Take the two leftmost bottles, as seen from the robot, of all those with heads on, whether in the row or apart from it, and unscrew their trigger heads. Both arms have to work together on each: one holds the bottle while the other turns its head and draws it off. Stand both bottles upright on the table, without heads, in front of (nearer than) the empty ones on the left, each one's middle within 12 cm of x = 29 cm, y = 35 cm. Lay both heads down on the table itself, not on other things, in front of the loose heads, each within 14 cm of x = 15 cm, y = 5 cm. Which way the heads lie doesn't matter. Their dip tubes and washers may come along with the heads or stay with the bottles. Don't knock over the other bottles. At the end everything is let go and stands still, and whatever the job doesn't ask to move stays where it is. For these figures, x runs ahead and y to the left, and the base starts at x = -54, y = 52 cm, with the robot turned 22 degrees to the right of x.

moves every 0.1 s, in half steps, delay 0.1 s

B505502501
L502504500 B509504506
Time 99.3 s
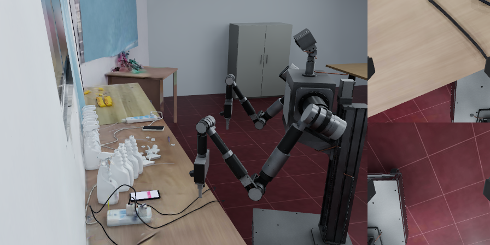C520 R572707797501600501517499599082e623703799 L521707594502600501519499598082e576698579 E500536

R502504500 L504504499 B514506509
B517507510
B518508512
B518508513
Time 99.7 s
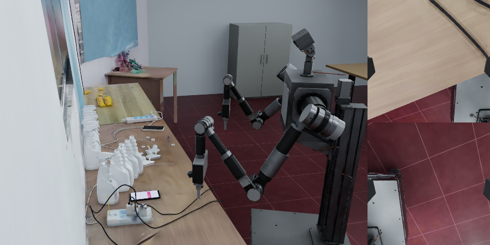C520 R567707795501600501516499599082e619703798 L519707592501600501518499598082e575698577 E500536

B518508513
B518508513
B518508512
B518508512
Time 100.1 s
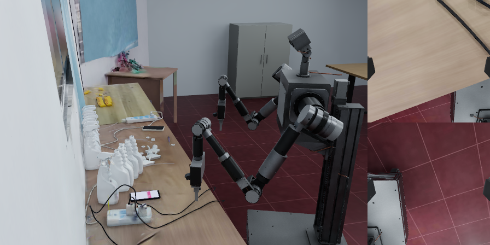C520 R559707791501600501513499599082e611703796 L516707587501600501515499599082e572698574 E500536

B518508513
B518508513
B518508513
B518508513
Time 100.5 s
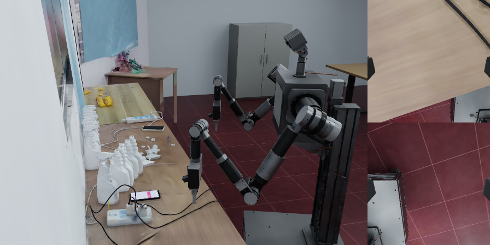C520 R551707787501600501511499599082e603703793 L513707582501600501513499599082e570698570 E500536

B518508512
B518508512
B518508512
B518508513
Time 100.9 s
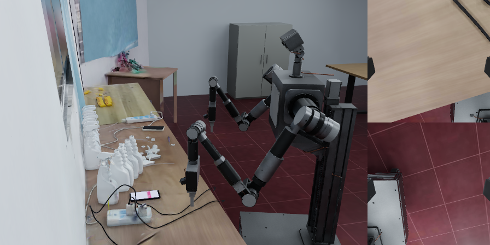C520 R544707784501600501508499600082e596703790 L511707577501600501511499599082e568698567 E500536

B518508513
B518508513
B518508513
B518508512
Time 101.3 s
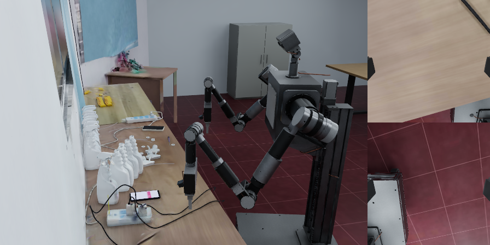C520 R537707779501600501506499600082e588703787 L509707572501600501508499600082e566698563 E500536

B518508512
B518508512
B518508513
B518508513
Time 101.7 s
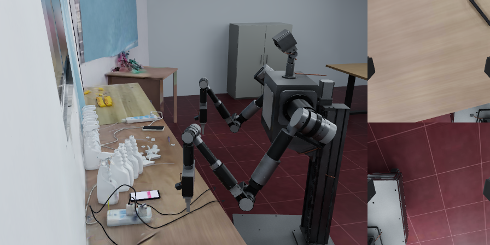C520 R529707775501600501504499600082e581703784 L506707567501600501506499600082e564698560 E500536

B518508513
B518508513
B518508512
B518508512
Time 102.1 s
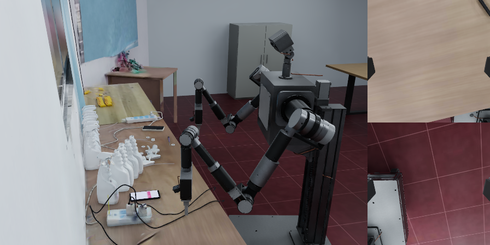C520 R522707770500600501501499600082e573703781 L504707562501600501503499600082e562698556 E500536

B518508512
B518508513
B518508513
B518508513
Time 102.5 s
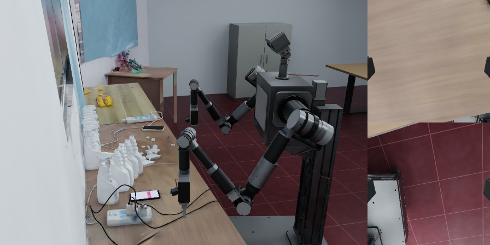C520 R515707765500600501499499600082e566703777 L502707557501600501501499600082e560698552 E500536

B518508513
B518508512
B518508512
B518508512
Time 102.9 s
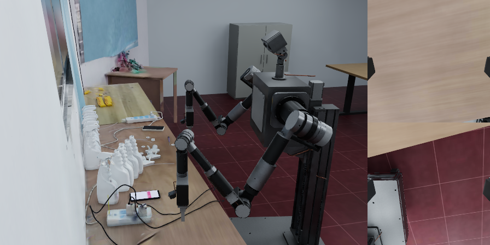C520 R508707760500600501496499600082e558703773 L500707552501600501498499600082e558698548 E500536

B518507513
B518507513
B518507513
B518508513
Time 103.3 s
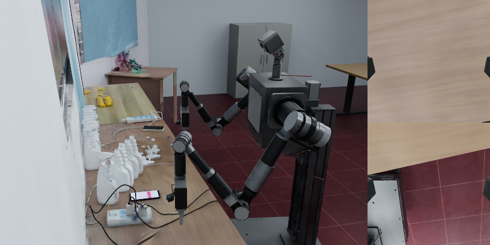C520 R500707755500600501493499600082e550703769 L498707546501600501496499600082e556698544 E500536

B518508513
B518508512
B518508512
B518508512
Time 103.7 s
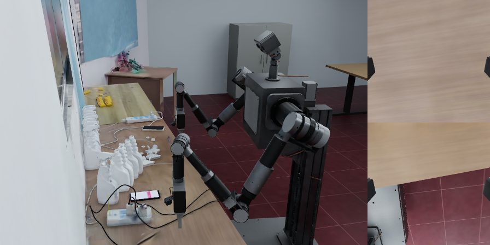C520 R494707749500600501491499600082e543703765 L497707541501600501493499600082e555698540 E500536

B518508513
B518508513
B518508513
B518508513
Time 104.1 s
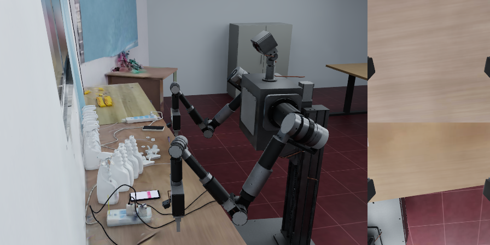C520 R488707745500600501489499599082e537703761 L495707536501600501491499600082e553698537 E500536

B518508513
B519508513
B519507513
B519507512
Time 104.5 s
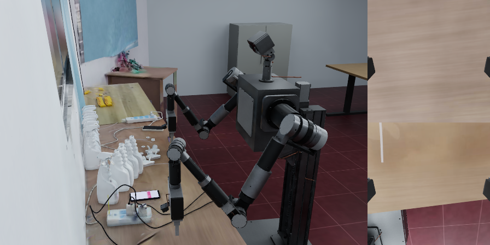C520 R480707738500600501486499599082e529703756 L494707530501600501488499599082e552698532 E500536

B518507512
B518508513
B518508513
B518508513
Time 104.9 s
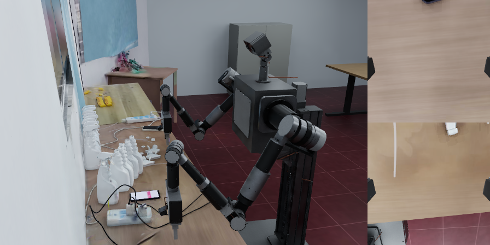C520 R474707733500600501484499599082e523703752 L493707524501600501486499599082e550698528 E500536

B518508512
B518508512
B518508513
B514506509
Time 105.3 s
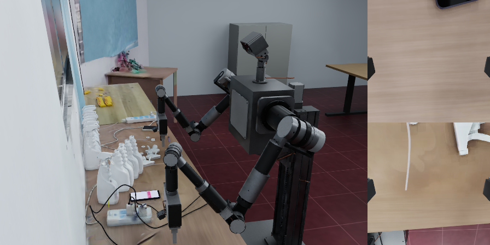C520 R469707727500600501482499598082e517703748 L492707520501600501484499599082e549698525 E500536

B509504506
B505502503
hold
hold
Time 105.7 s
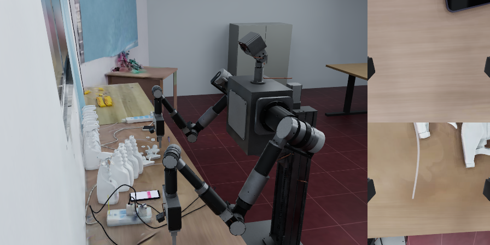C520 R465707724500600501480499598082e513703745 L491707517501600501482499598082e549698522 E498537

hold
hold
E352542
E352542
E399514
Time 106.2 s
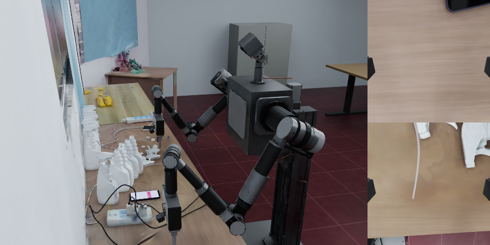C520 R465707724500600501480499598082e513703745 L491707517501600501482499598082e549698522 E485542

E469501
hold
hold
hold
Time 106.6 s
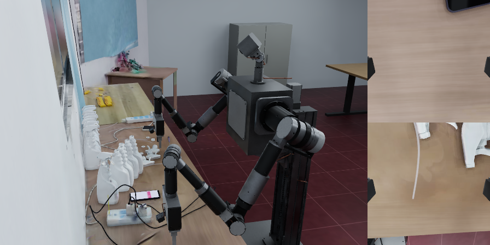C520 R465707724500600501480499598082e512703744 L491707517501600501482499598082e549698522 E470544

R482496497498500507500e497498497
R436480489491498524500e489494491
R387456481484496541500e481488485
R362432481481496552500e475486481
R361418486484498554500e476486478
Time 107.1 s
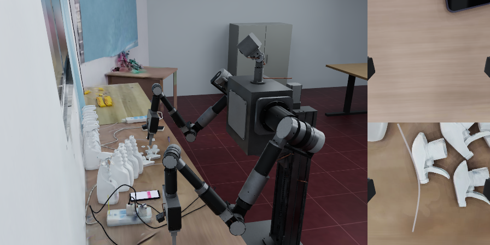C520 R447701722477597493478502598082e511702743 L491707517501600501482499598082e549698522 E470544

R386420492487500544500e479486481
R432444499490500528500e486492490
R477478501497500511500e497498497
hold
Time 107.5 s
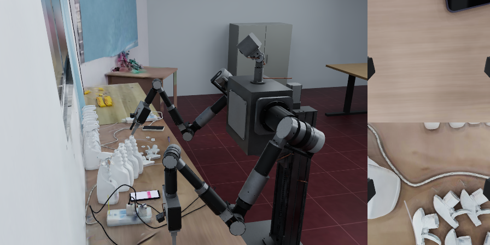C520 R426686720450586485477504597082e507699740 L491707517501600501482499598082e549698522 E470544

hold
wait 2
R491498497499500503500e499500496
R465488490497500511500e499500492
R436476483495498523500e500500485
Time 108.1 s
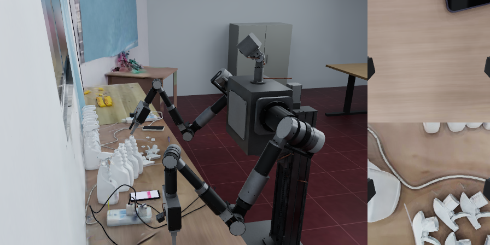C520 R423685719447583484477504597082e507699739 L491707517501600501482499598082e549698522 E470544

R416464479493496530500e500500481
R407456477492498534500e500500479
R405448478493500536500e499500477
R414446479494500533500e499498477
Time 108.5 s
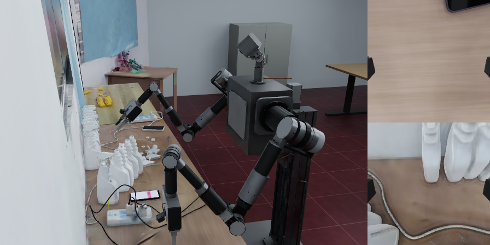C520 R402675715427565479474502597082e507699735 L491707517501600501482499598082e549698522 E470544

R427450483495500531500e500500479
R446460490495500525500e503500484
R471478495498500513500e501500489
R489494499e501500496
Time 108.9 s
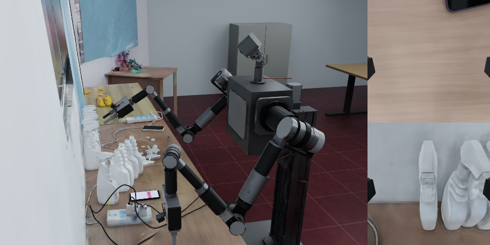C520 R391666712417551478474500597082e507699732 L491707517501600501482499598082e549698522 E470544

hold
hold
hold
hold
R492508496500500500493 L499500511506514506490
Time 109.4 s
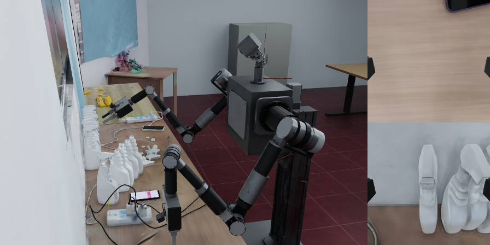C520 R390666712416550478474500597082e507699731 L491707517501600501482499598082e549698522 E470544

R486514496500500500493 L501502523513526515490
R486518496500500500491 L504502526516528516500
R484518495500500500492 L506502525516530516500
R484520495500500500490 L504502524516530516500
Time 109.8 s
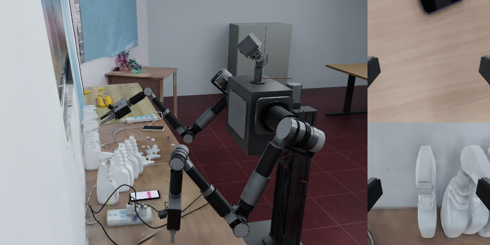C520 R387668712416549478475500597070e507699731 L491707522492599512503488599074e553701523 E470544

R484518495500500500491 L504504524516528516500
R484518495499500498490 L504502524516528516500e518514517
R484516495499498498491 L506502525516528516500e509514541
R481514493500498500490 L505502528518528515500
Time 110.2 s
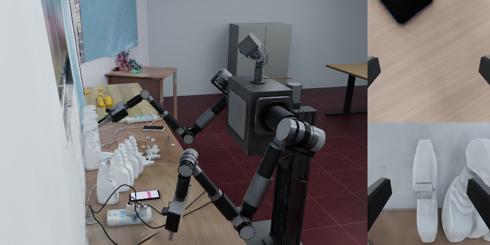C520 R383673711417550477474501597055e507700730 L492708527483595528531478593074e558704526 E470544

R480514496500500500492 L501502531519528515500e508508525
R482514495 L503502524516530516500
R481512493 L506502525516530516500
R479512494 L504502526515528514500
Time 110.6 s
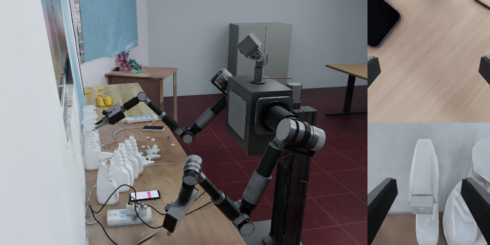C520 R378676710417550477474501597048e507699729 L493708534481587544555472579074e559706533 E470544

R481512493 L503502524515528514500
R481512493 L503500524516528516500
R479512494 L505500523516528516500
R480512496 L505502523516530516500
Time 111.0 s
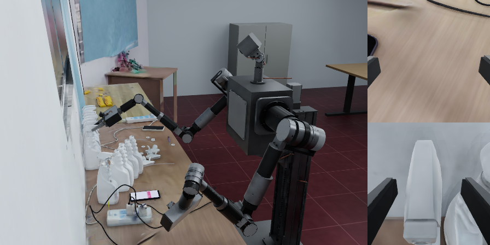C520 R375678709417550477474501597048e505698729 L494708539482580557572471563074e561707533 E470544

R481512493 L503502524516530516500e501502510
R481512493 L503502524515528514500e499500511
R482512495 L504500526518528515500
R489506497500500500460 L502500514509516508500
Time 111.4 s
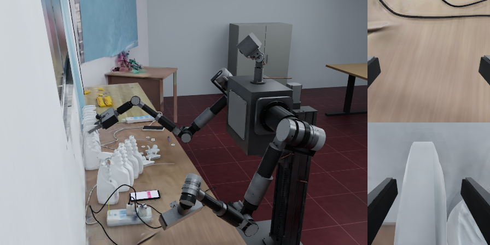C520 R370681707417550477474501597048e504697728 L495708545489569571589476538074e562707534 E470544

R497502499500500500460
R500500500500500500473
R500500500500500500473
R500500500500500500473
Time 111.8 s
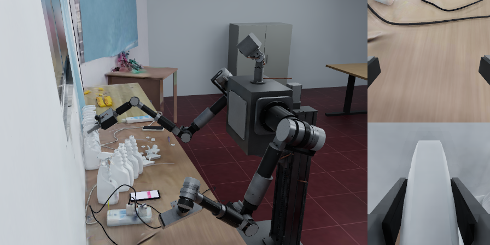C520 R369681707417550477474501597028e504697728 L495708546490569572590475536074e562707534 E470544

R500490500 L502502512507514508500
R502482499 L505502522513526515500
R500488500 L504502513509514508500
R503488501 L501490510509516508500
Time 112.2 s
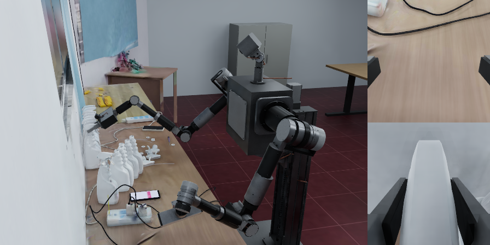C520 R369680707417551477474501597028e503696728 L496708548493564576595480525074e562707533 E470544

R507482502 L502480514515528514500
R509480503 L502478514516530516500
R512480505 L502480514516528516500
R512480505 L502480514516528516500
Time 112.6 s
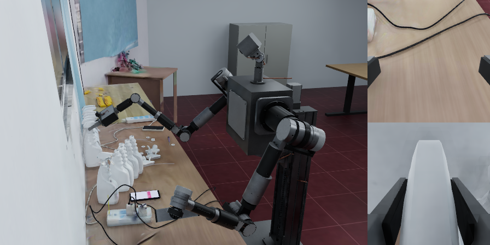C520 R372676707417551477473501596028e502695728 L497704552505554584599490501074e558705531 E470544

R509480503 L502480514516530516500
R509482503 L500478515510522512500
R509482503 L500478515506512506500
R505490503 L501488508503506503500
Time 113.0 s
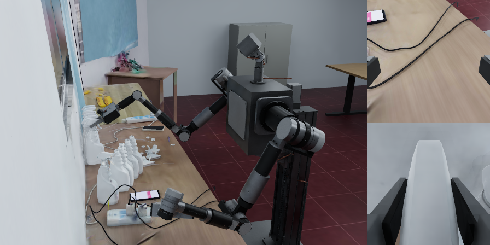C520 R374672707417551477473500596028e502695728 L497700555514548587599499485074e555703530 E470544

hold
hold
hold
R503488497499500503490e501500502
R514458485494494506490e494496508
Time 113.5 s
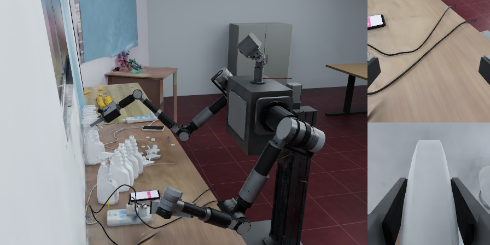C520 R374671707417550477473501596028e501695728 L497699555514547587599499484074e554703531 E470544

R528422470488488510490e487492517
R545388458485482513490e481486525
R569366446486474515490e474480531
R594358439489470518490e474478538
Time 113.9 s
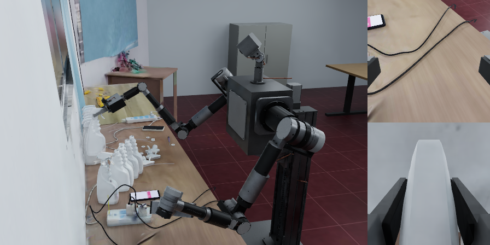C520 R385648698417539459459508591028e498692733 L497699555515547587599500484074e554703531 E470544

R619362431492464519490e475478541
R641378428495460518490e474474542
R655402432502460518490e476474543
R661430440509460516490e478472543
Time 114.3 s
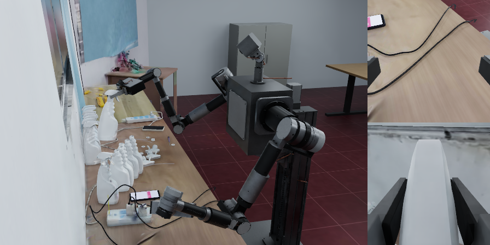C520 R411623683427527437436505577028e493687741 L497699555515547587599500484074e554703531 E470544

R658458450513462515490e479472538
R643480461514466512490e484476535
R620498474516474510490e486480530
R587504485513482508490e490484522
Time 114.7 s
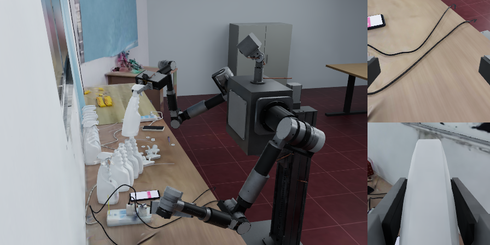C520 R448616672446529421416490554028e489682749 L497699555515547587599500484074e554703531 E470544

R550506492508490504490e496492514
R516502499e497496505
hold
hold
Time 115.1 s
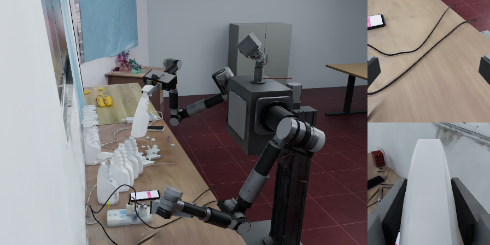C520 R454617671449531419414487549028e489681753 L497699555515547587599500484074e554703531 E470544

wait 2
R500516500502496499490e510508512
R501558504510490497490e534528542
R504612513517482493490e567548579
R512650525518476490490e600558609
R524674536516476484490e625552628
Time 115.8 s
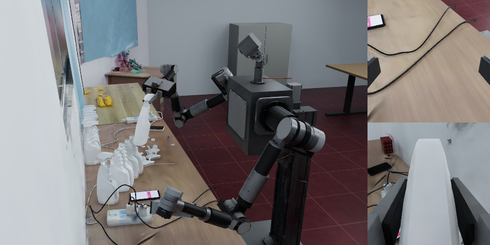C520 R456636673462539416408485535028e502687767 L497699555514547587599500484074e554703530 E470544

R538678547513476481490e637532633
R547668554510478480490e635508627
R545642555506486479490e621490610
R539608549503492484490e594480583
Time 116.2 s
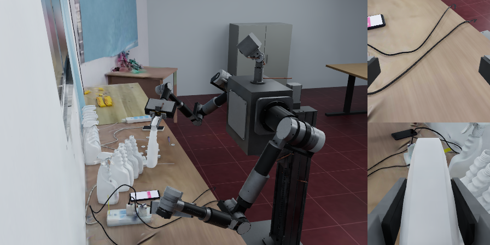C520 R465670683481548414402496519028e526692790 L497699555515547587599500484074e554703531 E470544

R525568532503496491490e558484549
R511528513e519492519
R503504503
hold
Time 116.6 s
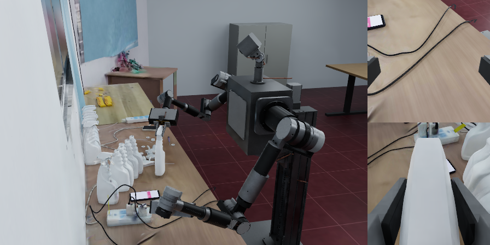C520 R468679687485550415402500517029e536690799 L497699555515547587599500483074e553702531 E470544

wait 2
L494498508e497500499
L476490529503502503500e491494497
L455480556506506504500e480488496
L438474583508508506500e468480493
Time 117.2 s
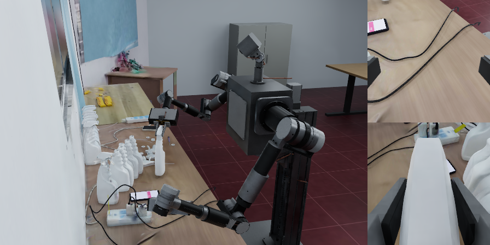C520 R468679687485550415402500517029e536690799 L493698560515546587598501482074e552702530 E470544

L429470607510508505500e462476493
L430468628508508504500e458470493
L436474640507508502500e453466492
L442484647504508501500e452462494
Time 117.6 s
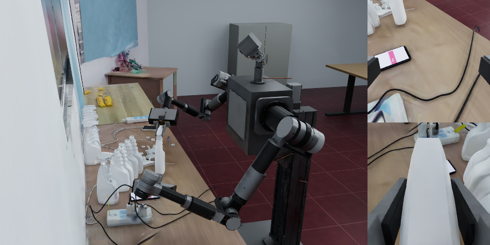C520 R468679687485550415401500517029e536690799 L477691585518540590597507478074e544696529 E470544

L451498648e451460497
L460512643499502498500e455460498
L469526627497500497500e458460499
L477536610495498497500e463462501
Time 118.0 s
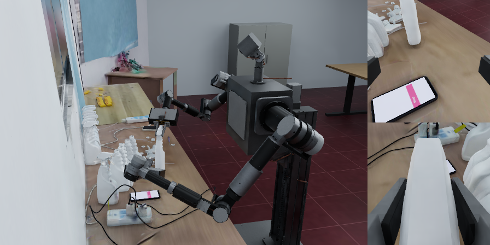C520 R468679687485550415401500517029e536690799 L466691616519538590597506477074e534688528 E470544

L481542590493496498500e467466502
L484542568491496499500e473472502
L489534545494498500500e480478502
L493520525e490488501
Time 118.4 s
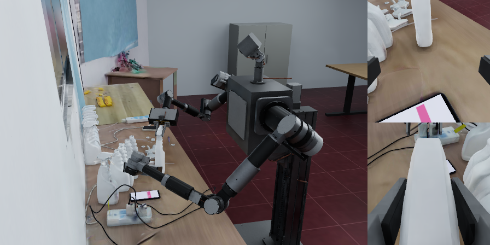C520 R468679687485550415401500517028e536690799 L461700636517542589598504480074e528681528 E470544

L499508509e496496501
hold
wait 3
L503510535499498498500e494498514
L512532616500498494500e479488559
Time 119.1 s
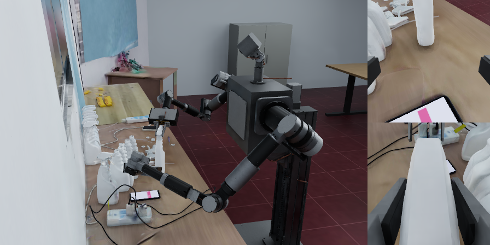C520 R468679687485550415401500517028e536690799 L461702640516543589598504481074e525679534 E470544

L528556693498500492500e465472608
L538568719492500494500e464458631
L539566689489498499500e472454624
L526542615492498502500e487468578
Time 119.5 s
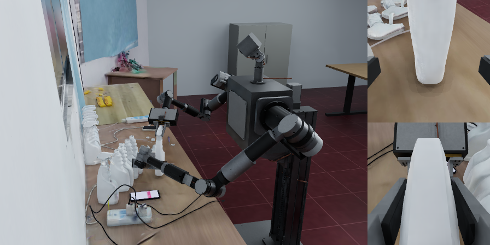C520 R468679687485550415401500517029e536690799 L466714676516545588599499483074e521674549 E470544

L513516542e495488531
L504502507
hold
hold
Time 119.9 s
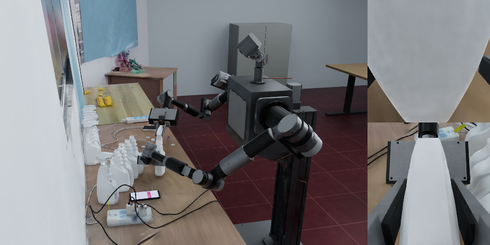C520 R468679687485550415402500517028e536690799 L469717687515547587599500483074e519670559 E470544

hold
R500502500 L500500500500500500489
R500506500 L498500501500500500489
R500506500
R500506500 Le514520512
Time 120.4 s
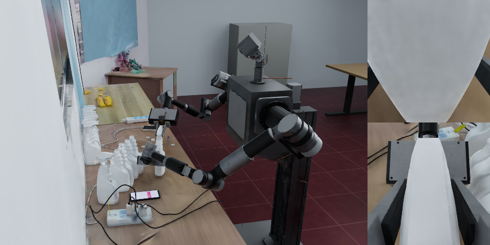C520 R468679687485550415401500517028e537690799 L468718687515547587599499483064e519671559 E470544

R500504500 Le517524513
R500504500 L501496504
R500506500
R500506500
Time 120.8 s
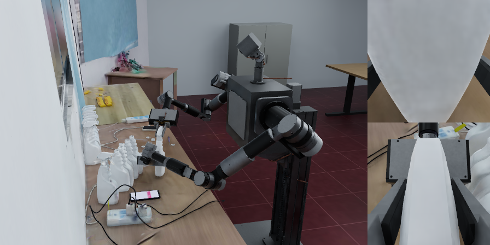C520 R468680687485550415402500517028e537690799 L468717687515547587599500483064e521673560 E470544

R500504500
R498504501 L498502501500500500489e512514511
R500506500 L498500501500500500489e510512511
R500506500
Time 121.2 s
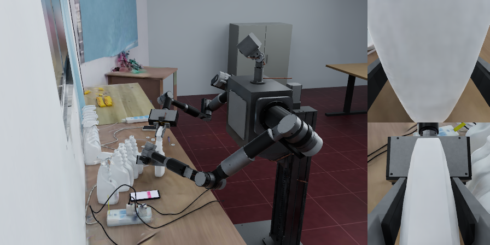C520 R468681687485550415402500518028e538690799 L468717687515547587599500483055e521674561 E470544

hold
L499502498500500500460
L500502500500500500460
L500502500500500500467
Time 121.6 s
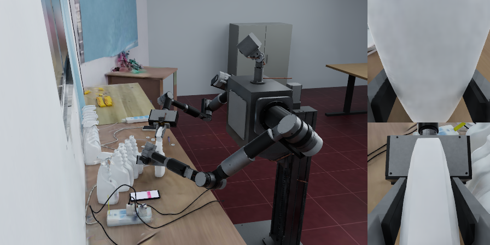C520 R468681687485550415402500518028e538690799 L468717687515547587599500483034e522674561 E470544

L500500500500500500468
L500500500500500500468
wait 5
R502500499500484500490
R502500499500468500490
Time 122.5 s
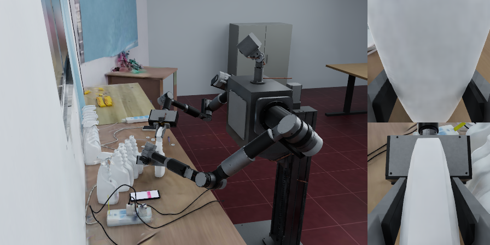C520 R469681687489550414401500512028e535690798 L468718687515547587598500483034e522674561 E470544

R497498499500466500490
R499496498500466500490
R497496499498466501490
R497496499498466501490
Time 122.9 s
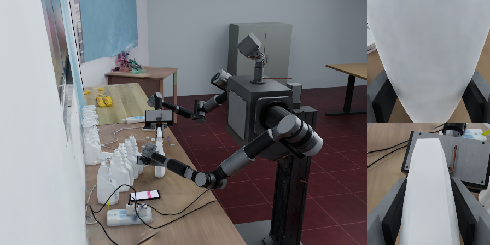C520 R469681688513550414401499485028e523690791 L468718687515547587599500483034e522674561 E470544

R499496498500466500490
R499498498500466500490
R497498499500466500490
R497496499500466500490
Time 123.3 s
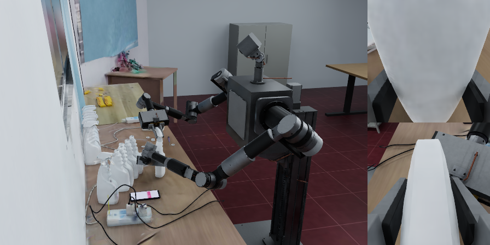C520 R470681688533550420408499462028e512688784 L468718687515547587599500483034e522674562 E470544

R499496498500464500490
R499498498500464500490
R499498496499466498490
R499498498499466498490
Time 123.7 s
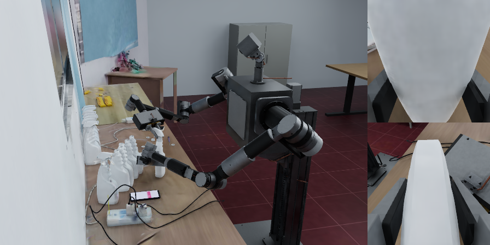C520 R470681688556550434424499435028e498684772 L468718687515547587599500483034e522674562 E470544

R499498498500466500490
R499498498500466500490
R499496498500466500490
R499494498502466499490
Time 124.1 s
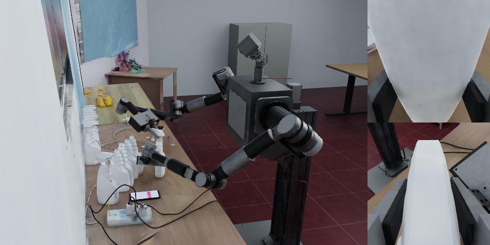C520 R470681689572549451444499417028e489679761 L468718687515547587599500483034e522674561 E470544

R499494498502466499490e464478434
R499494498501466502490e470478432
R501484496498480501490
R499478496
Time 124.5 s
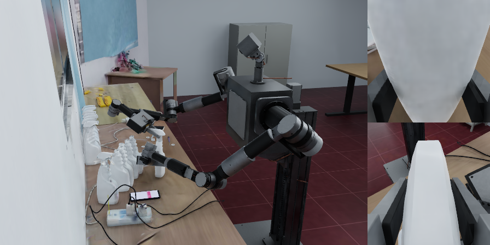C520 R471680689581550469465500406028e482675751 L467718686515547587599500483034e522674561 E470544

R499476498
R499474498
R500486500
hold
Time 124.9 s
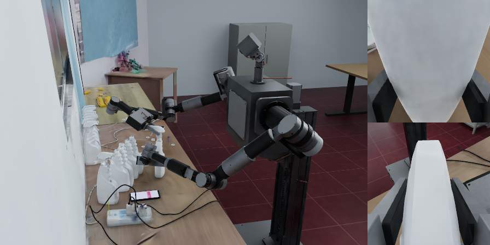C520 R470675688581550469465499406028e481673749 L467718686515547587599500483034e522674561 E470544

hold
hold
R500486500500504500490e499498503
R500450500497512503490e500496506
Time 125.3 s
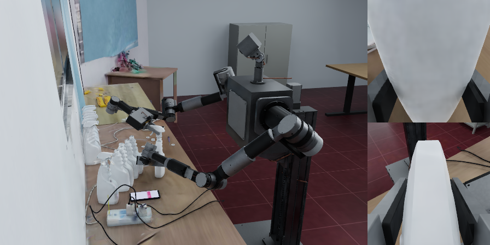C520 R470674688581550469464500407028e481672749 L467718686515547587599500483034e522674561 E470544

R501414504493520504490e499494511
R504398511490524503490e499492515
R507406517490522503490e500494515
R507440515494514502490e499496509
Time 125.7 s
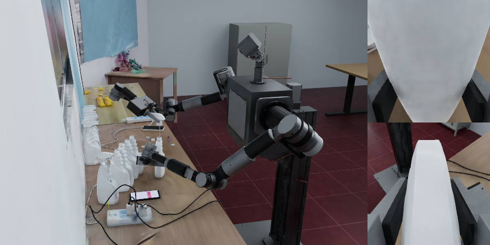C520 R471654690573549453449494414028e481671751 L467718686515547587599500483034e522674561 E470544

R502478508e499498504
R501496502
hold
hold
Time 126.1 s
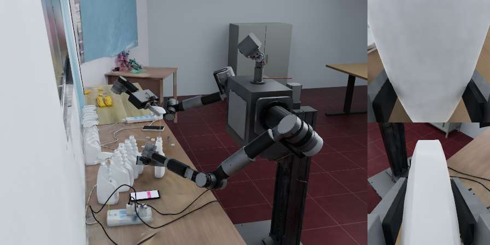C520 R472651691572549451447492415028e481671752 L467718686515547587599500483034e522674561 E470544

hold
R499500498500502500490e503502501
R499494496500512500490e506508504
R498488494502524499490e513516508
R496480495501532497490e518520511
R494472496500542494490e521526514
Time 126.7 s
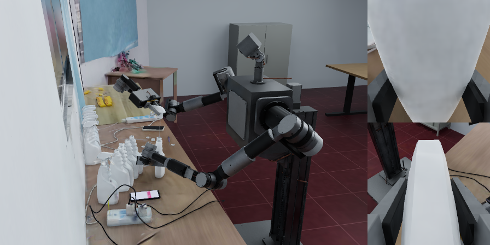C520 R472649689566549442437494423028e482673753 L467718686515547587599500483034e522674561 E470544

R489466499499550492490e527530519
R483458507496556489490e530530522
R480452517491560486490e534532523
R477448526489562485490e535532524
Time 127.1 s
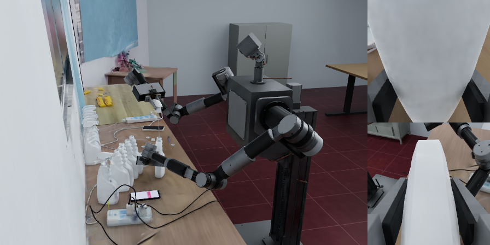C520 R469640690541543420411499454028e488679757 L467718686515547587599500483034e522674561 E470544

R476446535488562483490e536528526
R477444545484558482490e534524527
R480446548482552483490e533522525
R484452547482546485490e530518522
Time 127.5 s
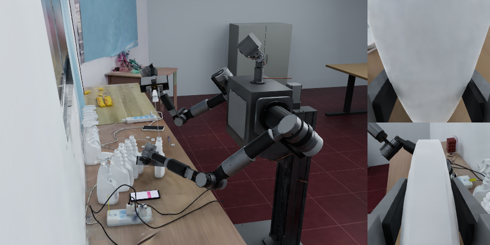C520 R463627699502529404401513502028e496685763 L467718686515547587599500483034e522674561 E470544

R489460543484538488490e524516517
R493470536487528494490e519512513
R494484521492516496490e511506509
R498494507497506499490e503502503
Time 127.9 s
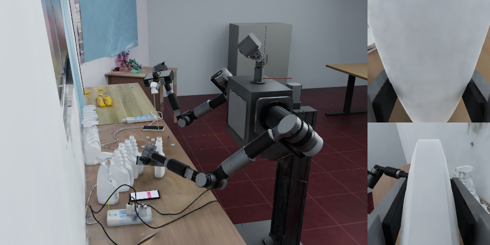C520 R461620706483521404404520521028e500688766 L467718686515547587599500483034e522674561 E470544

hold
hold
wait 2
R498522507499506490490e513514494
R496578527498518461490e545546477
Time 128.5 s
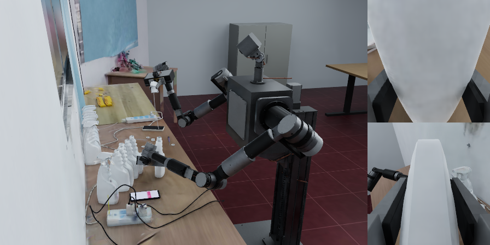C520 R460622707480521404406523524028e505692764 L467718686515547587599500483034e522674561 E470544

R503642549495532430490e588578459
R520688569492544408490e626594447
R541704577491548400490e643586448
R558678570492544414490e633564456
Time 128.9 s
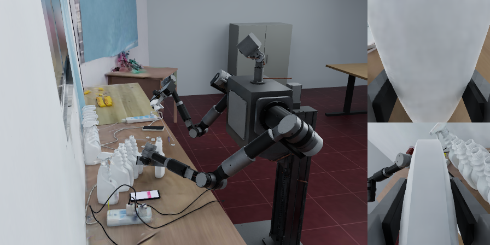C520 R464659721469534411451574545028e523705757 L467718686515547587599500483034e522674561 E470544

R549614547495530445490e590536471
R520542517497512478490e534512489
R505508503
hold
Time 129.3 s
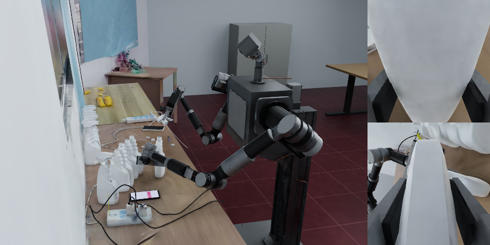C520 R471674727467540414477584548028e538712753 L468718687515547587599500483034e522674561 E470544

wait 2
R499514503502504493490e506502500
R499556515503516470490e528508502
R506604532504534442490e555512501
R521640546507546424490e576516501
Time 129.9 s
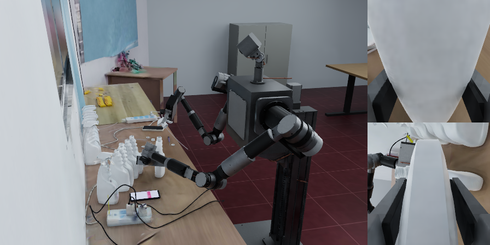C520 R470682730466547419497586551028e542712753 L468718687515547587599500483034e522674561 E470544

R541658556512554419490e589512501
R561658565514556418490e591510502
R573640563512552427490e582504501
R568606554513542443490e568500501
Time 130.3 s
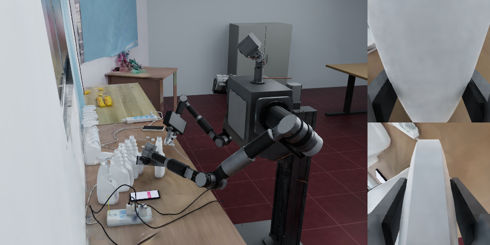C520 R482719744474575440571557541028e560715753 L468718686515547587599500483034e522674561 E470544

R546562533509526468490e542500501
R518522511503508489490e518500498
R504504501
hold
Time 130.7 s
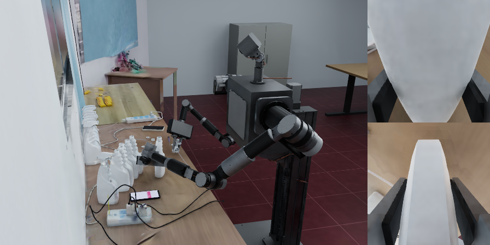C520 R488727748480581445583544534028e567715753 L468718687515547587599500483034e522674561 E470544

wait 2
R500506500 L500500500500500500540
R500512500 L500500500500500500540
R500510500500500500507 L500500500500500500525
R500510500
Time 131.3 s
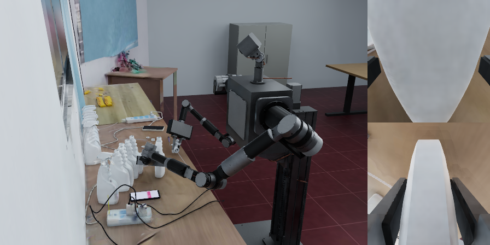C520 R488728749479581445583544533028e568715753 L468718687515547587599500483074e522674561 E470544

R500504500500500500514 L497494490
R503500501500500500511 L496488480
R501498508500500500515e507496517 L497490478
R499498515500500500513e505496522 L495490478
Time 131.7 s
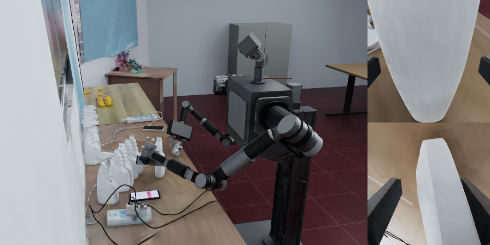C520 R488729749479581445583544533051e568715753 L468716684515547587599500483074e522675559 E470544

R499500521500500500509 L495488477
R497498522500500500506 L495488477
R495498525 L495490477
R495498525 L495490477
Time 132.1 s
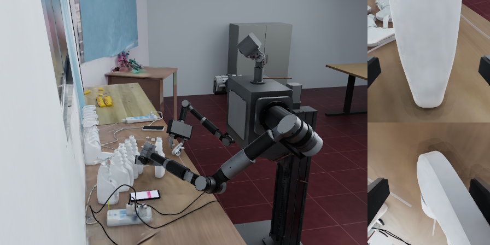C520 R487729754480581445583544534060e568714757 L467713679515547587599500483074e521675554 E470544

R495496525 L495488478e504508486
R495494525 L495488478e505508488
R496488520 L495488478
R497484516 L497490478
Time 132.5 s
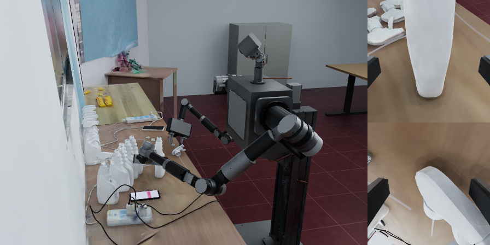C520 R486728758480581445583544534060e566713761 L466710675515547587599500483074e521676551 E470544

R497490509e501496516 L498494486
R498486507500500500506e499496517 L497490490
R499480511500500500506 L496482489
R496480506501500502507 L498480486
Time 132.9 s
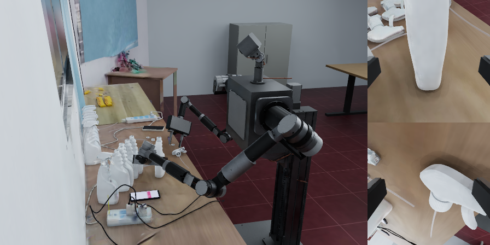C520 R486725760480581445583544534065e565712764 L465709672515547587599500483074e522676549 E470544

R496484501500500500506 L498480486
R496484501500500500507 L496480487
R494482500500500500505 L498480486
R494482500500500500506 L497480484
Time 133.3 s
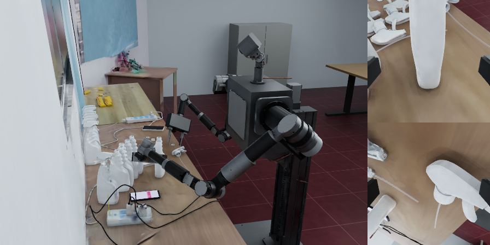C520 R485721761480581444583544533077e562712765 L465704669515547587599500483074e521675546 E470544

R494484502500500500506 L495480485
R498490501 L498488492
hold
hold
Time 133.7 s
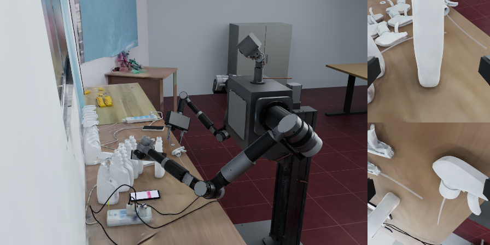C520 R484718761480581444583544533082e559712766 L464701667515547587599500483074e520674542 E470544

hold
L494492441497504499500e497492463
L487458315497512499500e497474379
L487414231501516502500e506454324
L491420276501510504500e514454355
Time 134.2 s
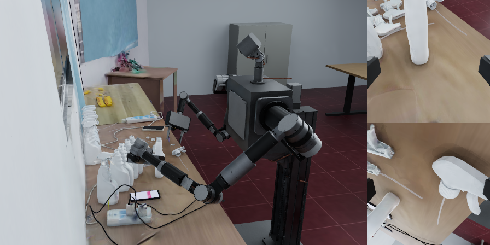C520 R485718761480581444583544533082e559712766 L464691633524547585596499474073e520670528 E470544

L494464403e509478436
L498494482
hold
hold
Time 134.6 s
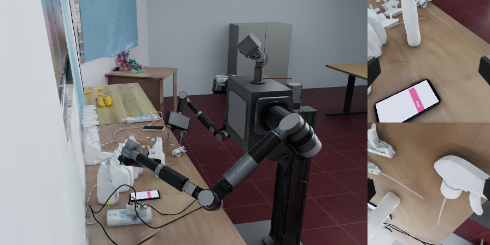C520 R484718760480581444583544534082e558712765 L463686620524547585596500473073e522666513 E470544

hold
R495502491e496502495
R480502464503494501500e481506479
R462502428503488503500e458510459
R444496396504484505500e437510440
R433484370507478508500e419506425
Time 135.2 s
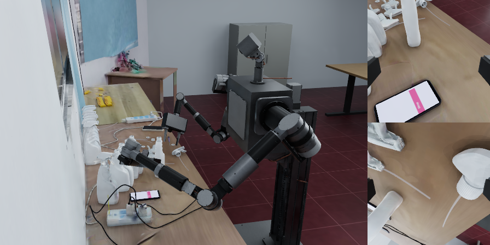C520 R477718748483582446580544541082e550713758 L463686621524547585596500473073e521666514 E470544

R424466348511474513500e405498413
R419446335514474517500e396488405
R422426330518472524500e393476402
R429406334520472529500e395464402
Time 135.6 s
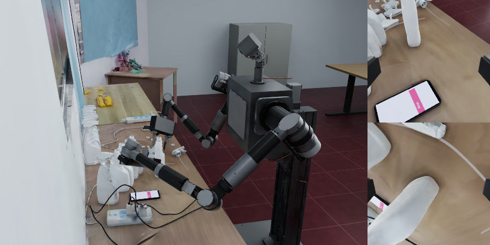C520 R462710718483585451568546557082e533711742 L463686621524547585596500473073e521666514 E470544

R441390338521476533500e399454402
R454382351522478537500e407446408
R466380370521482539500e419442417
R479388389518486536500e433444429
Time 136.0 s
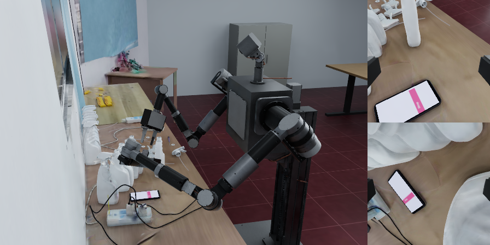C520 R450685682466587463541549577082e511700720 L463686621524547585596500473073e521666513 E470544

R488404411516490531500e446448444
R494426437512492525500e462460460
R499456465505494515500e480478477
R500484487e493492492
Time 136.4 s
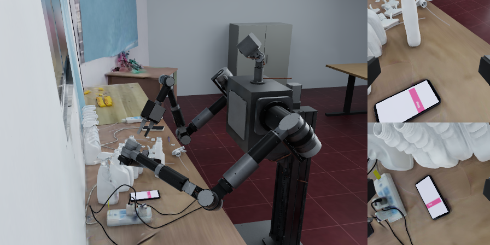C520 R448669667453582468528548583082e502692711 L463686620524547585596500473073e522666513 E470544

R499496498
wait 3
R496502489503500501500e500498494
R484506463509502501500e498492480
R472512431516502503500e495482464
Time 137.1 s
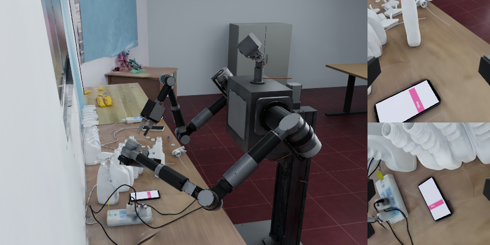C520 R446669665452583471528545585082e501690707 L463686620524547585596500473073e521666513 E470544

R464516402524500509500e494476449
R459518385530500515500e496468441
R459514381537500524500e498464435
R461506385542500533500e499460433
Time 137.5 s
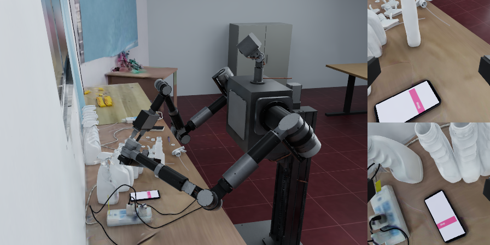C520 R437673642442581491525528593082e501684696 L463686621524547585596500473074e521666514 E470544

R463494392544498538500e501458437
R468482407543498541500e502460442
R474474424536498539500e504466453
R482472443528498533500e503474465
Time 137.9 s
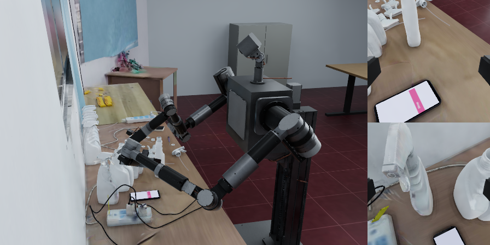C520 R429670622420559513520505598082e501677685 L463686621524547585596500473074e521666513 E470544

R491480467515498520500e502484480
R498494488504500507500e500494494
hold
hold
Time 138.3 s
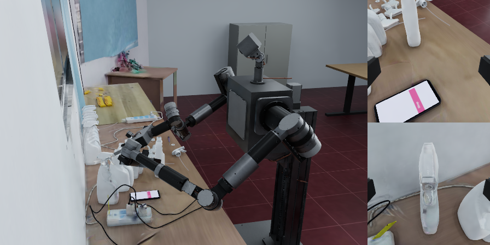C520 R428668617415551516519501598082e501674681 L463686620524547585596500473074e522666513 E470544

hold
hold
R492506502500498500493 L506510500
R486512502500498500493 L515518500
R490510503 L512516498
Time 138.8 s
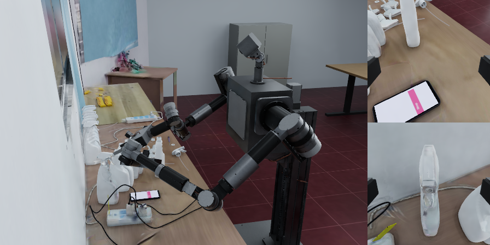C520 R426668617415550515518501598076e501675682 L465687621524547585596500473074e522667513 E470544

R489512504500500500492 L512516498
R484514503500500500492 L514520498
R490510501 L510516499
R488510502500500500492 L510516499
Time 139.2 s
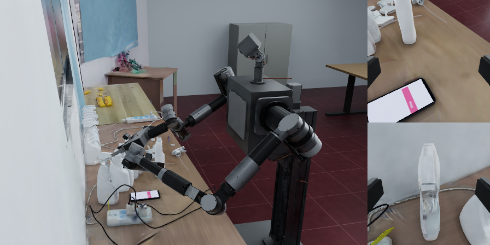C520 R424670618415550515518501598069e501676683 L467691620524547585596500473074e525670512 E470544

R482514504500500500492 L513522500
R489510504e508508499 L508516499
R489508504500500500492e508508499 L507514502
R484514503500500500492 L508522504
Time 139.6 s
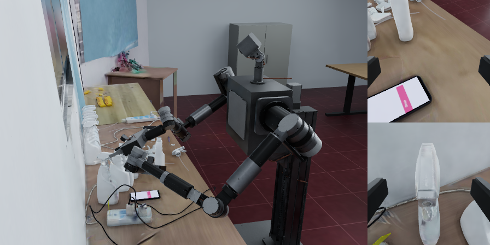C520 R421673619415550515518501598060e501677684 L469694621524547585596500473074e526672511 E470544

R480514504 L508526504
R480514504 L506524504
R478512505 L502524508
R478512505 L501526508
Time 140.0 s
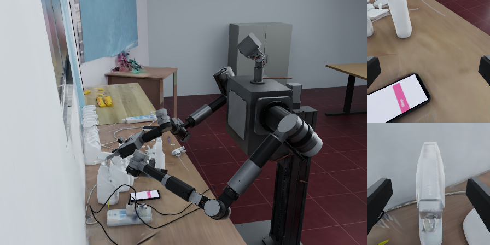C520 R417675619414550515517500598055e501677685 L470699621524547585596500473074e527674512 E470544

R480512504 L497524511
R478514505 L495524512
R478514505 L495524512
R480512504 L494524513
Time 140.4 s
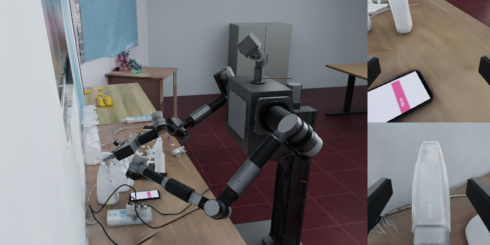C520 R412678619415550515517500598055e500677686 L469704623524547585596500473074e527675514 E470544

R488506502 L494514508
R490506503 L496512508
R486508502 L493516511
R487508504 L495514510
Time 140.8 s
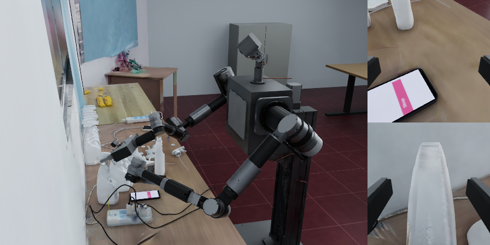C520 R409680620415550515517500598055e500677687 L468708625524547585596500473074e527676517 E470544

R494504502500500500460 L497506505
R500500500500500500460
R500500500500500500472
R500500500500500500473
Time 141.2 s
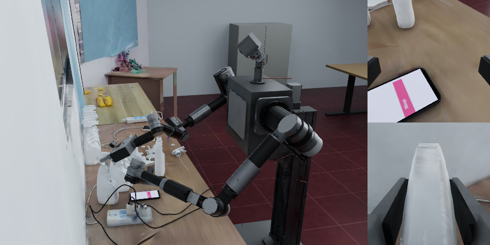C520 R408681620415550515518500598028e499677687 L467709626524547585596500473074e526676518 E470544

R500500500500500500473
R500500500500500500473
R500490500 L503492501
R500480500 L503482503
R500476500 L501480504
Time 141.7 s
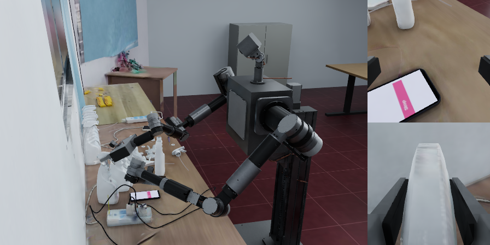C520 R408680621415550515518500598028e499677687 L468708627524547585596500473074e526676518 E470544

R500474500e505494488 L501480504
R498474501e505494488 L503480503
R501478497 L503480503
R500476500 L501480504
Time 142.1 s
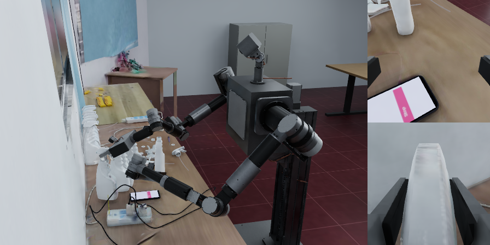C520 R408674621415550516518500598028e499675685 L469704628524547585596500473074e526675518 E470544

R500474500 L501480504
R499486498 L503488501
R499496498
hold
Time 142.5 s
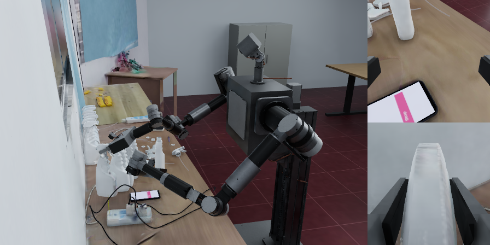C520 R408671621415550515518500598028e498673685 L469701628524547585596500473074e525674517 E470544

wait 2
R502502499499498496490e499502503
R506508500497490490490e497508511
R513512500496482487490e498520526
R518514505494474481490e497528537
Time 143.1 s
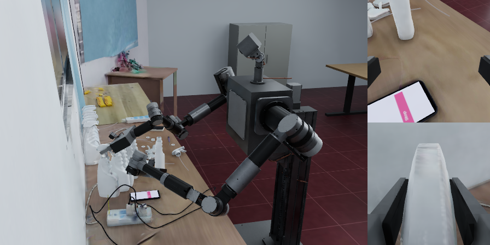C520 R409671620416554509512501599028e498675686 L469701628524547585596500473074e526674517 E470544

R526506509491464480490e496534547
R531494513489458485490e497540558
R538478521487454492490e502542565
R548462531489452497490e505544570
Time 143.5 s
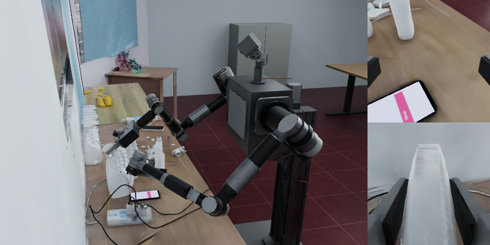C520 R417670621426564477478509597028e498683698 L469701628524547585596500473074e526674517 E470544

R553450542490452507490e508542571
R560438550490452516490e511542574
R566436556494456521490e514536571
R568436556496460527490e515532567
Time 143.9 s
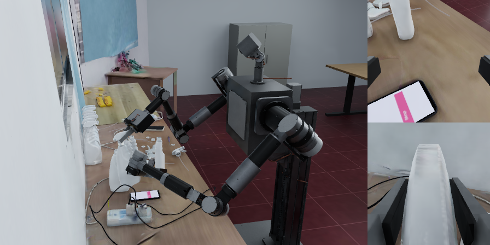C520 R431657630435554447442510581028e500691713 L469701628524547585596500473074e526674517 E470544

R567444552498466528490e515528560
R559456546500474525490e514520550
R546468533502480518490e510514537
R528482521502490512490e505506522
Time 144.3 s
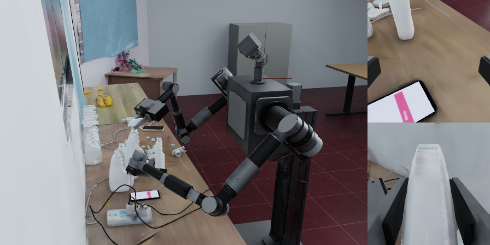C520 R444647639439543433425498566028e502696723 L469701628524547585596500473074e526674517 E470544

R511494509e503504510
R503500503
hold
hold
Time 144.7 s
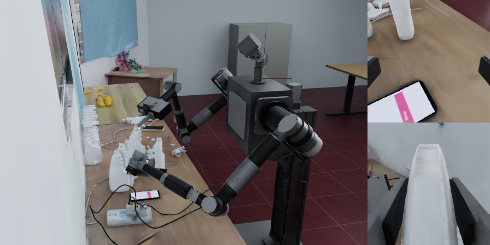C520 R445646640439541432425496566028e504697726 L469701628524547585596500473074e525674517 E470544

hold
R508512504501496497490e506506506
R521544514504486494490e528522522
R543580528508476491490e557542540
R562602543509470489490e579552557
R576604553507466489490e592552565
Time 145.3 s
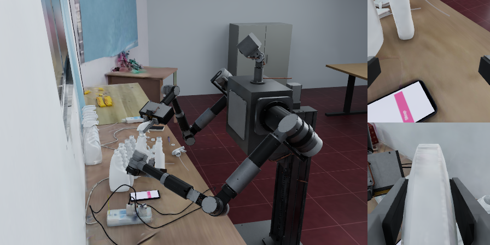C520 R453658644451547426416497554028e512703732 L469701628524547585596500473074e526674517 E470544

R583594557504466492490e599546567
R580576554502470493490e593534563
R567554546501476496490e575522552
R541530529499486498490e548512533
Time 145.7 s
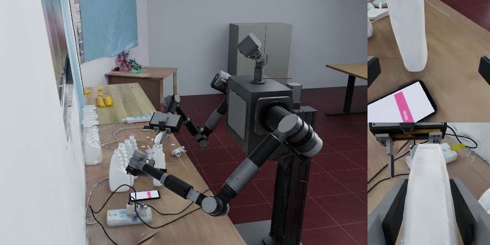C520 R472677656475550417404500529028e531712745 L469701628524547585596500473074e526674517 E470544

R516512512e521504512
R503502503
hold
hold
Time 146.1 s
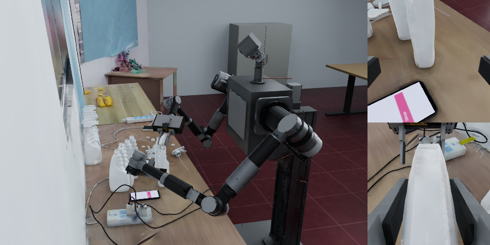C520 R474679658477551417404501527028e535713748 L469701628524547585596500473074e525675519 E470544

hold
L505536561e494510540
L525596677e484524614
L544600696e488522628
L533544599e496510566
L508504518
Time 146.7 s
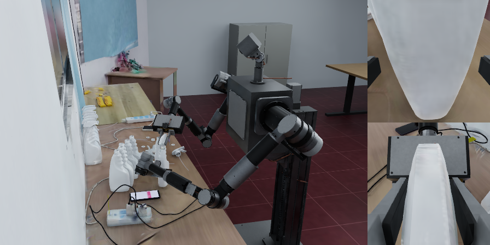C520 R474678658477551417404501527028e535713748 L475716659524547585596500472074e523678535 E470544

hold
hold
hold
R500502500 L500502500500500500489
R500504500 L502500499500500500489
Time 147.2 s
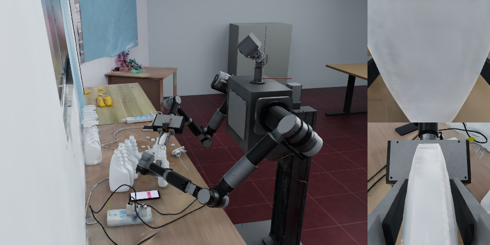C520 R474678658477550417404501527028e535713748 L474717659524547585596500473070e523678537 E470544

R500506500 L500500500
R500506500 Le511516515
R500506500 Le514520517
R500506500
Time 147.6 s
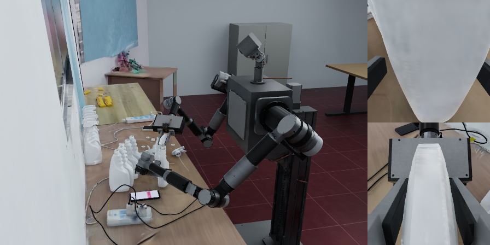C520 R474679658477550417404500527028e536713748 L473717658524547585596500473064e524679537 E470544

R500506500 L502500499
R500504500
R500504500
R500506500 L499500498500500500489
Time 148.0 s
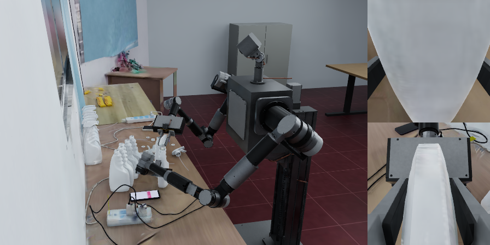C520 R474680658476550417404500527028e537713749 L474717658524547585596500473064e525680538 E470544

R500506500 L499500498500500500489e508512512
R500506500 Le508512512
hold
L500500500500500500460
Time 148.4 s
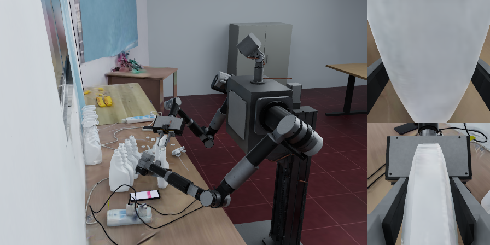C520 R474681658476550417404500527028e538713749 L474717658524547585596500473054e526681539 E470544

L500500500500500500460
L499500498500500500467
L500500500500500500467
L500500500500500500467
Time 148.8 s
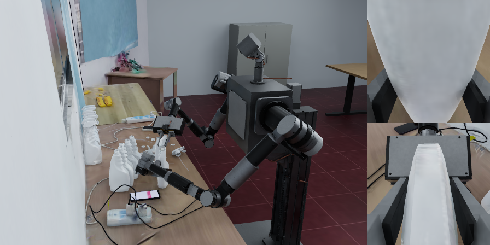C520 R474681658476550417404500527028e538713749 L474717658524547585596500473034e526681539 E470544

hold
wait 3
R500500500500484500490
R502500499498468501490
R498498501500466500490
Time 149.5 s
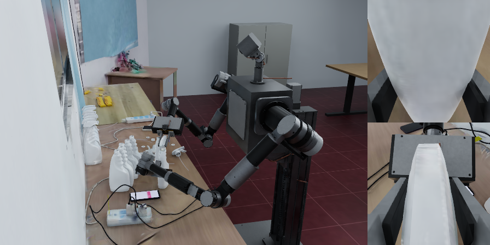C520 R474681658487549414401500515028e534712749 L474717658524548585596500473034e526682539 E470544

R500498500500466500490
R498498501500466500490
R498498501500466500490
R500498500500466500490
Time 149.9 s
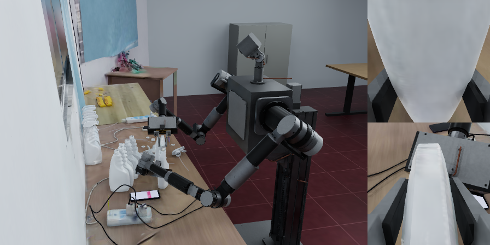C520 R475681658510550414401500488028e522708749 L474717658524548585596500473034e526682539 E470544

R500498500500466500490
R499498498500466500490
R499498498500466500490
R500496500500466500490
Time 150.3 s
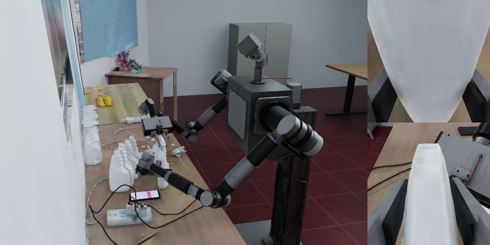C520 R475681658530550419406500465028e512703746 L474717658524548585596500473034e526682539 E470544

R500498500500464500490
R497496499500464500490
R497496499500466500490
R500498500500466500490
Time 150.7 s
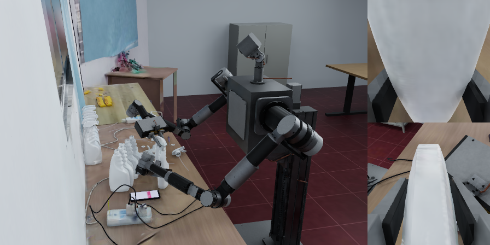C520 R476681659552550430420500440028e502696740 L474717658524547585596500473034e526682539 E470544

R500498500500466500490
R500496500500466500490
R500494500500466500490
R499492498500464500490
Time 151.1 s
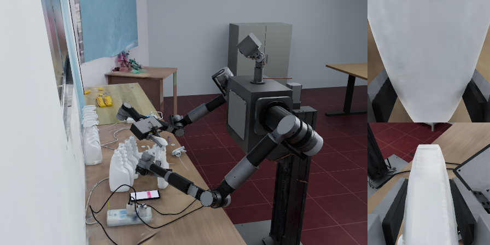C520 R476680659570549449441500419028e492687733 L474717658524547585596500473034e526682539 E470544

R499492498500464500490
R499486498500482500490
R499478496
R500476500
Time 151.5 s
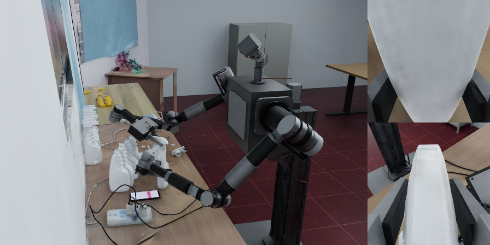C520 R476678659578550461455500411028e487681727 L473717657523547585596500473034e526682539 E470544

R500474500
R500486500e500496485
Re502500487
hold
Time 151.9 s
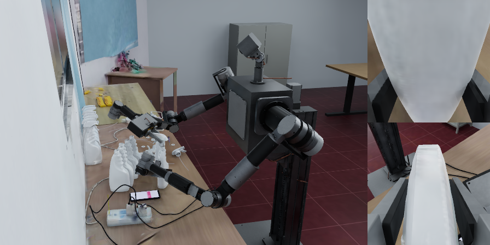C520 R476675659577550461455500411028e486680725 L473717657523547585596500473034e526682539 E470544

hold
hold
R499488498500504500490e500500500
R499460498497514499490e502502499
R499434503493522498490e507506502
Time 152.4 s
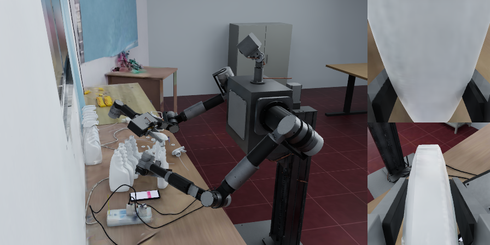C520 R476672659576550458452500412028e486680725 L473717657523547585596500473034e526682539 E470544

R497422509491528497490e508508504
R498428513491526497490e508508504
R500454513493516498490e505504503
R500482506497506499490e503502501
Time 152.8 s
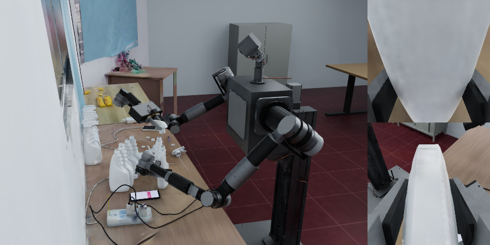C520 R476657661568545443437496422028e487681725 L473717657523547585596500473034e526682539 E470544

hold
hold
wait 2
R500484500499504503490e496496495
R503440503497512505490e490482482
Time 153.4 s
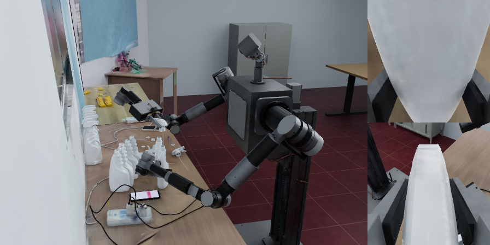C520 R476656661567544441435496424028e487681724 L473717657523547585596500473034e526682539 E470544

R509394510496520508490e481466468
R514370517493526511490e475454460
R518374524490528507490e476452459
R518398524489524506490e483460466
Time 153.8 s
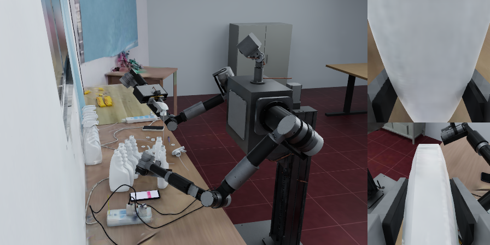C520 R479630665552545427422490438028e484674718 L473717657523547585596500473034e526682539 E470544

R512436517492516502490e489472478
R506476506496506501490e497490490
hold
hold
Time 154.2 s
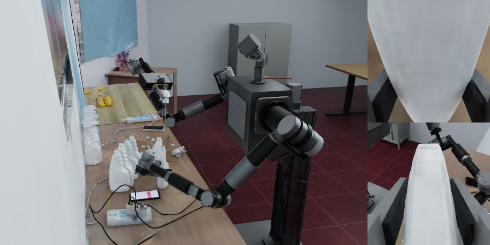C520 R480622667546543422418487445028e482670715 L473717657523547585596500473034e526682539 E470544

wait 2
R493508504501504496490e504508505
R479528519505516482490e514526517
R460556538509530463490e527550533
R447584559515544449490e543572549
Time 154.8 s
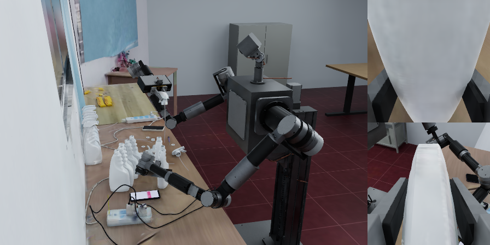C520 R476628671542539418411501455028e486676719 L473717657523547585596500473034e526682539 E470544

R444614581519556435490e560586563
R446636601522564424490e579594576
R457656621526568416490e592592584
R475666640527570414490e604584591
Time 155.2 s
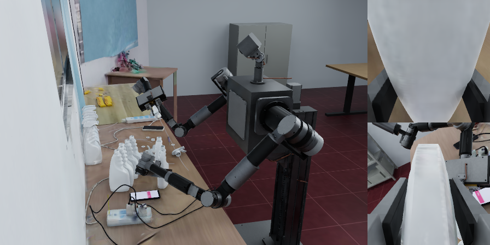C520 R465652689525536410414550496028e498692731 L473717657523547585596500473034e526682539 E470544

R498666652527570414490e613574592
R519658660528570416490e617558591
R535642657528566422490e614542587
R546618645525558433490e605528578
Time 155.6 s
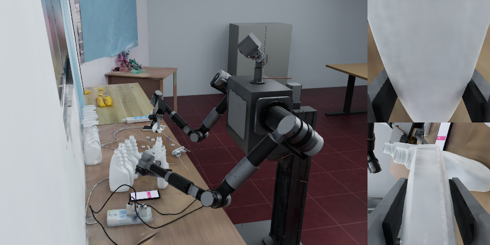C520 R465686721502546411473586544028e521706750 L473717657523547585596500473034e526682539 E470544

R550590625521550447490e587516562
R544564593517538461490e567508546
R526536555510520478490e538502528
R511512520502506493490e514500510
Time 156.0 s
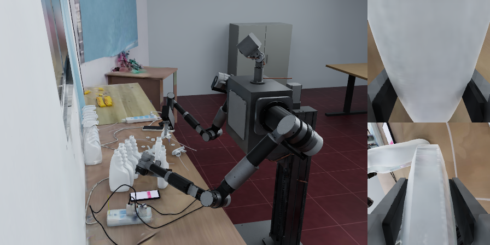C520 R475704747492560421523579557028e538710762 L473717658524547585596500473034e526682539 E470544

R503502503
hold
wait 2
R494512508504510492490e503500501
R481544527514532472490e511502503
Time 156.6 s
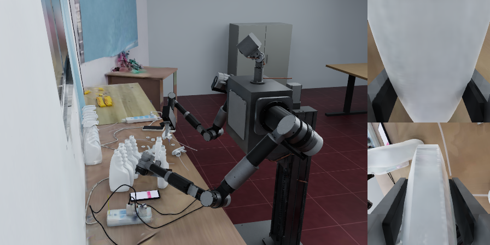C520 R475705747492561421525578557028e540710764 L473717658524547585596500473034e526682539 E470544

R474578548523554453490e521504506
R479594566526562450490e527504506
R490588568524558457490e525504505
R498556547516538472490e517502501
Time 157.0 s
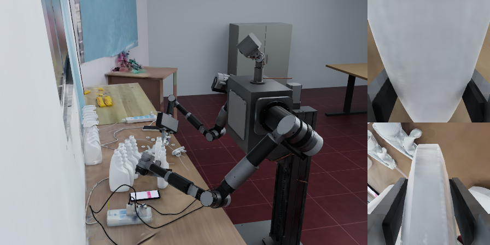C520 R470724761485578440574549545028e544710764 L473717658524547585596500473034e526682539 E470544

R501520516507514489490e504500501
hold
hold
hold
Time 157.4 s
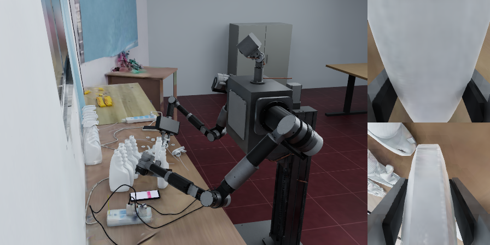C520 R470727763485581443580544542028e546711765 L473717658524547585596500473034e526682539 E470544

hold
R500506500 L500500500500500500540
R500512500 L500500500500500500540
R500512500500500500507 L500500500500500500525
R500510500
R501504502500498500514 L497496490
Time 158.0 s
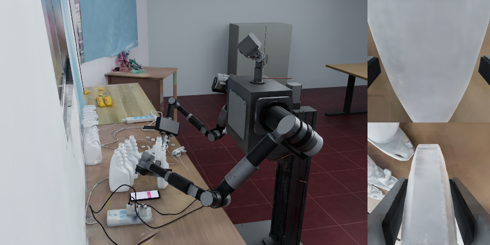C520 R470729763484581443580544541029e546711765 L473717658524547585596500473074e526682539 E470544

R501500502500498500512 L494490481
R499498509500500500515 L493488479
R496498514500500500513 L493488479
R493498519500500500509 L493488479
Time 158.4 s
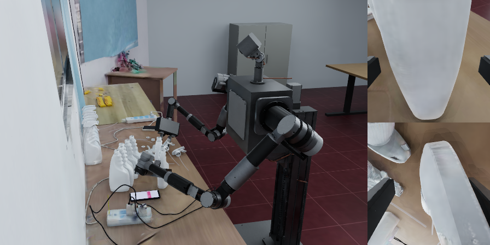C520 R470729764486581443580544542054e546710766 L473715654524547585596500472074e526681537 E470544

R494498521500500500506 L493488479
R495498523 L493488477
R493498525 L493488477
R493496525 L493488479
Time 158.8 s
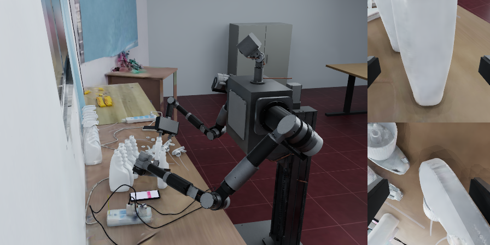C520 R468729769486581443579544542060e545709769 L472712649524547585596500473074e525680534 E470544

R493494523 L495490478
R493488519 L493490477
R495482516 L493488477
R494478514501500502506 L493488479
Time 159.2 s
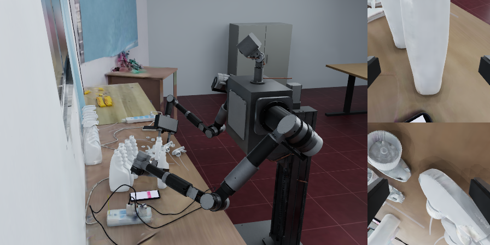C520 R467727773486581443579544542060e543707772 L471710645524547585596500473074e525679531 E470544

R495478510501500502506 L493488479
R493478504500500500505 L493488477
R491478499 L493490479
R495486497 L496494489
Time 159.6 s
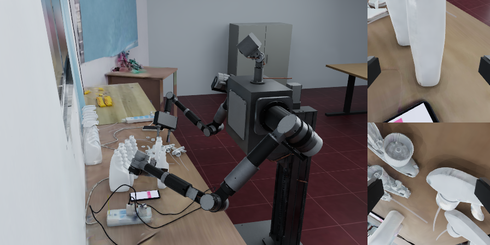C520 R466722775485581443579544542069e540706774 L469707641524547585596500473074e525678528 E470544

R496486499 L497488490
R493482498 L496482489
R491478497500500500506 L496480487
R491478497500500500506 L496480487
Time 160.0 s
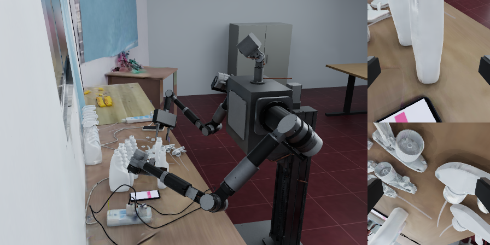C520 R465718774486581443579544542074e537705774 L469704638524547585596500473074e524677526 E470544

R491478499500500500505 L495480485
R491476499 L496480487
R491476497 L494480487
R491478497 L496480487
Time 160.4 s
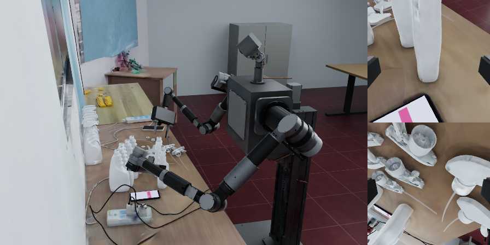C520 R463713774486581443580544542079e533703775 L468700635524547585596500473074e524675524 E470544

R495488497 L498488492
R498496501 L497496499
hold
hold
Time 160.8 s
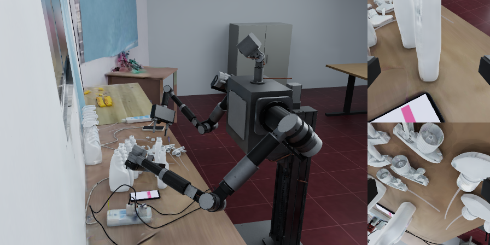C520 R462712773485581443579544542079e532703775 L467698634524547585596500473074e524674523 E470544

hold
hold
hold
hold
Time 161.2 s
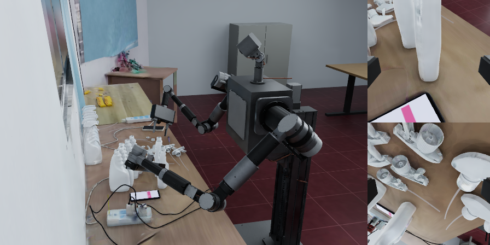C520 R462712773485581443579544542079e532703775 L467698634524547585596500473074e524674523 E470544

hold
hold
hold
hold
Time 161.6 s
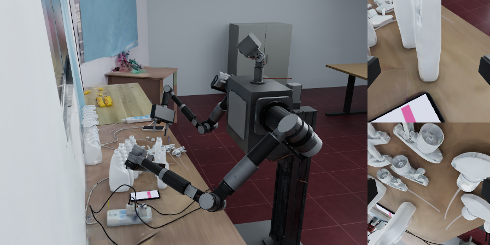C520 R462712773485581443579544542079e532703775 L467698634524547585596500473074e524674523 E470544

hold
hold
hold
hold
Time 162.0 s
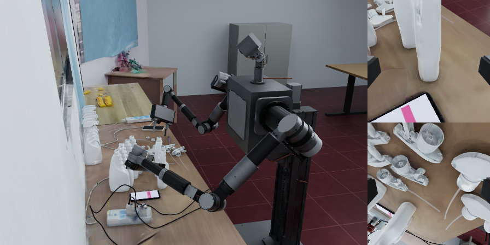C520 R462712773485581443579544542079e532703775 L467698634524547585596500473074e524674523 E470544

done
